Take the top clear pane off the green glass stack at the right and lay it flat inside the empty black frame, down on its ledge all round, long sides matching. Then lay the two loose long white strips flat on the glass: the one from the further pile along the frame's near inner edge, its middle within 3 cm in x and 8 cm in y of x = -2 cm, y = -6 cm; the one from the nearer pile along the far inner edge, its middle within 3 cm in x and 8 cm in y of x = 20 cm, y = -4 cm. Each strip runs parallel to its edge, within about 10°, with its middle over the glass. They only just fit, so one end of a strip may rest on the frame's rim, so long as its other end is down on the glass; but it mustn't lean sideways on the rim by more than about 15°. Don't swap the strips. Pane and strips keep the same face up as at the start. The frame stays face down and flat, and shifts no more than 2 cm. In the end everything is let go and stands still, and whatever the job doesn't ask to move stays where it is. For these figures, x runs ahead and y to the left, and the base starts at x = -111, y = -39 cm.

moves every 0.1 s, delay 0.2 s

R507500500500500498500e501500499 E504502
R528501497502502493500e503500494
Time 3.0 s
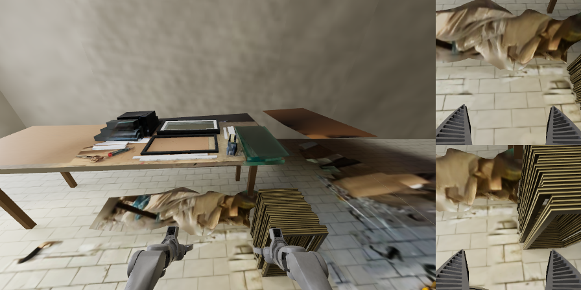C530 R565717356500587550600501500118e555611238 L453715358501585552600499501119e442612238 E500530

R558501494503503486500e506500488
R584497488505503479500e510499482
R602488484506503474500e513498476
R613475479507502469500e515496472
R615458478508499465500e517494468
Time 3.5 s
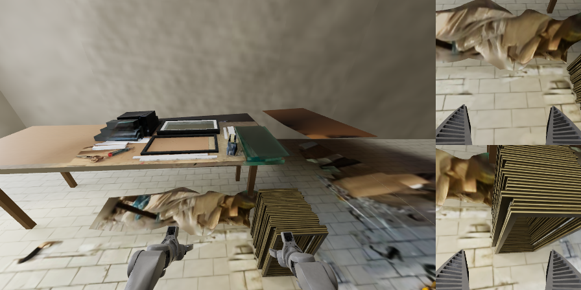C530 R597714353525579555596473495118e559611231 L453715358501585552600499501119e442612238 E500530

R605442478509496463500e519491465
R589428480510492462500e520489463
R566419483510487463500e521486462
R539416487509483464500e522483462
R511420490508479467500e522481463
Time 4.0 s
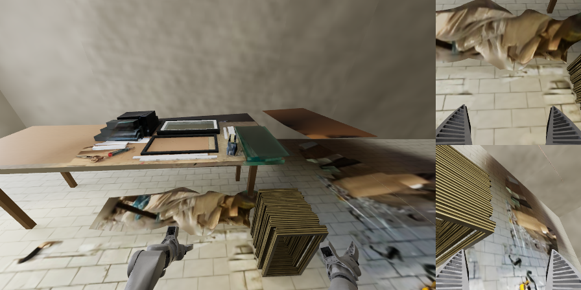C530 R644686346559542569565424492118e566607217 L453715358501585552600499501119e442612238 E500530

R485430491506476471500e521479465
R464444490505474475500e521477467
R450458487503472479500e520477471
R444473482501472483500e519477474
R443486477499475488500e516478478
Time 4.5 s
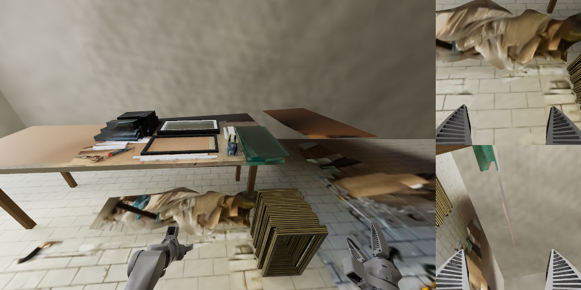C530 R639646341533500594514401495118e577597200 L453715358501585552600499501119e442612238 E500530

R447495475498478491500e514480481
R455499476498481494500e512483486
R468501480498486497500e509487490
R481502486498492498500e505492493
R492502493499497499500e502496497
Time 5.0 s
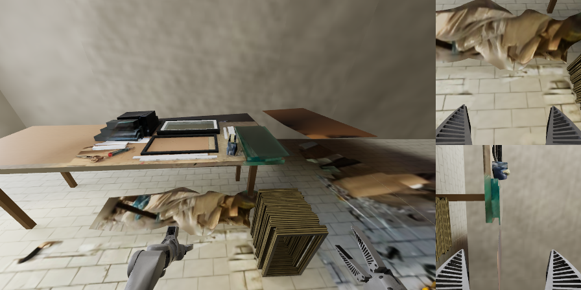C530 R615641331497499600500400499118e584589191 L453715358501585552600499501119e442612238 E500530

R498500498
hold
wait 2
L497495507502501502500e498500502
L487481525506504506500e491499507
L475459551512508513500e481498514
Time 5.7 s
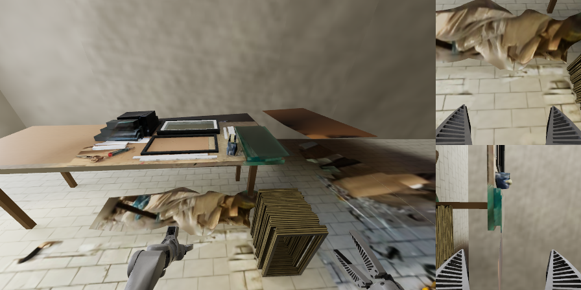C530 R614642329495500600499400500118e585587190 L453715359501585552600499501119e441611239 E500530

L469433575519511519500e471495522
L470409590525515523500e463491527
L478387594528518527500e457486531
L493369591531521529500e453480535
L512359579533523530500e451473536
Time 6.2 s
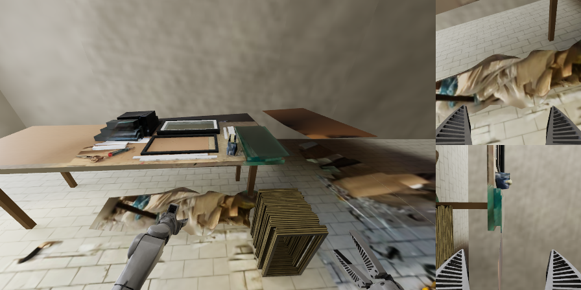C530 R613642329495500600499400500118e585587190 L443680394491561578592535484119e427607249 E500530

L533359560533525531500e450466536
L551367538531527531500e452459535
L562383515529528530500e454453531
L566407493526527528500e458450526
L564431477522527526500e463448521
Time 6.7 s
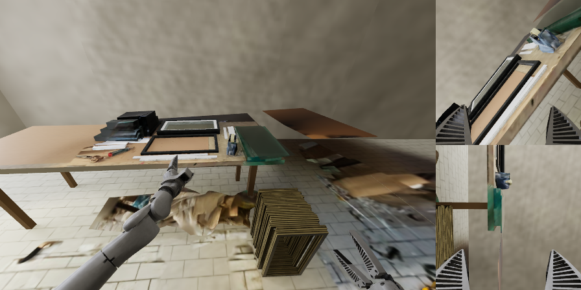C530 R613642329495500600499400500118e585587190 L461621418510515598557580482119e407594263 E500530

L556453466518525524500e468448515
L546473460514522521500e474451510
L534487460511519518500e479456506
L522495466508515515500e484463503
L514499473505511511500e489472501
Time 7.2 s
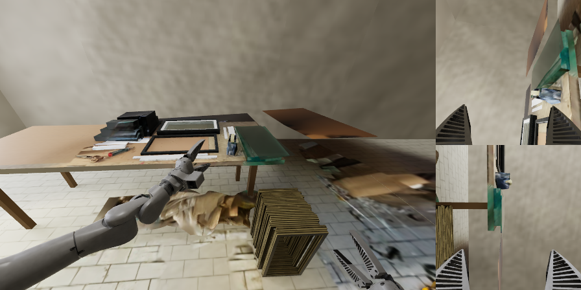C530 R613642329495500600499400500118e585587190 L491596403550497586514599495119e391571271 E500530

L507499484503507506500e494483500
L503498494501503503500e497492500
L501499499
hold
hold
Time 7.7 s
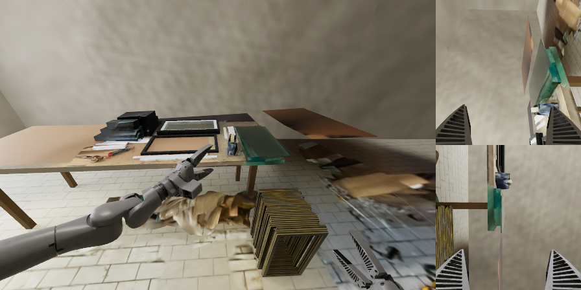C530 R613642329495500600499400500118e585587190 L496596393562500578500600499119e387560272 E500530

hold
B505501500
B510501500
B515502500
B519502500
B521503500
B521503500
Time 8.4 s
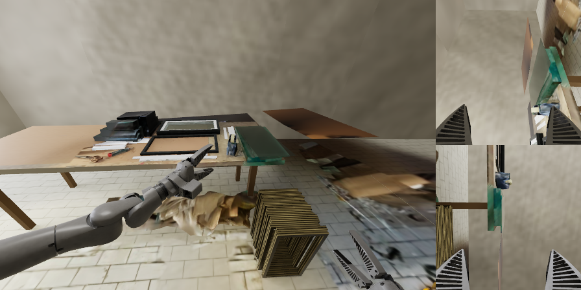C530 R613642330495500600499400500118e585587191 L496596394562500578500600500119e386560273 E500530

B521503500
B521503500
B522503499
B522504499
B522504500
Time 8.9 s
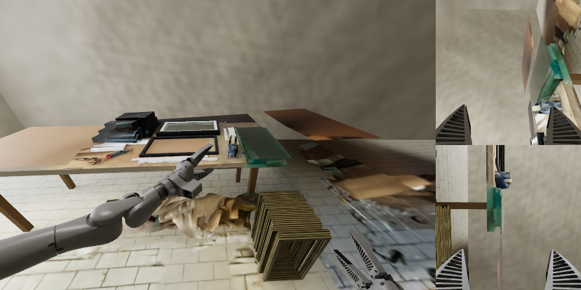C530 R615644325495500600499400500118e586589187 L498598390562500578500600500119e388562269 E500530

B522504500
B521504500
B521503500
B521503500
B521503499
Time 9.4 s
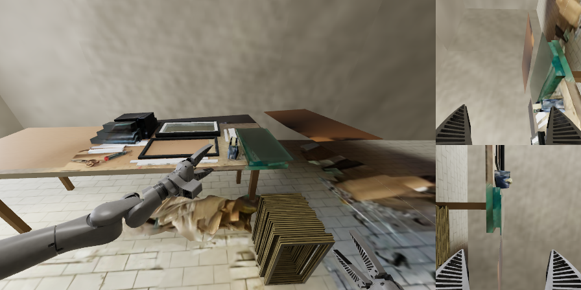C530 R612642323495500600499400500118e583587184 L495597387562500578500600500119e385561267 E500530

B522503499
B522503500
B522504500
B522504500
B521504499
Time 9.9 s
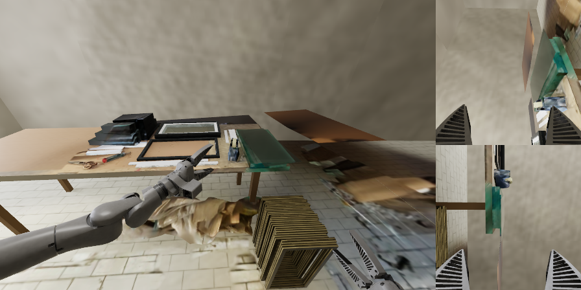C530 R611639325495500600499400500118e582584186 L494593389562500578500600500119e384557268 E500530

B521504499
B521503500
B521503499
B522503499
B522503499
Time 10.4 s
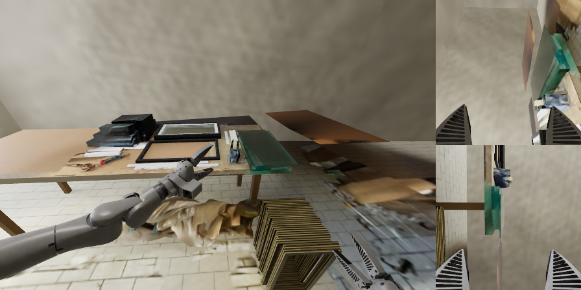C531 R610645323495500600499400500118e581590184 L493599388563500578500600500119e383563268 E500530

B522503500
B521504500
B521504500
B521504499
B521504499
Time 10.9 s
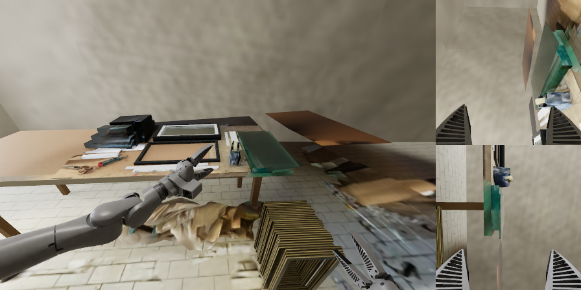C530 R613643324495500600499400500118e585588185 L496597388562500578500600500119e386561267 E500530

B522503499
B522503500
B522503500
B522503500
B521503500
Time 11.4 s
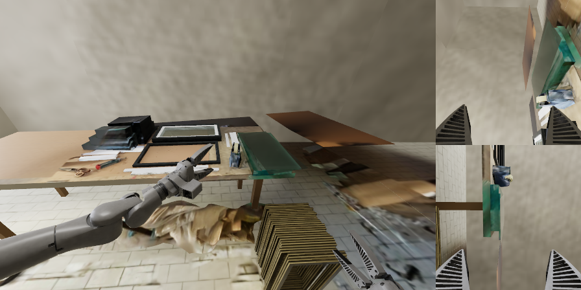C531 R611640325495500600499400500118e582585186 L494594390563500578500600500119e384558270 E500530

B521504499
B521504499
B521504499
B521504499
B522503499
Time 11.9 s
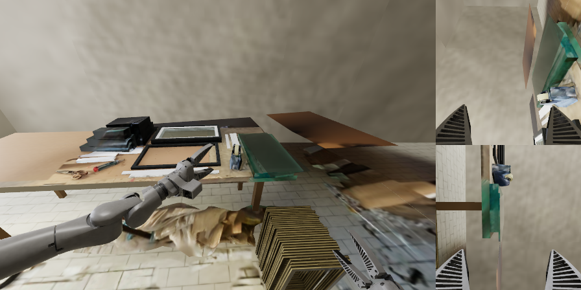C529 R612639326495500600499400500118e583584187 L495594390562500578500600500119e385558270 E500530

B522503500
B522503500
B522503500
B521504499
B521504499
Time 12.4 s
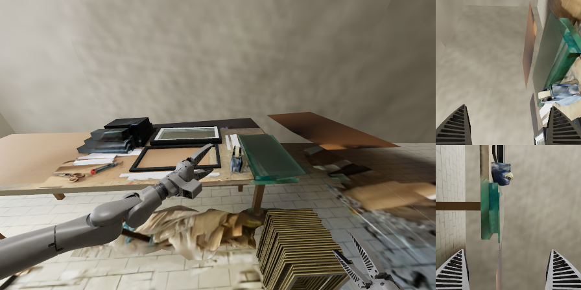C530 R612642327496500600499400500118e582587188 L496596393563500578500600500119e385560273 E500530

B521504499
B521503500
B522503500
B522503499
B522503499
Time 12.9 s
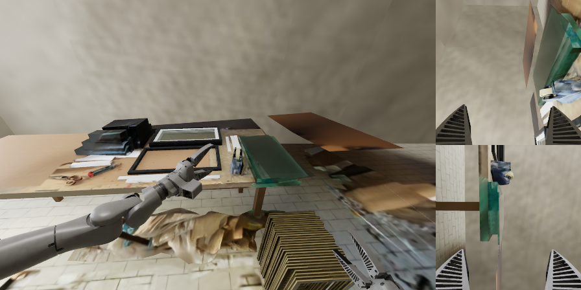C530 R611642325495500600499400500118e582587186 L494596389562500578500600500119e384560268 E500530

B521504500
B521504500
B521504499
B521503499
B521503500
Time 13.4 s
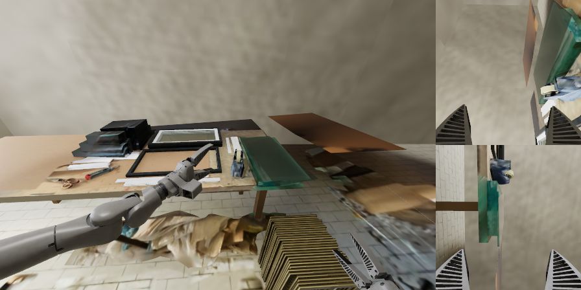C530 R607638321495500600499400500118e579583182 L490592386562500578500600500119e380557265 E500530

B522503500
B522503499
B522504499
B522504499
B521504500
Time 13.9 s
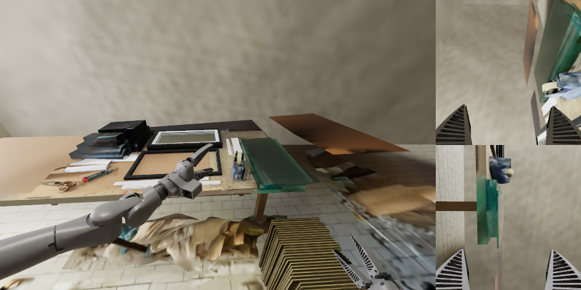C530 R610642323495500600499400500118e581587184 L493596388562500578500600500119e383560267 E500530

B521504500
B521503499
B521503499
B522503499
B522503500
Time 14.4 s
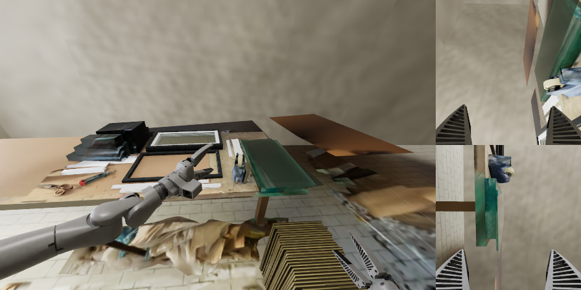C530 R610643324495500600499400500118e582588185 L493597388562500578500600500119e383561267 E500530

B522504500
B522504499
B521504499
B521503500
B521503500
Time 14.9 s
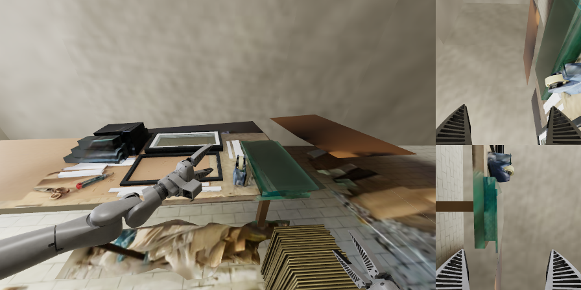C530 R610641324495500600499400500118e581586185 L493595389563500578500600500119e383559268 E500530

B521503499
B521503499
B521504499
B522504500
B522504500
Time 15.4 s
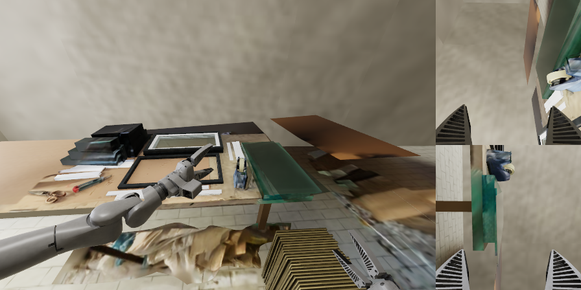C530 R614641325495500600499400500118e585586186 L497595389562500578500600500119e387559269 E500530

B522503500
B522503499
B521503499
B521503499
B521504500
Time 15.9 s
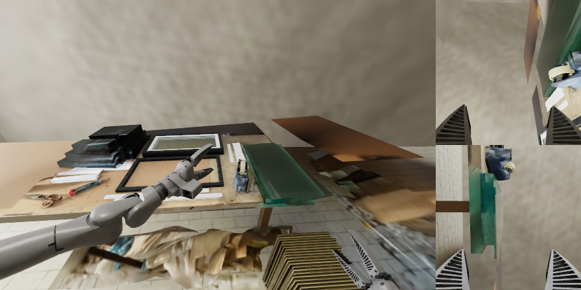C531 R611643322496500600499400500118e581588183 L494597387563500578500600500119e383561268 E500530

B521504500
B522504499
B522504499
B522503499
B522503499
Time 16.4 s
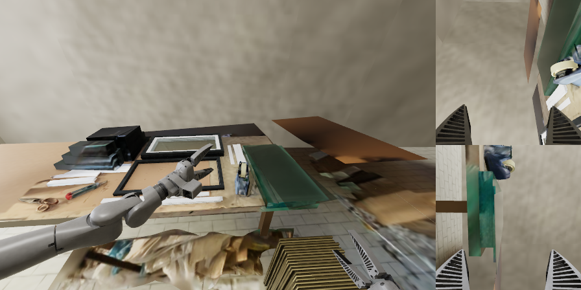C529 R612638325496500600499400500118e582583187 L496593391563500578500600500119e385557271 E500530

B521503500
B521503500
B521504500
B521504499
B521504499
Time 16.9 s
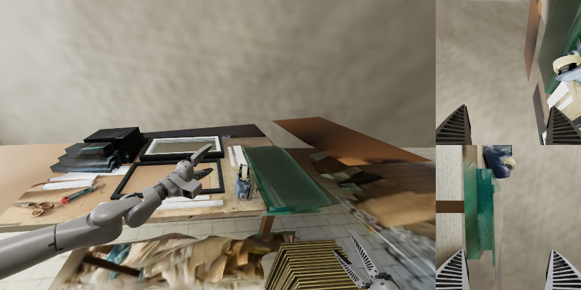C531 R612642324495500600499400500118e583587185 L495597388562500578500600500119e385561267 E500530

B522504499
B522503499
B522503500
B522503500
B521503499
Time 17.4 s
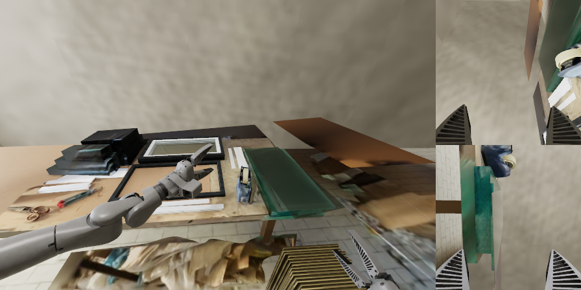C530 R613641320495500600499400500118e584586181 L495596385562500578500600500119e386560264 E500530

B521504499
B521504500
B521504500
B522504499
B522503499
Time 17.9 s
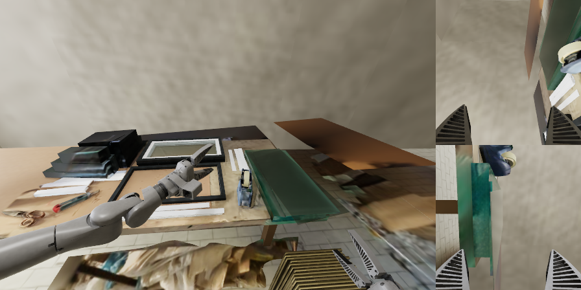C530 R611641326496500600499400500118e581586187 L495595391563500578500600500119e384559272 E500530

B522503500
B517503500
B511502500
B507502499
hold
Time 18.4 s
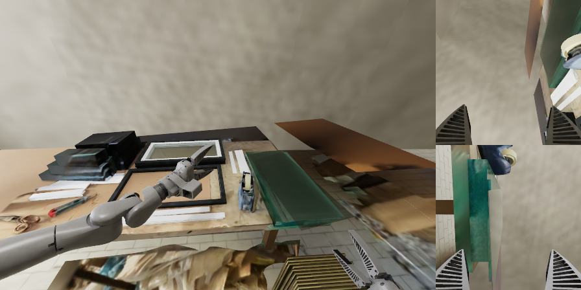C530 R610641322496500600499400500118e580586183 L494595388563500578500600500119e382559268 E500530

hold
hold
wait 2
R500500502e501499500
R501503507498500499500e503500501
R503506514495500499500e505501503
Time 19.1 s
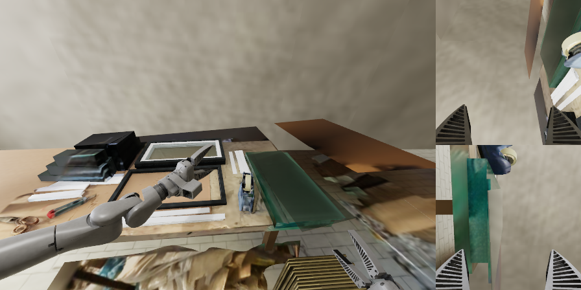C530 R610641321496500600499400500118e580586183 L494595387563500578500600500119e382559267 E500530

R504507521494500498500e506502505
R506507527493501497500e509503507
R507509531491501497500e510503508
R504510531490501498500e511503509
R504510531489501498500e512503510
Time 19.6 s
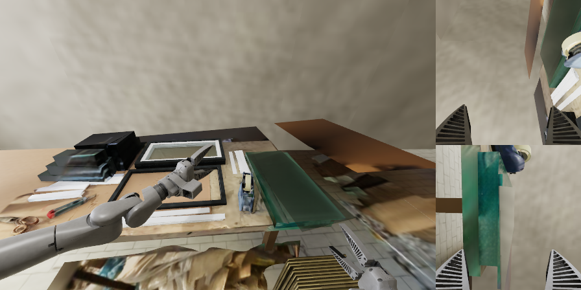C530 R611647331496514599496401514118e584586185 L494595387563500578500600500119e382559267 E500530

R503510530488501498500e513503511
R500509527487501499500e514503512
R498508524487501499500e513503512
R495507519487500500500e513503512
R493506515487500500500e513502512
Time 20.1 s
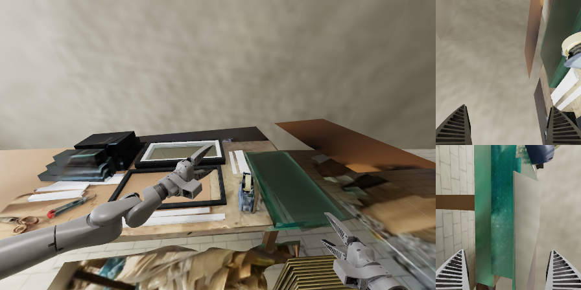C530 R611655344498538593495407537118e590588190 L494595387563500578500600500119e382559267 E500530

R493505511488500500500e512502511
R493503507490500500500e510501511
R492503504491500500500e509501509
R492502502492500501500e507501508
R493501501494499501500e506501507
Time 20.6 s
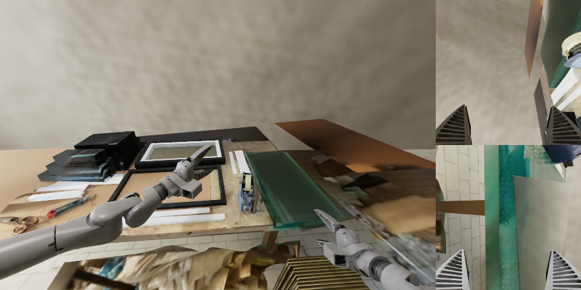C530 R608659347497556583495417555118e595588194 L494595387563500578500600500119e382559267 E500530

R496499501496500500500e504501504
R500497502e502500502
R501497503
R501499502
hold
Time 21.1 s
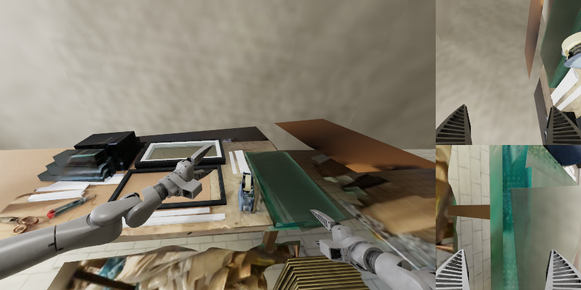C530 R605660347496562578495422562118e597588197 L494595387563500578500600500119e382559267 E500530

hold
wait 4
R500503501501500500495
R500507502502500500495
R502509503503500500495
R501509503503499500495
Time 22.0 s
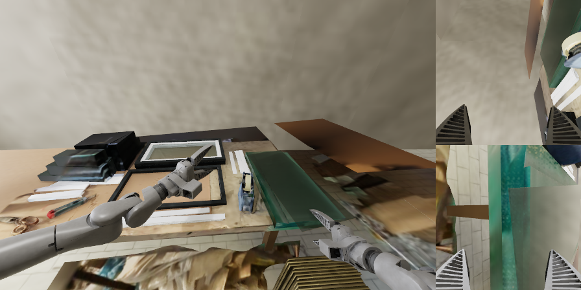C530 R605661347496561579496421561113e597589197 L494595387563500578500600500119e382559267 E500530

R500506496502499500495
R500504487500499500495
R500504482
R501504482
R500505483
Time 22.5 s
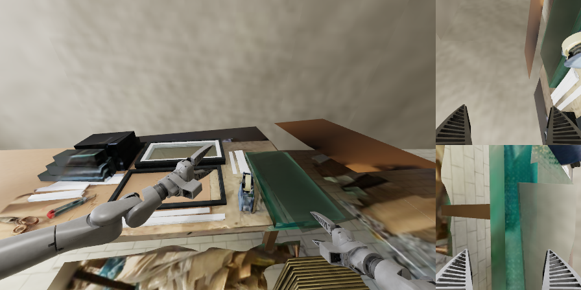C530 R606662346496558581496418558107e596588195 L494595387563500578500600500119e382559267 E500530

R500505484
R500505486
R500505487
R501505487
R501505487
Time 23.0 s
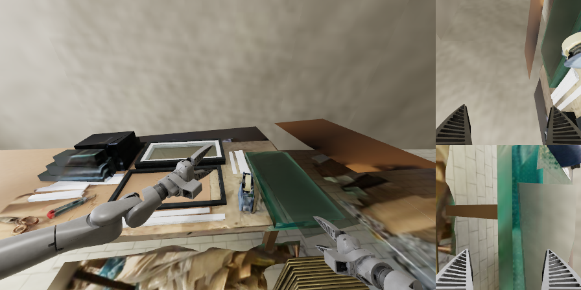C530 R606662341496558581496418558107e595585191 L494595387563500578500600500119e382559267 E500530

R500505488
R500505489
R500505490
R500505490
R501505490
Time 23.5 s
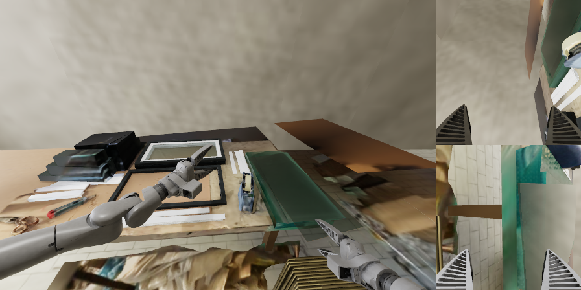C530 R606662338496558581497418558106e594584189 L494595387563500578500600500119e382559267 E500530

R501505491
R500505491
R500505492
R500505492
R501505492
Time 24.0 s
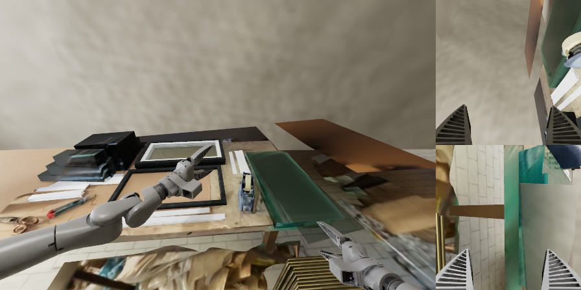C530 R606662336495558582497418558106e594583187 L494595387563500578500600500119e382559267 E500530

R501505492
R500505492
R500505492
R501505492
R501505492
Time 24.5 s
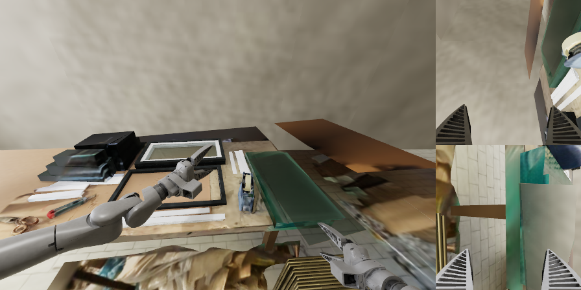C530 R606662334495558582497418558106e593582186 L494595387563500578500600500119e382559267 E500530

R500505493
R500505493
R501505492
R501505493
R500505494
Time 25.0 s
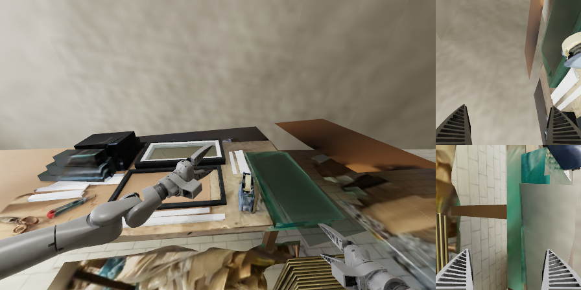C530 R606662333495558582497418558106e593581185 L494595387563500578500600500119e382559267 E500530

R500505495
R500505495
R500505495
R500505495
R500505495
R500505495
R500505495
R500505495
R500505495
R500505495
R500505495
R500500499503500500483
R499495503507500500483
R498494505508500500493
R498494506508500500500
R498491509513500501481
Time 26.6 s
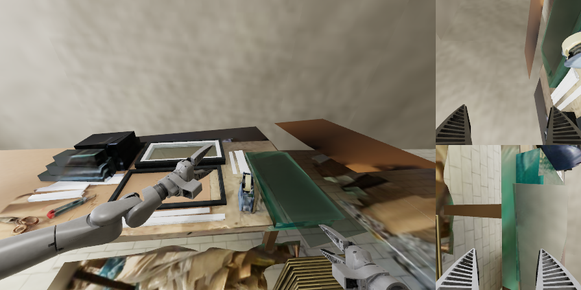C530 R606660334496552585497415552088e591582185 L494595387563500578500600500119e382559267 E500530

R498492509517500501481
R499492508519500501466
R499490508519500502478
R499489507519500502466
R499488507519499501478
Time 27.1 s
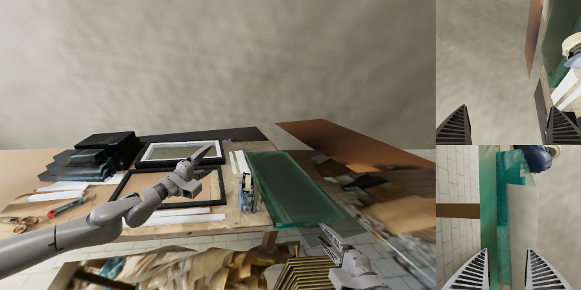C530 R606654339496524597498403524042e586588188 L494595387563500578500600500119e382559267 E500530

R500490506515499501469
R500492505511500501482
R498496502505500500495
R498498501
R499498501
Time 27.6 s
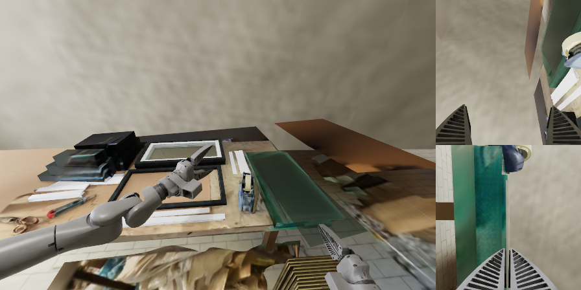C530 R606650341496501600499400501004e583595195 L494595387563500578500600500119e382559267 E500530

R499498500
R499492500
R499487500501500500496
R500484499
R502484499501500501496
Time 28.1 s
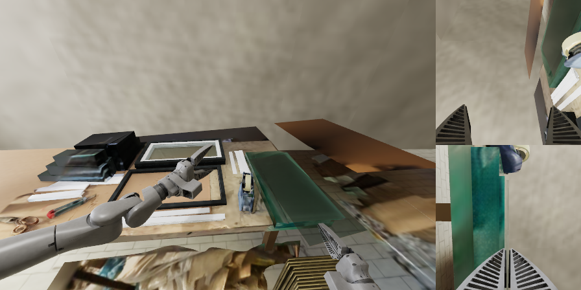C530 R605648341495501600499400501004e583595195 L494595387563500578500600500119e382559267 E500530

R503483499
R502481500
R500480500502500500496
R501483500
R503483500
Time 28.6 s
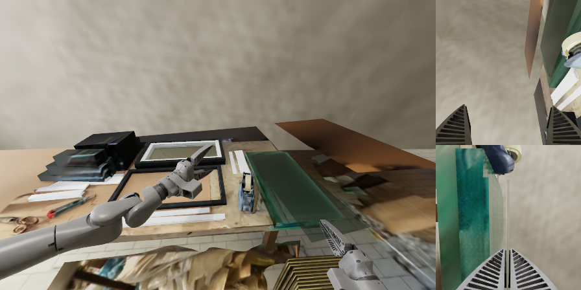C530 R605642341495501600499400501004e583592192 L494595387563500578500600500119e382559267 E500530

R504482500
R504480500502501500496
R503480500
R504480500502501500496
R503480500
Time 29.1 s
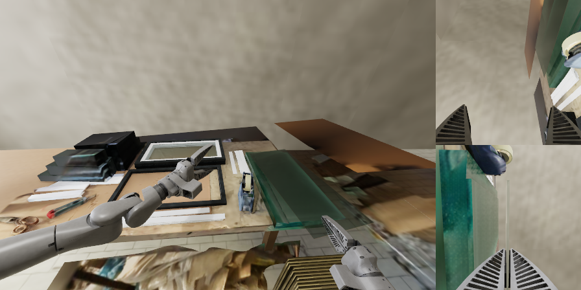C530 R605634341495500600499400500004e584589189 L494595387563500578500600500119e382559267 E500530

R503481500502500500496
R503484500
R502489500
R501493501
R502494501
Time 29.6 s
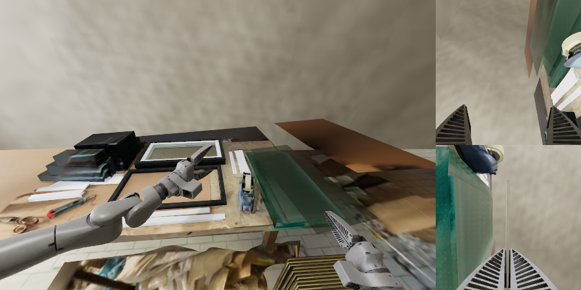C530 R605629341495498600499400498004e584588187 L494595387563500578500600500119e382559267 E500530

R502494501
R501494501
R501495501
R501496500
R501497500
hold
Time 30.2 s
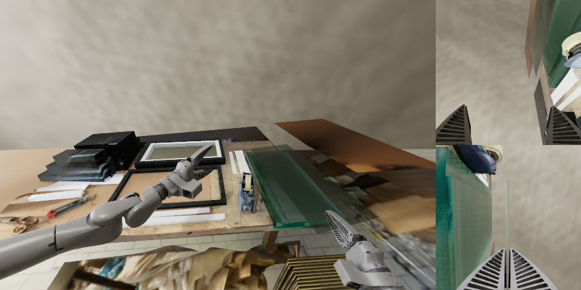C530 R606628341495498600499400498004e584587187 L494595387563500578500600500119e382559267 E500530

hold
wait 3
R486493513501496502496e505504507
R451475544502486505496e521512527
R404450570502472507496e540517551
R369427570503461503496e552514571
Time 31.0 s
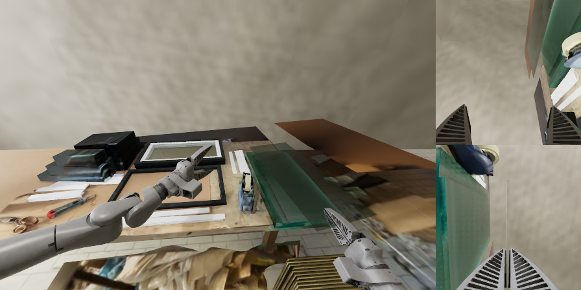C530 R599625347489497599503400497004e589589192 L494595387563500577500600500119e382559267 E500530

R413447539503474500496e534507548
R420453519502475496496e531499548
R416459509500473493496e533494553
R425460499502475493496e528492545
R470481500501489496496e513495522
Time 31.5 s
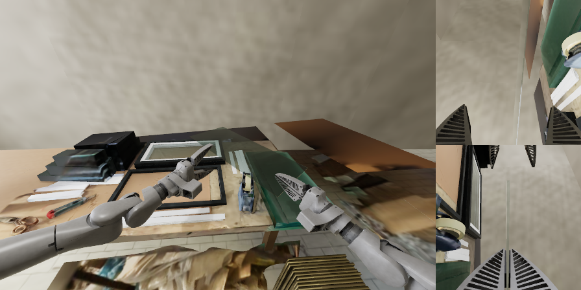C530 R550600367439497580504400499004e606593214 L494596387563500578500600500119e384560266 E500530

R496497503
R501501502
hold
hold
hold
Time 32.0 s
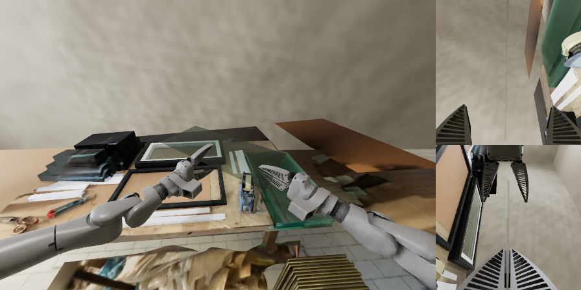C530 R543595367432498573501400498004e612591223 L494596387562500578500600500119e384560266 E500530

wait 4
L498499499500499500477
L495499499500499500477
L495500499500499500491
L495500499500499499477
L495499499500499499476
L495500499499499500490
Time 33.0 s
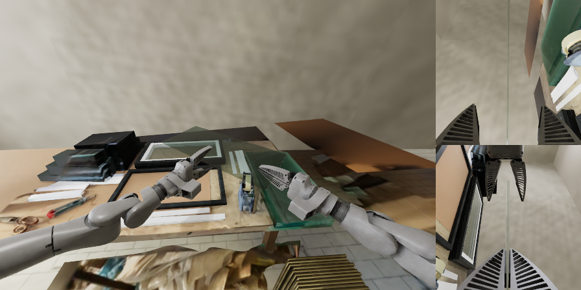C530 R542595367432498573501400499004e612591223 L493596386562500579500600500081e383559265 E500530

L496500499
L496501499500499500477e500505493
L496501500500499500476e500507492
L499508496498500500489
L499504496
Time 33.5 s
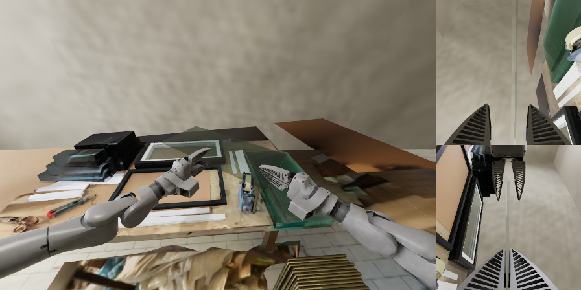C530 R542595367432498573501400499004e612591223 L490594387560499580500600500042e383558264 E500530

L499501498
L499501498
L499500498500500499477e500505494
L498500499500499499477e500506493
L499506496498499500490
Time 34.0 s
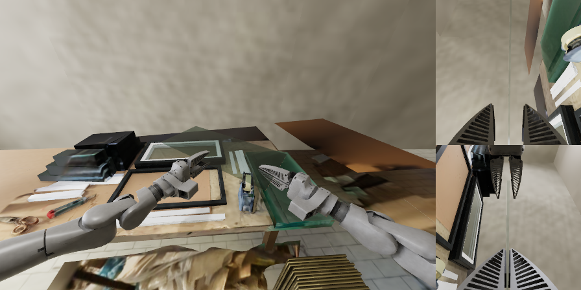C530 R542595367432498573501400499004e612591223 L489594386560499580500600501031e382559262 E500530

L498503498
L497501499
L497501500
L499500500500500499481e501506495
L500500500500500499481e501507495
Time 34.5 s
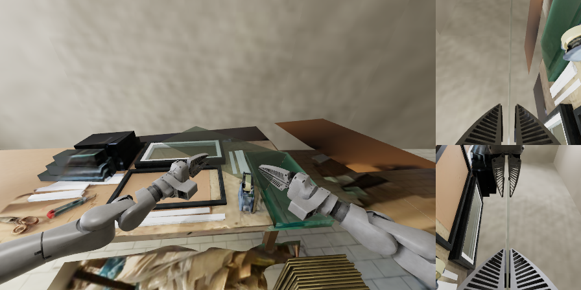C530 R542595367432498573501400499004e612591223 L488595385559501581500600499019e382560261 E500530

L501504497
L501502498
L501499499
L501499499
hold
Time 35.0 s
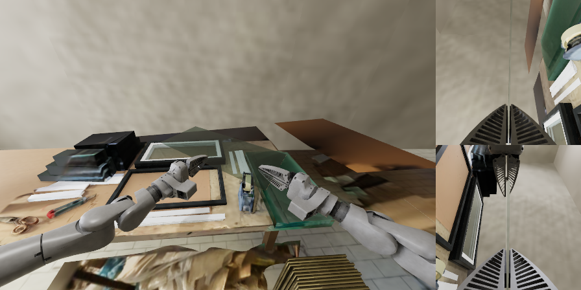C530 R542595367432498573501400499004e612591223 L488595386559500581500600499003e382561260 E500530

hold
hold
hold
R500500500500501500540
R500500500500501500540
R500503499500500499540
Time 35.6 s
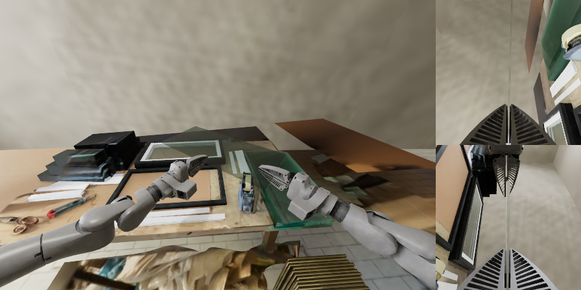C530 R542595367432498573501400498009e612591223 L488596385559501581501600499003e382561260 E500530

R500503499500500499532 L498497502
R500503499500500499523 L499497502
R499502499500500500510 L499497502
L498497501
L499498501
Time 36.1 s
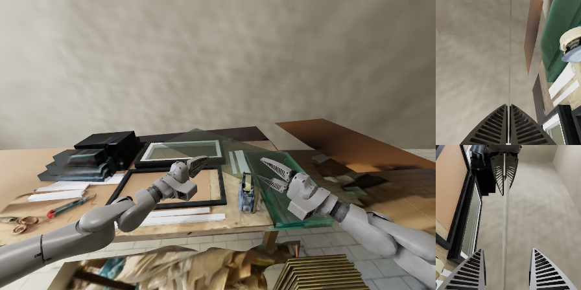C530 R543595367432497574501400498068e612591223 L488596385560501580501600498003e382561260 E500530

hold
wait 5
R502499497e499499496
R510498488500502502500e495500483
R521496476501505503500e489498466
R530500464501507504500e484494451
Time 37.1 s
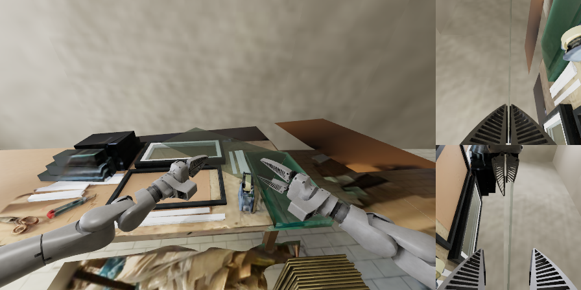C530 R544594366433496575502400497068e610591218 L488595385559500581501600499003e382561260 E500530

R537503456499508503500e480488443
R542507453498509500500e479482441
R540509453497509498500e480477445
R532509460497507498500e483477455
R520506473497505498500e489483471
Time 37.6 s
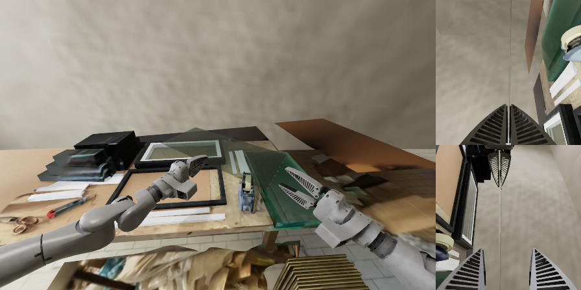C530 R563594346445495583503400495068e603586198 L488595385559500581501600499003e382561260 E500530

R508503487e495492487
R502501496
hold
hold
hold
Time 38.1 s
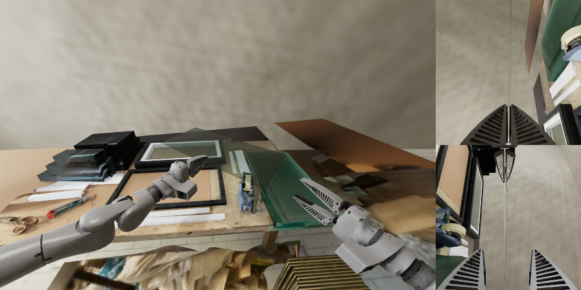C530 R568595339449497586501400498068e599581188 L488595385559500581501600499003e383561260 E500530

L496502502500498500497e500502499
L486510508499494500497e502508498
L472521513498488499497e504515495
L458532516497483499497e507522493
L446541513497479499497e509527490
L439548507496476499497e511530487
L435553498495475500497e513530485
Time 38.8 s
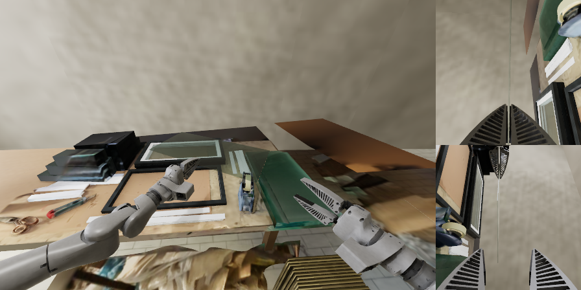C530 R568595339449498586501400498068e599581188 L472606392539502592502600497003e385569257 E500530

L436551489495476502497e513528483
L441548482495479503497e513525483
L449542478495482503497e512521484
L462532478496486502497e510516487
L478519484498491502497e507511492
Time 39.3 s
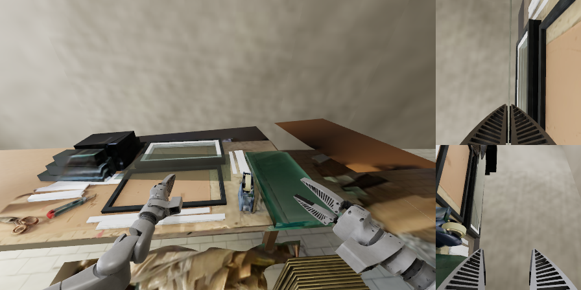C530 R568595339449498586501400498068e599581188 L440630388500512599502599488003e390581251 E500530

L493508492500497501497e503505497
L499500498
hold
L501502499
L501501499
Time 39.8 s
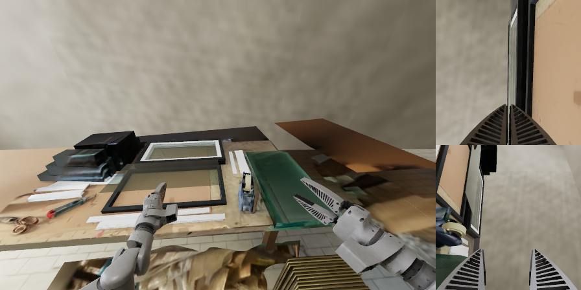C530 R568595339449498586501400498068e599581188 L434635384492513599501599487003e392584248 E500530

hold
hold
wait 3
L498507503497500501497e499498504
L494519508492501502497e495492509
L491522509491502503497e494490510
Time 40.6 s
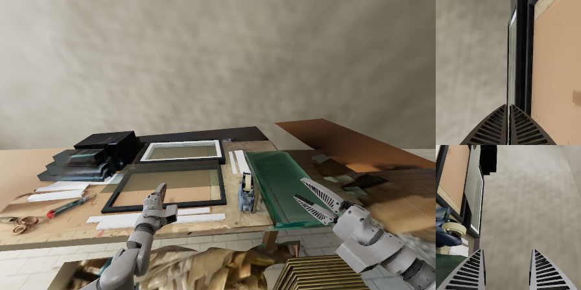C530 R568595339449498586501400498068e599581188 L435636384493514599501599486003e392584248 E500530

L493510506496501502497e496494505
L498501503
hold
hold
hold
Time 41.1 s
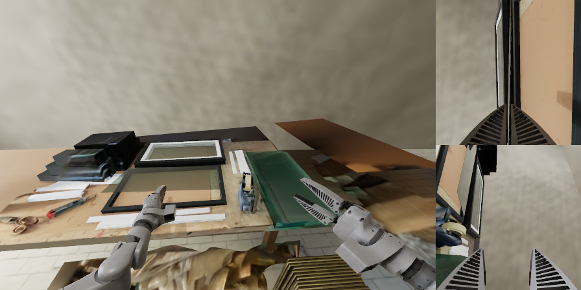C530 R568595339449498586501400498068e599581188 L432641386494521598498598479003e391582251 E500530

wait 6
L500503500
L500505500
L500505500
L502504501
L503505501
L503505501
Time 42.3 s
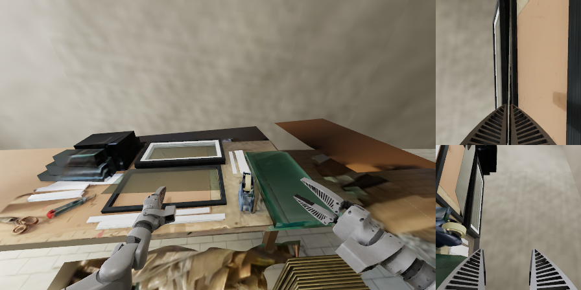C530 R568595339449498586501400498068e599581188 L432644386493522597498597478003e392583251 E500530

L504502502
L506500503
L506498504
L505499504
L504499503
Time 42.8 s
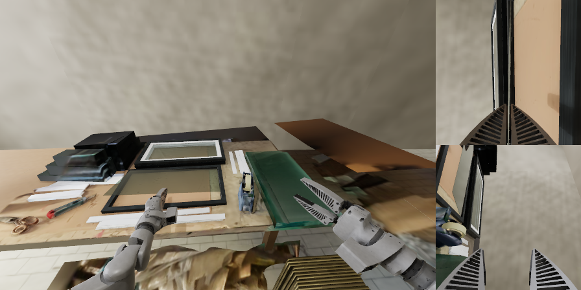C530 R568595339449498586501400498068e599581188 L433646387493522597499597478003e393584251 E500530

L502500502
L501501502
L501502502501501499497
L502501501
L502502500500500498497
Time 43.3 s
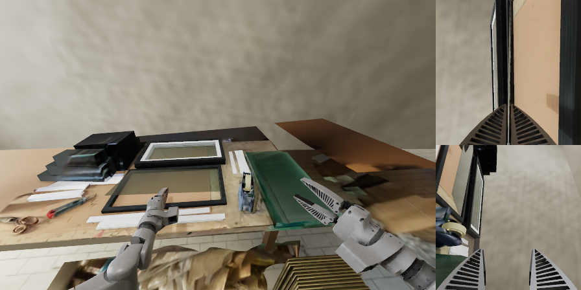C530 R568595339449498586501400498068e599581188 L434647388494522597499598478003e394585252 E500530

L501503500
L501502500
L501502500
L501502500501500499497
L501503500
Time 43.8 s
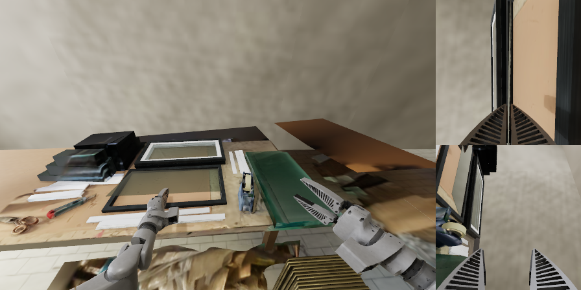C530 R568595339449498586501400498068e599581188 L434648388494522597500598478003e394586252 E500530

L501503500500500498497
L501503500
L501503500
L501503500
L501502500
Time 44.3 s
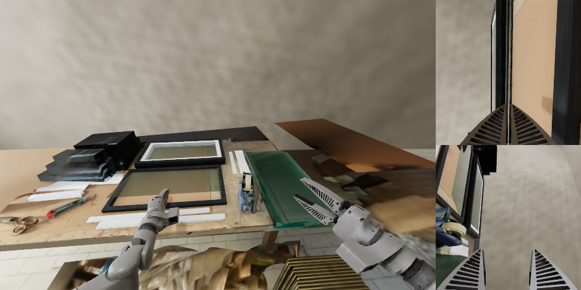C530 R568595339449498586501400498068e599581188 L434650388494522597502598478003e395587252 E500530

hold
hold
hold
L501503499496500499514
L501504498492500499510
L499503498491499500520
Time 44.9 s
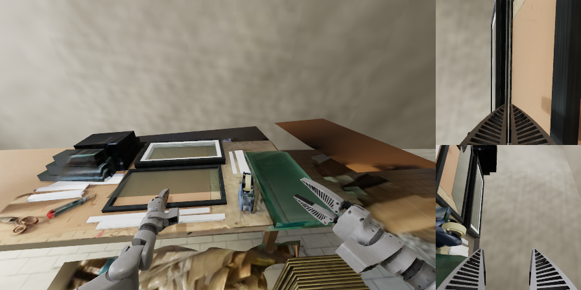C530 R568595339449498586501400498068e599581188 L434651388494523597502597477005e395586252 E500530

L498502499491499500512
L498502498490499500520
L498500498490500500514
L498499497490500499520
L498499495490499499514
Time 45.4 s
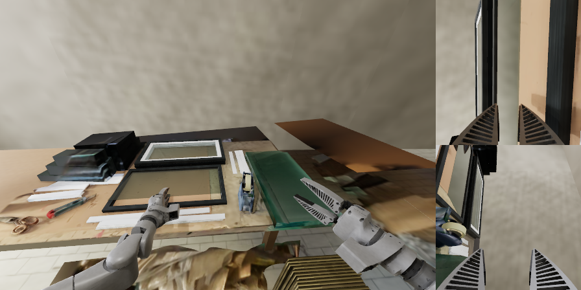C530 R568595339449498586501400498068e599581188 L435652387494540592503592461036e392581255 E500530

L498499494493499500508
L499499494496500500500
L499502493497500500500
L498502493
L498503492497499500500
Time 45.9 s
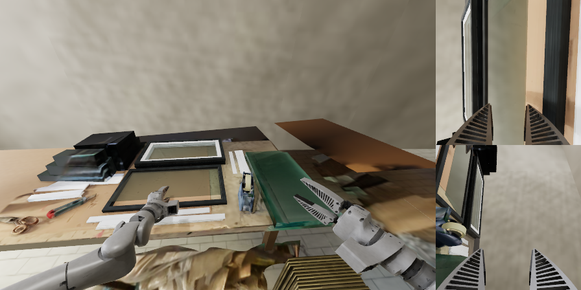C530 R568595339449498586501400498068e599581188 L435651386494549587504587452050e389577257 E500530

L498503493497499500500
L499502494
L499502495498500500500
L499503494
L499503494497500500500
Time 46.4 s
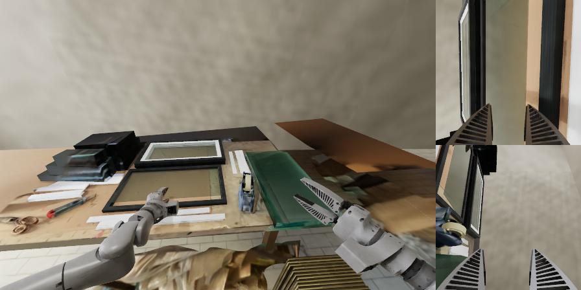C530 R568595339449498586501400498068e599581188 L435651383494551586504586449050e388575257 E500530

L499503494
L498502496
L498502496498499500500
L498502495
L499501495
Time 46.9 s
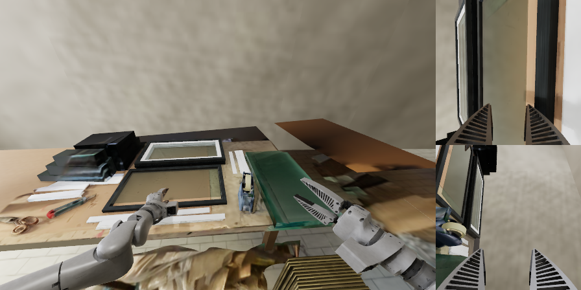C530 R568595339449498586501400498068e599581188 L435652381494553584504585447051e387574257 E500530

L499502495498500500500
L499503495
L499504494
L499505494497500500500
L498506494
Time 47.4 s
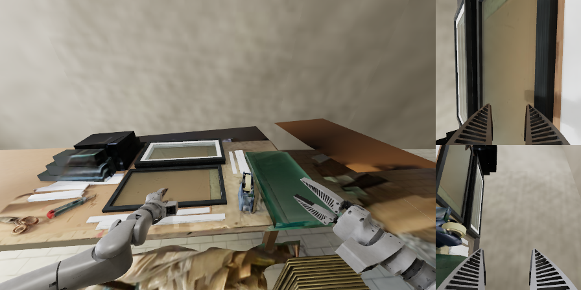C530 R568595339449498586501400498068e599581188 L435651381494554584504584446051e387573257 E500530

L498504497
L498504497
L498504497
L498505496
L499503497
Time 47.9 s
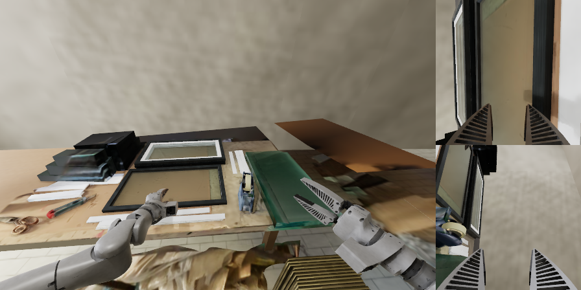C530 R568595339449498586501400498068e599581188 L435651380494555583503583445051e387573257 E500530

L500502498
hold
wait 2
L496501495494500499500
L492500490488500499500
L492496494491500500500
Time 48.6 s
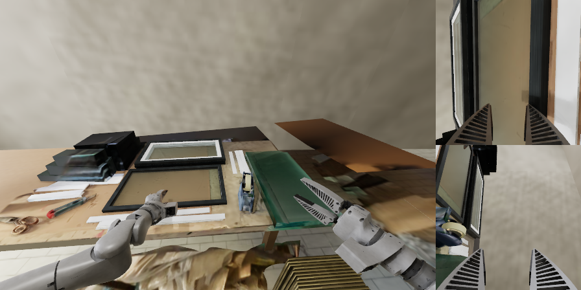C530 R568595339449498586501400498068e599581188 L434654378494559580505580441051e386571258 E500530

L492495495491500500500
L491497491487500499500
L491493496491500500500
L492494497491501500500
L493497492488501499500e497488504
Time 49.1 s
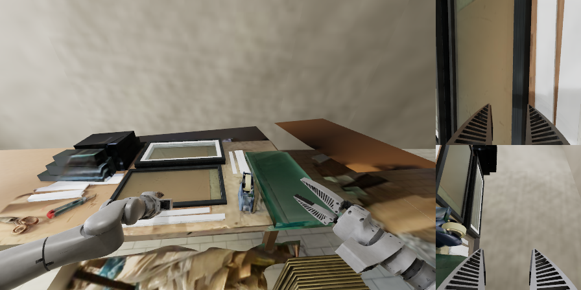C530 R568595339449498586501400498068e599581188 L430654373495574567506567426050e383562261 E500530

L492494497491501500500e498493502
L493499494490501500500
L492499493488500499500
L493496497491500499500
L492496497491501499495
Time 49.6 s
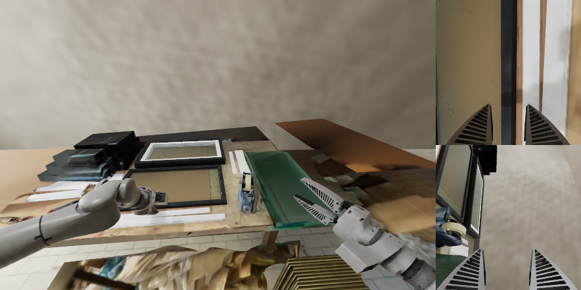C530 R568595339449498586501400498068e599581188 L427654367496588548506548413050e382556264 E500530

L492499493489501499495
L492497496491500500500e502497510
L494497497491500500500
L494498498492501500500
L493496501493501500500
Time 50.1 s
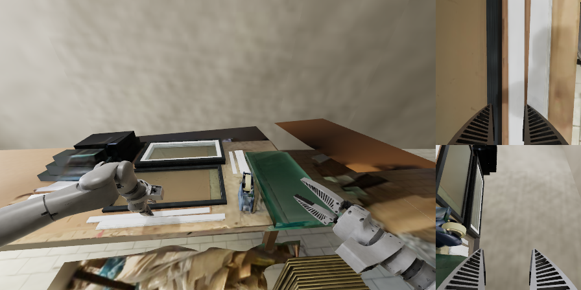C530 R568595339449498586501400498068e599581188 L423655363498595532506532406046e382553267 E500530

L494498500494500500500
L495498501495500499491e501489512
L495499500495501500492e501487512
L492492505496500500500
L495494503496500500500
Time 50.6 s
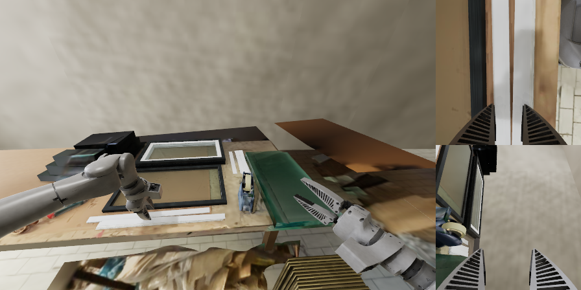C530 R568595339449498586501400498068e599581188 L421657359499598517506517402036e384552273 E500530

L498498500496501500500
L498499500497501500500e501489509
L496498502498500500500e501486508
L494491508499500500496
L496495505
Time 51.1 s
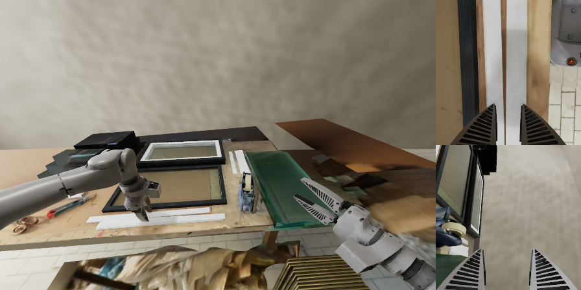C530 R568595339449498586501400498068e599581188 L420658356499600509506509401036e385549277 E500530

L499499500498500500500
L499500498497500500500e502491508
L499499501497500499500e502489508
L496492508
L497495505499501500500
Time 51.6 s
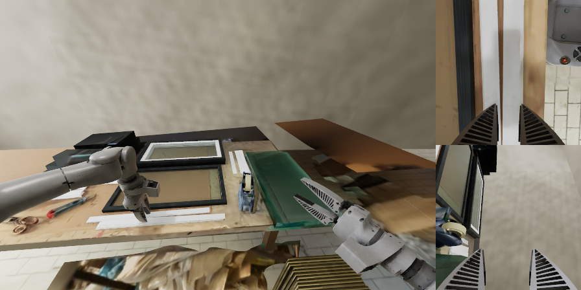C530 R568595339449498586501400498068e599581188 L418657355500600503506503400032e385546280 E500530

L498499500
L499498502498500500500
L499499500497500500500e503489508
L499496504
L498493508500501499500
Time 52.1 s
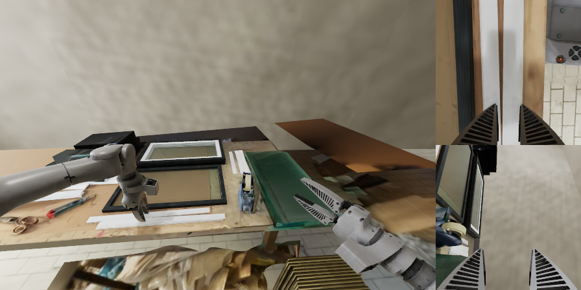C530 R568595339449498586501400498068e599581188 L417658354499600498506498400032e386543282 E500530

L499498502
hold
Le501494504
Le501494504
L499494508
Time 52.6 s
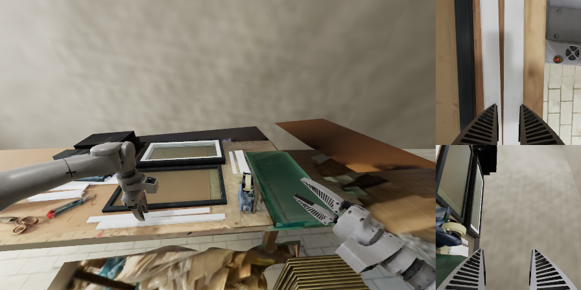C530 R568595339449498586501400498068e599581188 L416658354500600497506497400032e387541284 E500530

hold
L499502497
L499501498
hold
hold
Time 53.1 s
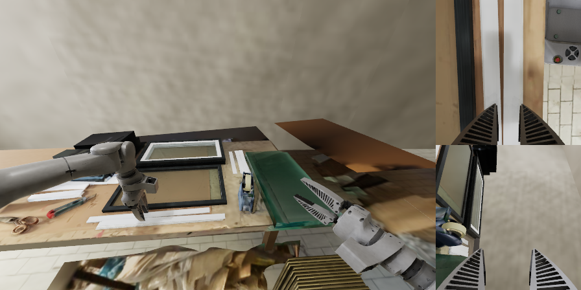C530 R568595339449498586501400498068e599581188 L416657355500600498505498400032e387540285 E500530

hold
hold
hold
L501502499
L500504498
L500505497
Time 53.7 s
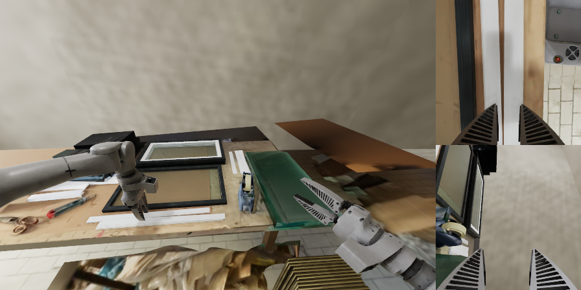C530 R568595339449498586501400498068e599581188 L416657356500600498505498400032e387539285 E500530

L500505496e501494504
L500504497e502492505
L499496507
L499498504
L499501499
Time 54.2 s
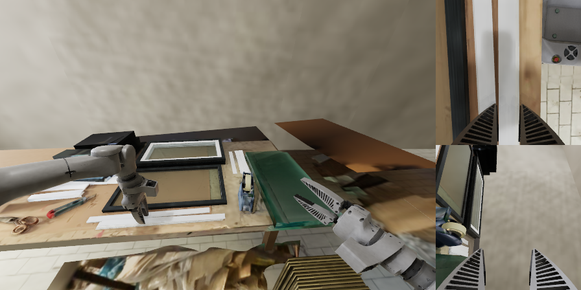C530 R568595339449498586501400498068e599581188 L417659354500600498505498400032e387538285 E500530

L499502499
L499503499e502493505
L500504499e503492506
L499495509
L499499505
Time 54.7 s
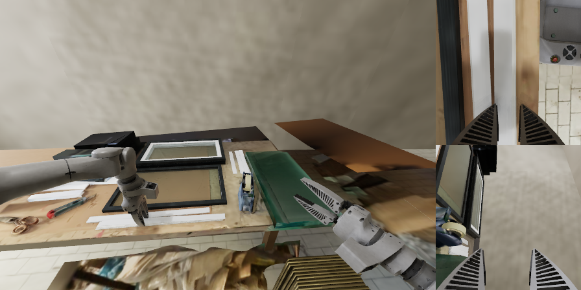C530 R568595339449498586501400498068e599581188 L417661352500600496505496400032e387537286 E500530

L499503501
L500503500
L500504499e503495505
L500504498e503493506
L500495507
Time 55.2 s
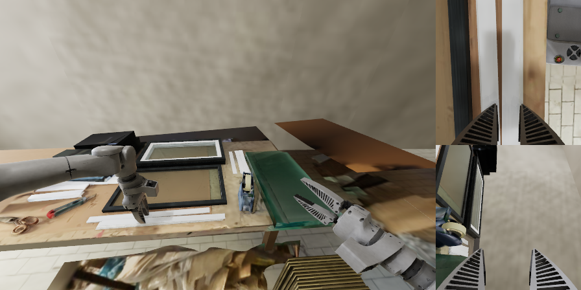C530 R568595339449498586501400498068e599581188 L416663352500600496505496400032e388536287 E500530

L500496506
hold
hold
hold
hold
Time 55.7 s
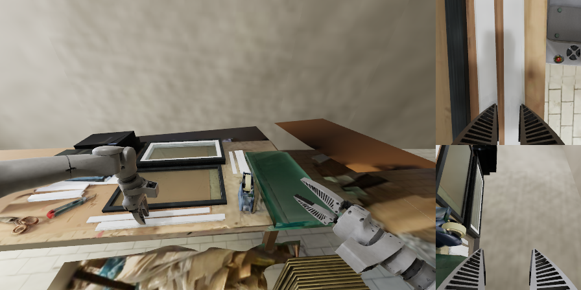C530 R568595339449498586501400498068e599581188 L416662354500600498505498400032e388534288 E500530

L500498500
L500495500
L500496499
L500498498
L499499497
L499499496e501492502
L499499498e502491503
L499493508
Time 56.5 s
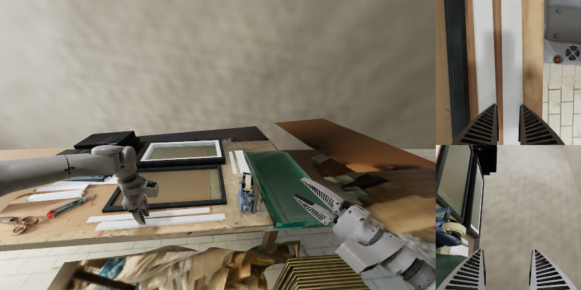C530 R568595339449498586501400498068e599581188 L417662351500600496505496400032e388533288 E500530

L499497504
hold
hold
hold
hold
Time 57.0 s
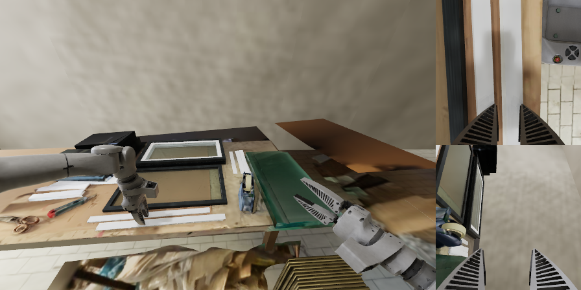C530 R568595339449498586501400498068e599581188 L417661353500600498505498400032e388531288 E500530

hold
L504500502500499500500e501499502
L514499506503499499500e502497503
L526498511506500497500e503494504
L536496514508500496500e504491505
L540493515510499497500e505488507
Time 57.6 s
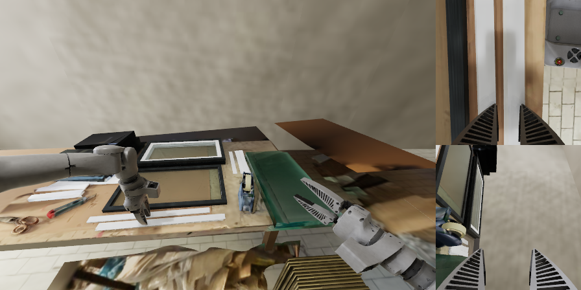C530 R568595339449498586501400498068e599581188 L420661354502600500506500400032e389531289 E500530

L538491511510499498500e506485507
L533489507510499500500e506483507
L525488504510499502500e506483506
L516488498509499503500e505483505
L507489494507500504500e505483503
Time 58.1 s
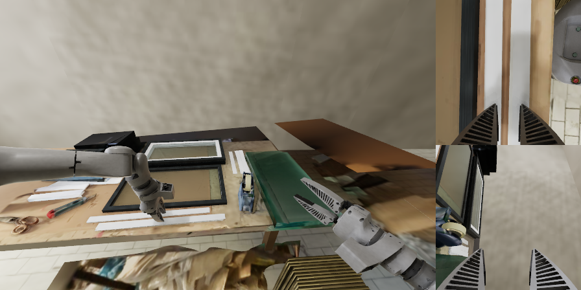C530 R568595339449498586501400498068e599581188 L437660357505599515510515402032e391525292 E500530

L502488494506500505500e504485502
L499490495505500504500e503488501
L499494496503501503500e502492500
L500495501e501496500
L501498500
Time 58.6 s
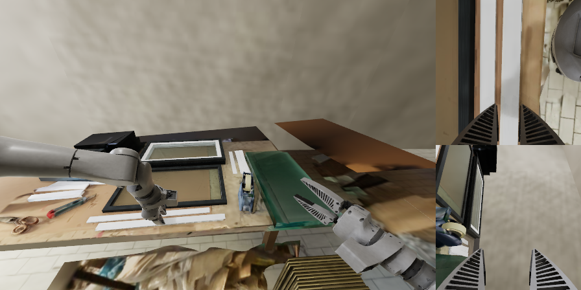C530 R568595339449498586501400498068e599581188 L439657352498597525510525404032e393519294 E500530

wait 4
L500502501
L500504501
L500505501
L501505501
L502504502500499499500
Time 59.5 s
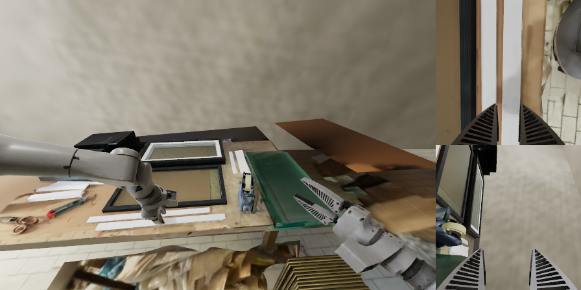C530 R568595339449498586501400498068e599581188 L439657353497597525509526404032e393518294 E500530

L502504501
L502504500
L502504500
L502504500
L502504500
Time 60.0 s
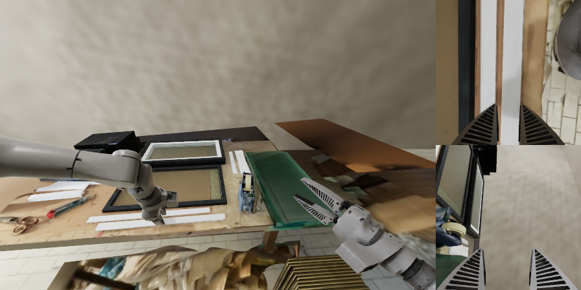C530 R568595339449498586501400498068e599581188 L439658353497597526510526404032e394520295 E500530

L502504500
L502502500
L502502500
L503503501e503497503
L502504501e504498504
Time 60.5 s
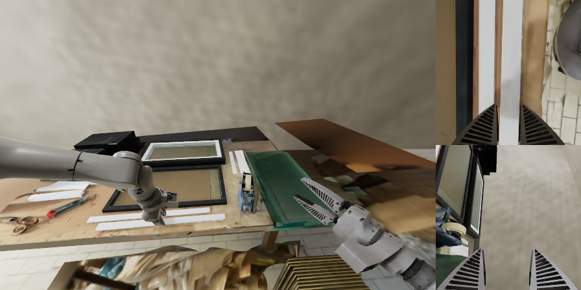C530 R568595339449498586501400498068e599581188 L438660353497597525510526404032e394520295 E500530

L502501503
L502502502
L502503500
L502503499
L502502499
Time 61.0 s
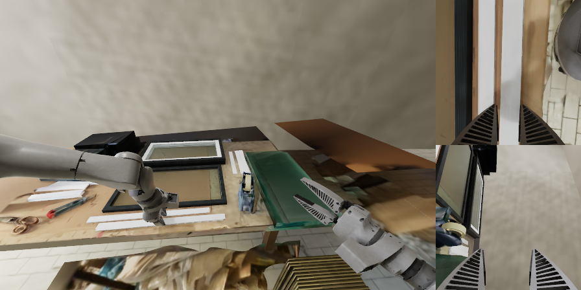C530 R568595339449498586501400498068e599581188 L439661353497597526510526404032e395520296 E500530

L502502500
L502501500
L502501500
hold
hold
hold
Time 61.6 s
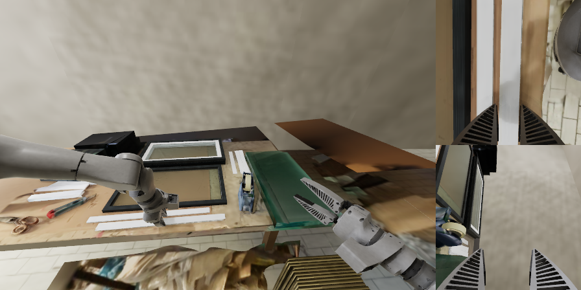C530 R568595339449498586501400498068e599581188 L439662353497597525510526404032e395520296 E500530

hold
L500501500
L500502499
L500503499
L500503499
L500502500
L500502500
L500502500
L500503500
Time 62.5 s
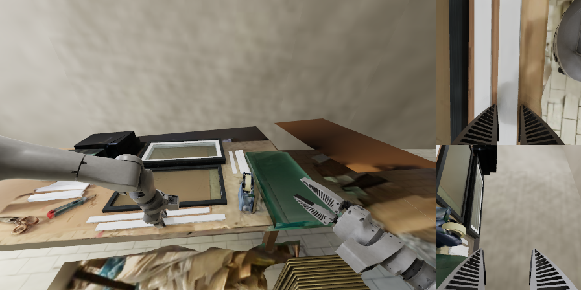C530 R568595339449498586501400498068e599581188 L439663353497597525510526404032e395521297 E500530

L500503500
L500503499500501500495
L501503498500501500495
L500502498500501500494
L499502497500500500494
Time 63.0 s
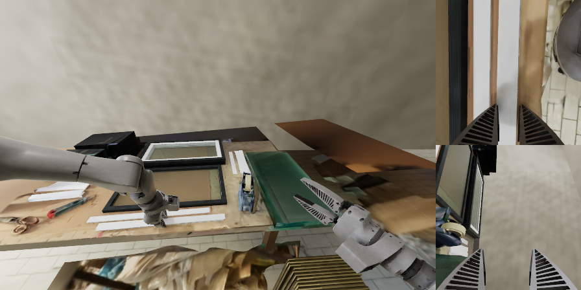C530 R568594339449498586501400498068e597580187 L439663354498597526509526404027e394520298 E500530

L499501497500500501494
L499501497500500501494
L498501497499500500495
L498501498499500500495
L499501498500500500507
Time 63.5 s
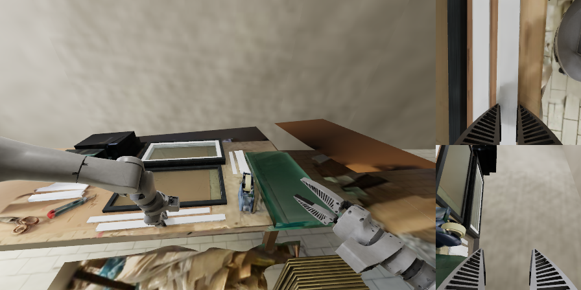C530 R568594339449498586501400498068e597580187 L439662353498597526509526404024e394520298 E500530

L499501499
L499501499
hold
hold
hold
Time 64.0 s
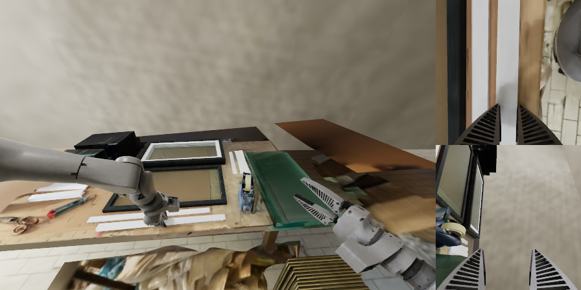C530 R568594339449498586501400498068e597580187 L439662353498597526509526404024e394520297 E500530

L499495501
L499489502
L500484505
L501482508
L501484508
L500486511
L500486513
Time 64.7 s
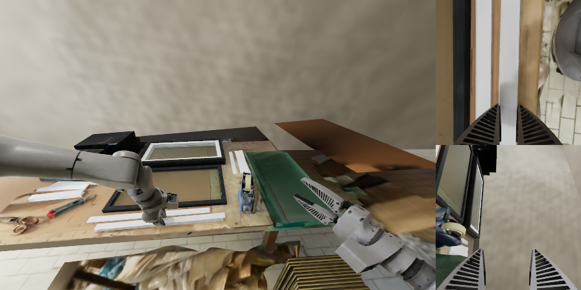C530 R568594339449498586501400498068e597580187 L439657353498597525509525404024e393517296 E500530

L500486515
L501486515
L501485516
L502485517
L502489513
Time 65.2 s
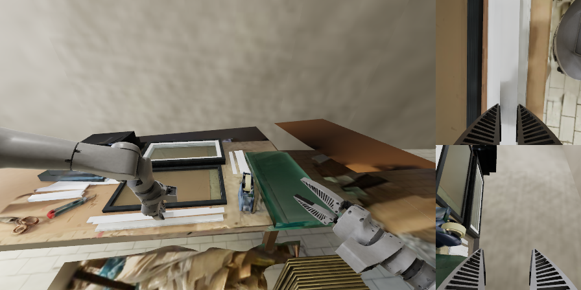C530 R568594339449498586501400498068e597580187 L438652356497597524510525404024e393514296 E500530

L503493509
L503496506
L503497505
L503497505
L502497505
L502498504
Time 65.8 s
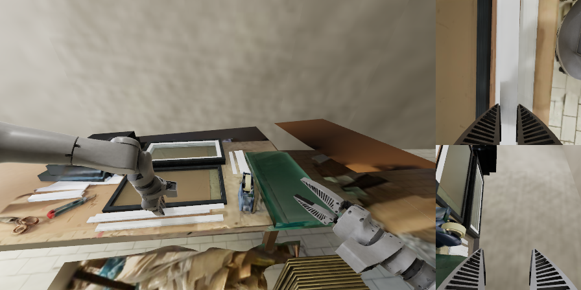C530 R568594339449498586501400498068e597580187 L438649359497597525509525404024e394512296 E500530

L501499502
hold
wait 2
L499501503e502500503
L497503510e504501505
L494505520501499501500e507502509
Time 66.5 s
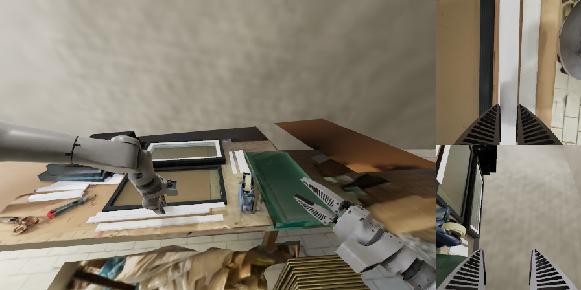C530 R568594339449498586501400498068e597580187 L438649360498597526509526404024e394512297 E500530

L492507530502499501500e510504513
L490509537503499501500e513506516
L488510545504499501500e516508518
L488510550504499502500e519510520
L488509555504499502500e522512522
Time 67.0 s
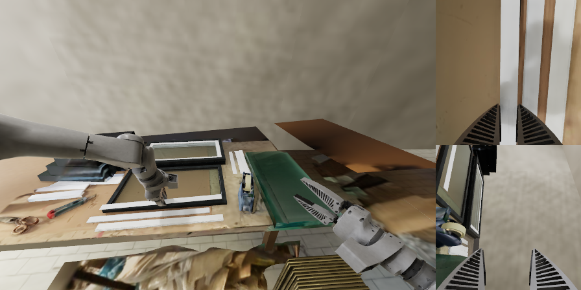C530 R568594339449498586501400498068e597580187 L434651375496595530511530405024e398513301 E500530

L489510555505500502500e523513522
L491509557506501501500e525515521
L494506557506501501500e526516520
L496504556506501501500e527518519
L498505551505502501500e528519517
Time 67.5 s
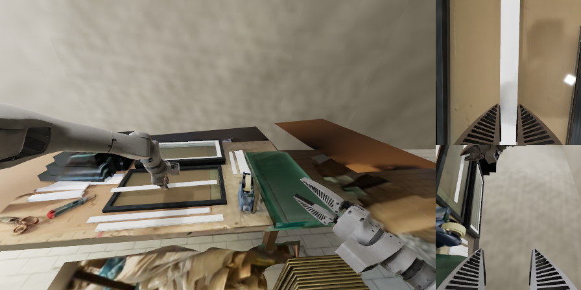C530 R568594339449498586501400498068e597580187 L429653407494591541510541410024e411520311 E500530

L500504546505502501500e527520515
L502502541505502501500e526519513
L503503534505502501500e524518510
L504502529504502501500e522516508
L505501524503502501500e520515507
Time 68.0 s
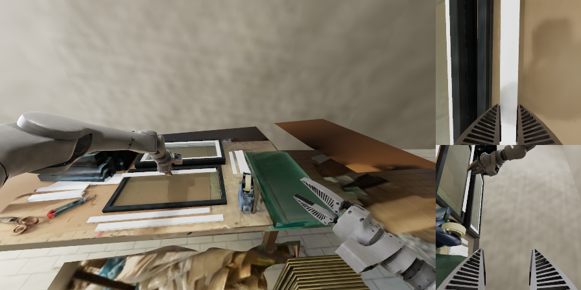C530 R568594339449498586501400498068e597580187 L428652431494586550507551414024e423528318 E500530

L505502517502502500500e516512505
L504503511502502500500e511509503
L502503506e507506502
L501503501e503504501
L501503499
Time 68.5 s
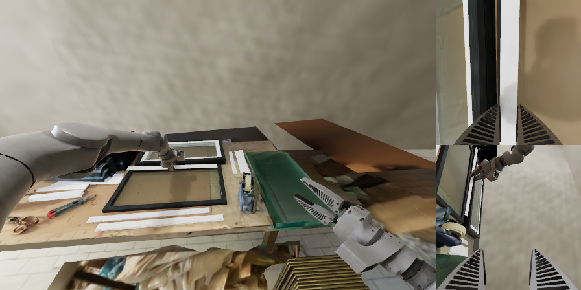C530 R568594339449498586501400498068e597580187 L430651440495584555504555416024e430533320 E500530

L501503499
L501503499
L501503498
L501502499
hold
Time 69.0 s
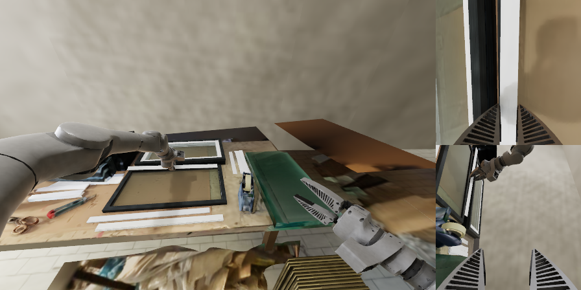C530 R568594339449498586501400498068e597580187 L430651440495584555504555417024e431534320 E500530

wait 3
L500508501e505508501
L501522502e515522502
L502528499e517526501
L502519497e510515501
L501506499
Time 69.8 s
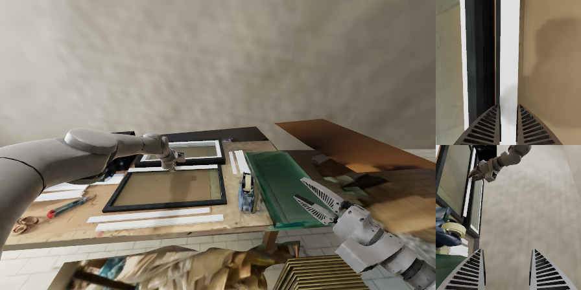C530 R568594339449498586501400498068e597580187 L430658440495584554505555416024e434538321 E500530

hold
hold
L499500502
L499500502
hold
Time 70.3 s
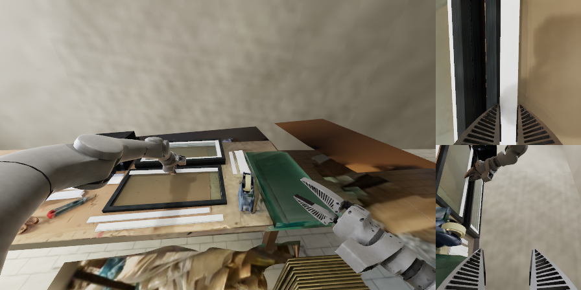C530 R568594339449498586501400498068e597580187 L431659440495584554505554416024e436541321 E500530

hold
L499500500500500500514
L499500500500500500512
L499500501500500500508
hold
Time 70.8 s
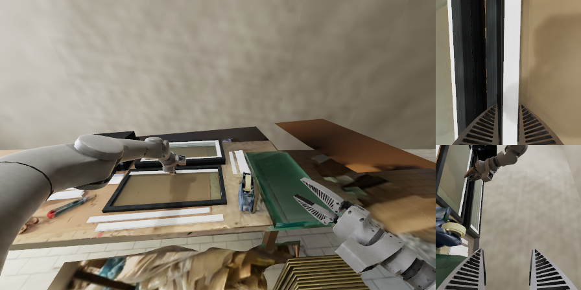C530 R568594339449498586501400498068e597580187 L431659440495584555505555417033e436541321 E500530

hold
hold
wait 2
L500495498
L500489497
L499484498
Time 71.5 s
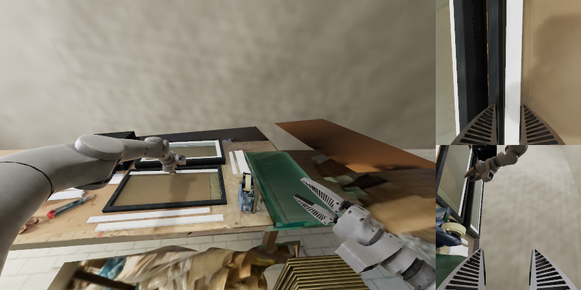C530 R568594339449498586501400498068e597580187 L431659440495584554504554416035e435539321 E500530

L498481501
L498485501
L499485501
L499484500
L499482501
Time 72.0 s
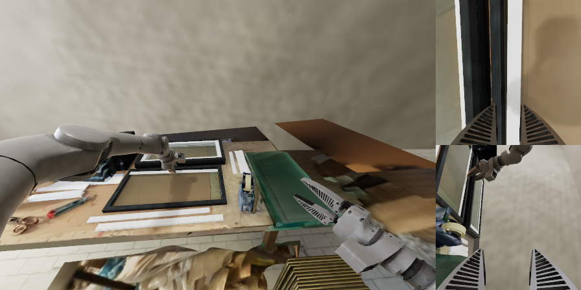C530 R568594339449498586501400498068e597580187 L431653438495584554504554416035e430533320 E500530

L499482501
L499486500
L499492501
L499497502
hold
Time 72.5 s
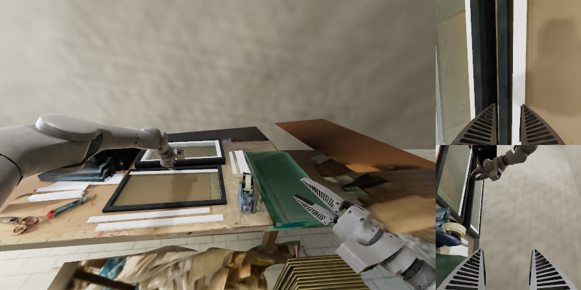C530 R568594339449498586501400498068e597580187 L431647437495584554504554416035e426528319 E500530

hold
hold
hold
hold
L498500497e496498499
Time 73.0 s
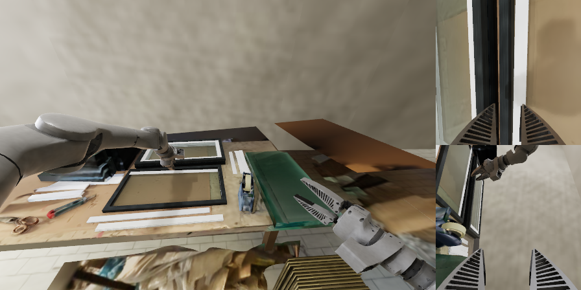C530 R568594339449498586501400498068e597580187 L431647438495584554504554416035e425528319 E500530

L491501487497500500500e490493497
L482502473494500501500e482487493
L475503459491499502500e475481489
L472505445489498502500e470478485
L472505433488498501500e466476480
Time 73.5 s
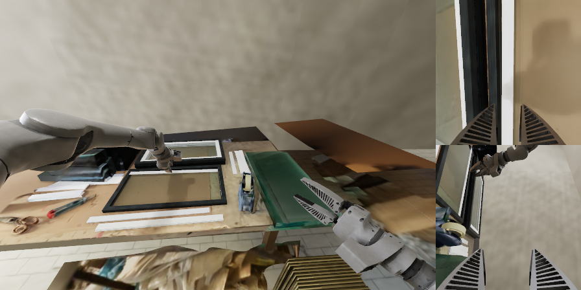C530 R568594339449498586501400498068e597580187 L425649427494588547504547412035e419523316 E500530

L477505423487498499500e463476475
L486505418487498498500e464478472
L496504417487498497500e467482471
L505503421488498495500e471486472
L510501433490499495500e476490475
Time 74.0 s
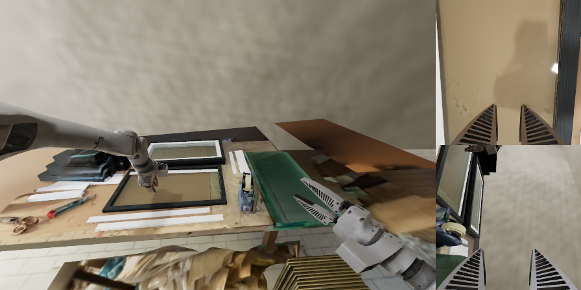C530 R568594339449498586501400498068e597580187 L415654386493597524506524403035e404514306 E500530

L512499449492499495500e482493480
L508498470496500497500e489496487
L503498489e495498494
L501498499
hold
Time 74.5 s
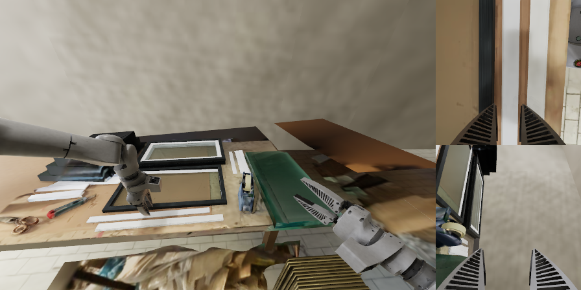C530 R568594339449498586501400498068e597580187 L419655363499599512508512401035e396511297 E500530

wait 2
L499503501500500500496
L499505501
L500505501
L501505501
L501505501
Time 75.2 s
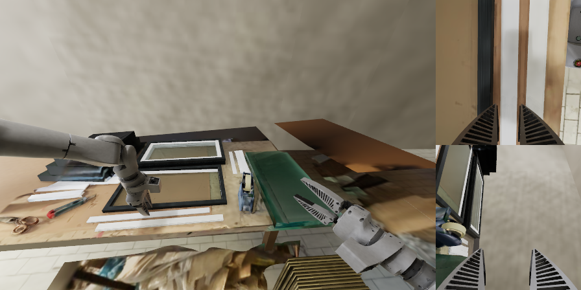C530 R568594339449498586501400498068e597580187 L418656363499599512508512401031e395511297 E500530

L501505501
L502505501
L502505501
L502504501
L502504501
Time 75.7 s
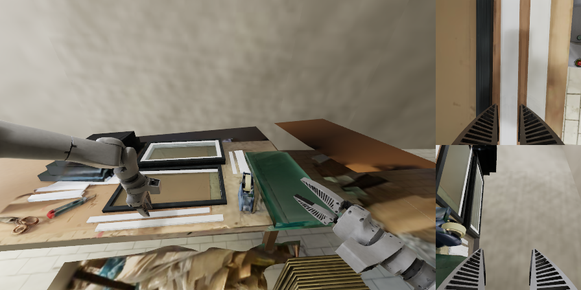C530 R568594339449498586501400498068e597580187 L418658363499599512508512401031e396512298 E500530

L503504500
L503504500
L503503500
L503503500
L503503500
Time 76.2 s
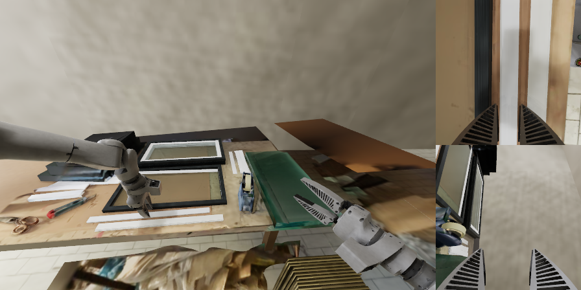C530 R568594339449498586501400498068e597580187 L418659363499599512508512401031e396513298 E500530

L503503500
L503503500
L503504501
L503504501
L503504500
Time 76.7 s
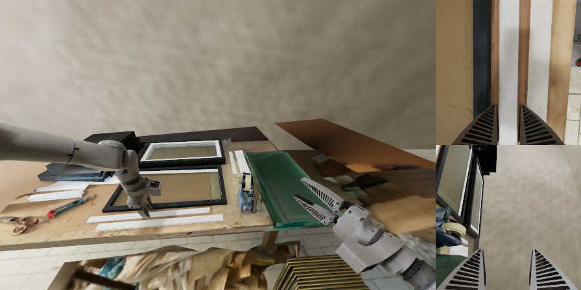C530 R568594339449498586501400498068e597580187 L418661363499599512508512401031e396514299 E500530

L503503500
L503502500
L503501500
L503501500
L503501500
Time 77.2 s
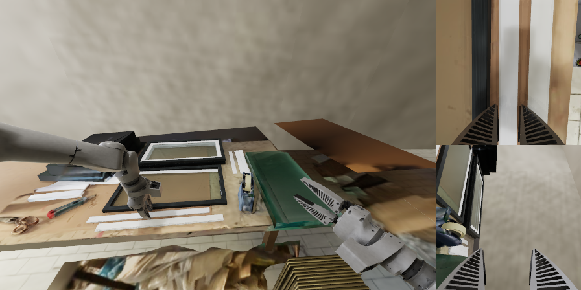C530 R568594339449498586501400498068e597580187 L418662363499599512508512401031e397514299 E500530

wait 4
L500501500
L500502500
L500503500
L500503500
L500503500
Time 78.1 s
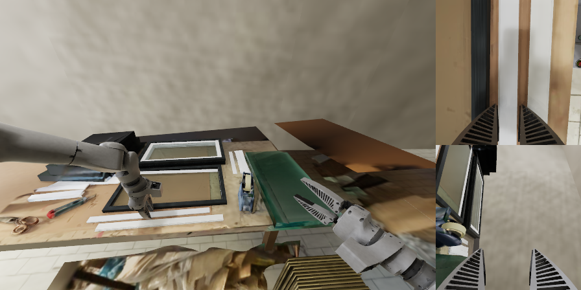C530 R568594339449498586501400498068e597580187 L418662363499599512508512401031e397514300 E500530

L500503500
L500503500
L500503499500499500495
L500503498500499500495
L499501498500500501494
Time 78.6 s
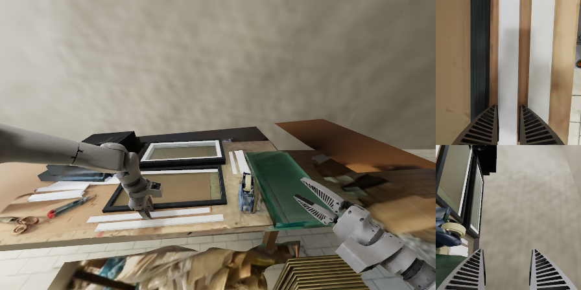C530 R568594339449498586501400498068e597580187 L418663363499599512509512401030e397515300 E500530

L498501497499500501494
L498501497499500500495
L498501497500500500495
L499501498500500500507
L499501498
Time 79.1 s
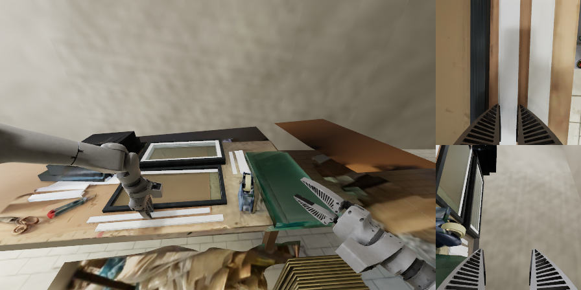C530 R568594339449498586501400498068e597580187 L419663363499599512509512401024e397515300 E500530

L498501498
L498501498
L499501499
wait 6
L499495500
L500489500
L501484503
L501483505
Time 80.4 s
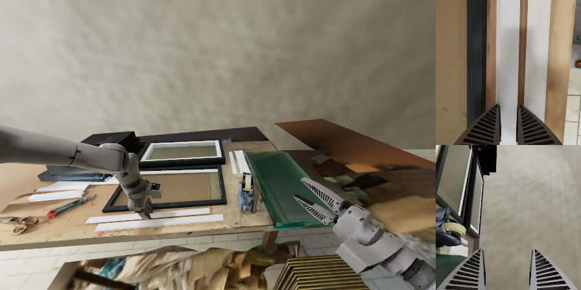C530 R568594339449498586501400498068e597580187 L418662362499599511509511401024e396514299 E500530

L501483504
L501482504
L501483505
L501489506
L501495505
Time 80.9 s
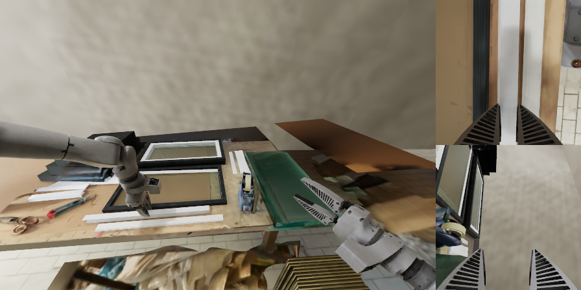C530 R568594339449498586501400498068e597580187 L419654362499599511509511401024e395510296 E500530

L501498503
L501498503
L501498503
L500499503
L500500502
hold
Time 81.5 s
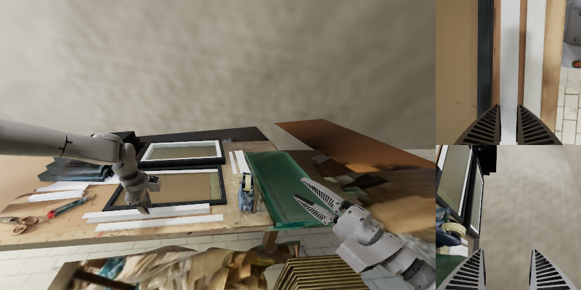C530 R568594339449498586501400498068e597580187 L419653362499599512509512401024e396510298 E500530

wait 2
L500500507500500501500e505500506
L501500521500500502500e515501518
L508503535499501503500e528505530
L522506542e538510538
L536510540e542515537
L541512532498502499500e539516530
L533512516498502498500e527513520
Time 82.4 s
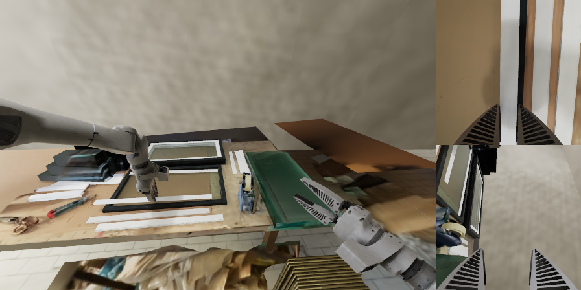C530 R568594339449498586501400498068e597580187 L425652382496599514508514401024e406511307 E500530

L517508503e512506508
L506504498
L503503497
L503503497
L503502497
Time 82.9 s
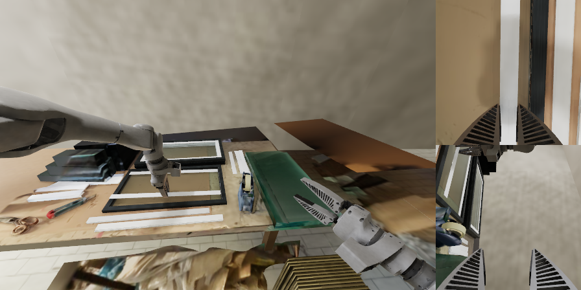C530 R568594339449498586501400498068e597580187 L433654387497599513506513401024e415515313 E500530

L503502497
L502502498
L501502499
L501501499
hold
hold
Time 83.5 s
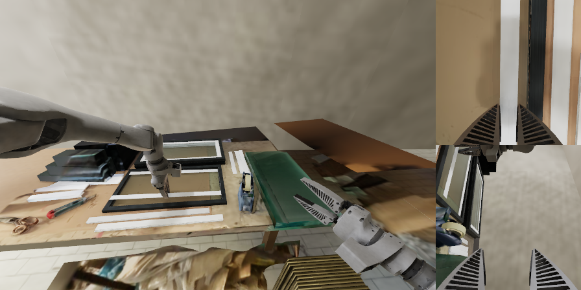C530 R568594339449498586501400498068e597580187 L434655386498599512506512401024e415516314 E500530

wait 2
L499506500e501504501
L497517500e502511503
L496520500e502513504
L498512500e501508502
L499504501
L500501502
L500501502
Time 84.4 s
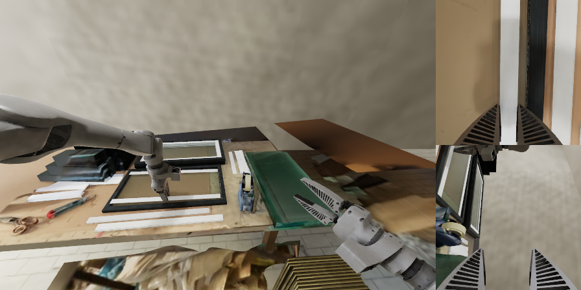C530 R568594339449498586501400498068e597580187 L433661385498599511507512401024e416519314 E500530

L500500502
L499500502
L499500502
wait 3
L500500502500500500514
L500500503500500500510
L500501501500500500505
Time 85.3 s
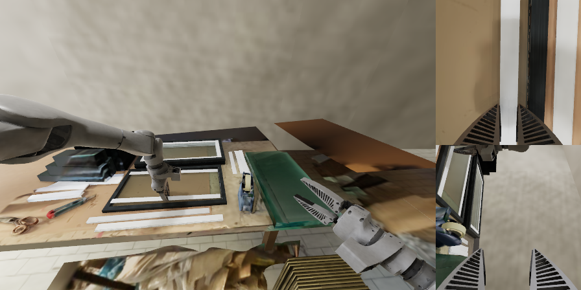C530 R568594339449498586501400498068e597580187 L433661386498599512506512401027e416519314 E500530

hold
L500495499
L500489499
L499485500
L498485500
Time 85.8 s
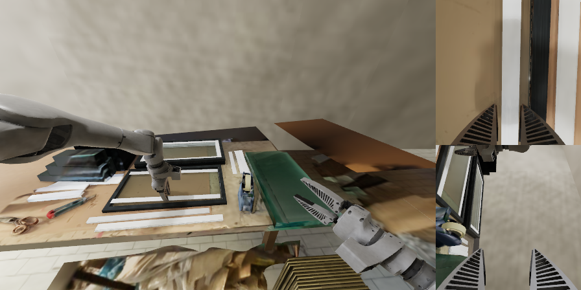C530 R568594339449498586501400498068e597580187 L433659387498599512506512401034e416518314 E500530

L497489499
L497495499
L497499499
L498501499
L498501499
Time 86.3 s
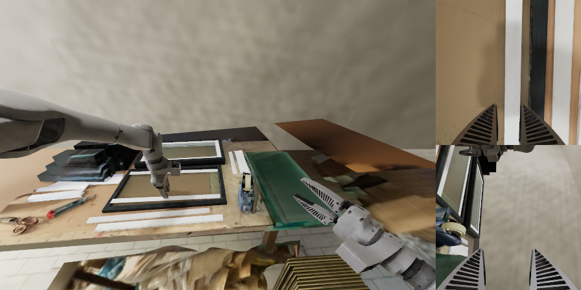C530 R568594339449498586501400498068e597580187 L433654387498599513506513401034e415515313 E500530

L498501498
L498501498
L498501498
L499500499
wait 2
L499497498e498497499
L497488491e492489494
L496476483e485480486
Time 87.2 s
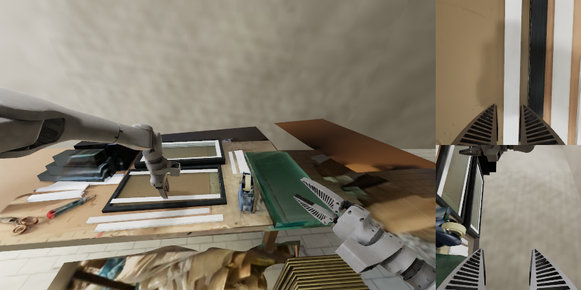C530 R568594339449498586501400498068e597580187 L433654386498599512506512401034e414514312 E500530

L498465476500499500500e479473479
L501460470e476471473
L503461467e476472470
L506464468e477476470
L508471474502500499500e482482474
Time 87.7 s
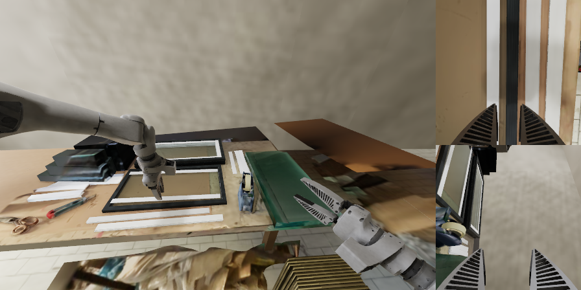C530 R568594339449498586501400498068e597580187 L431642373497599511507511401034e406504304 E500530

L505482483e488489483
L504491494e495495492
L502497499
hold
hold
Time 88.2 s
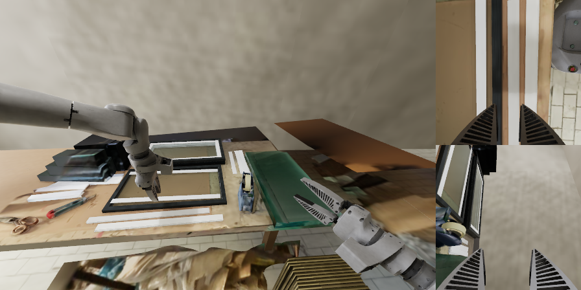C530 R568594339449498586501400498068e597580187 L433632364497599513506513401034e399498295 E500530

hold
hold
hold
hold
hold
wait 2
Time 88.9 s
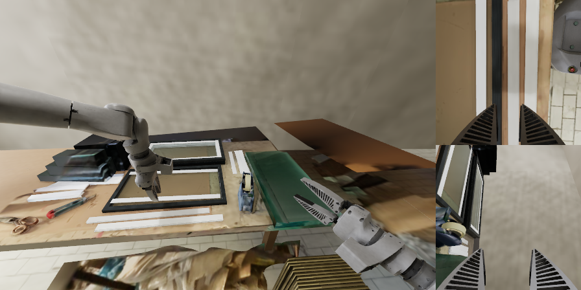C530 R568594339449498586501400498068e597580187 L433632364497599513507513401034e399498295 E500530

hold
hold
hold
hold
hold
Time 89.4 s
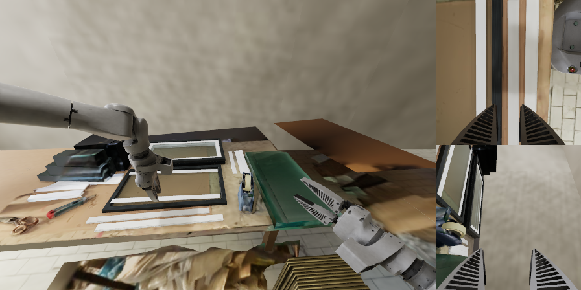C530 R568594339449498586501400498068e597580187 L433632364498599513507513401034e399498295 E500530

hold
hold
hold
hold
hold
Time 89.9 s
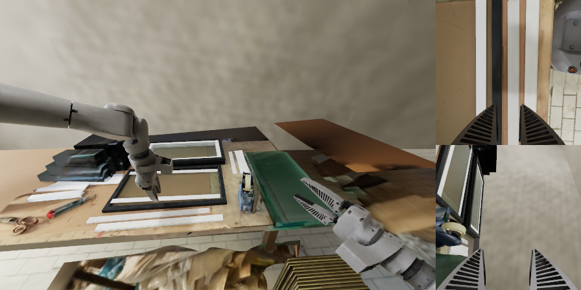C530 R568594339449498586501400498068e597580187 L433632364498599513507513401034e399498295 E500530

done
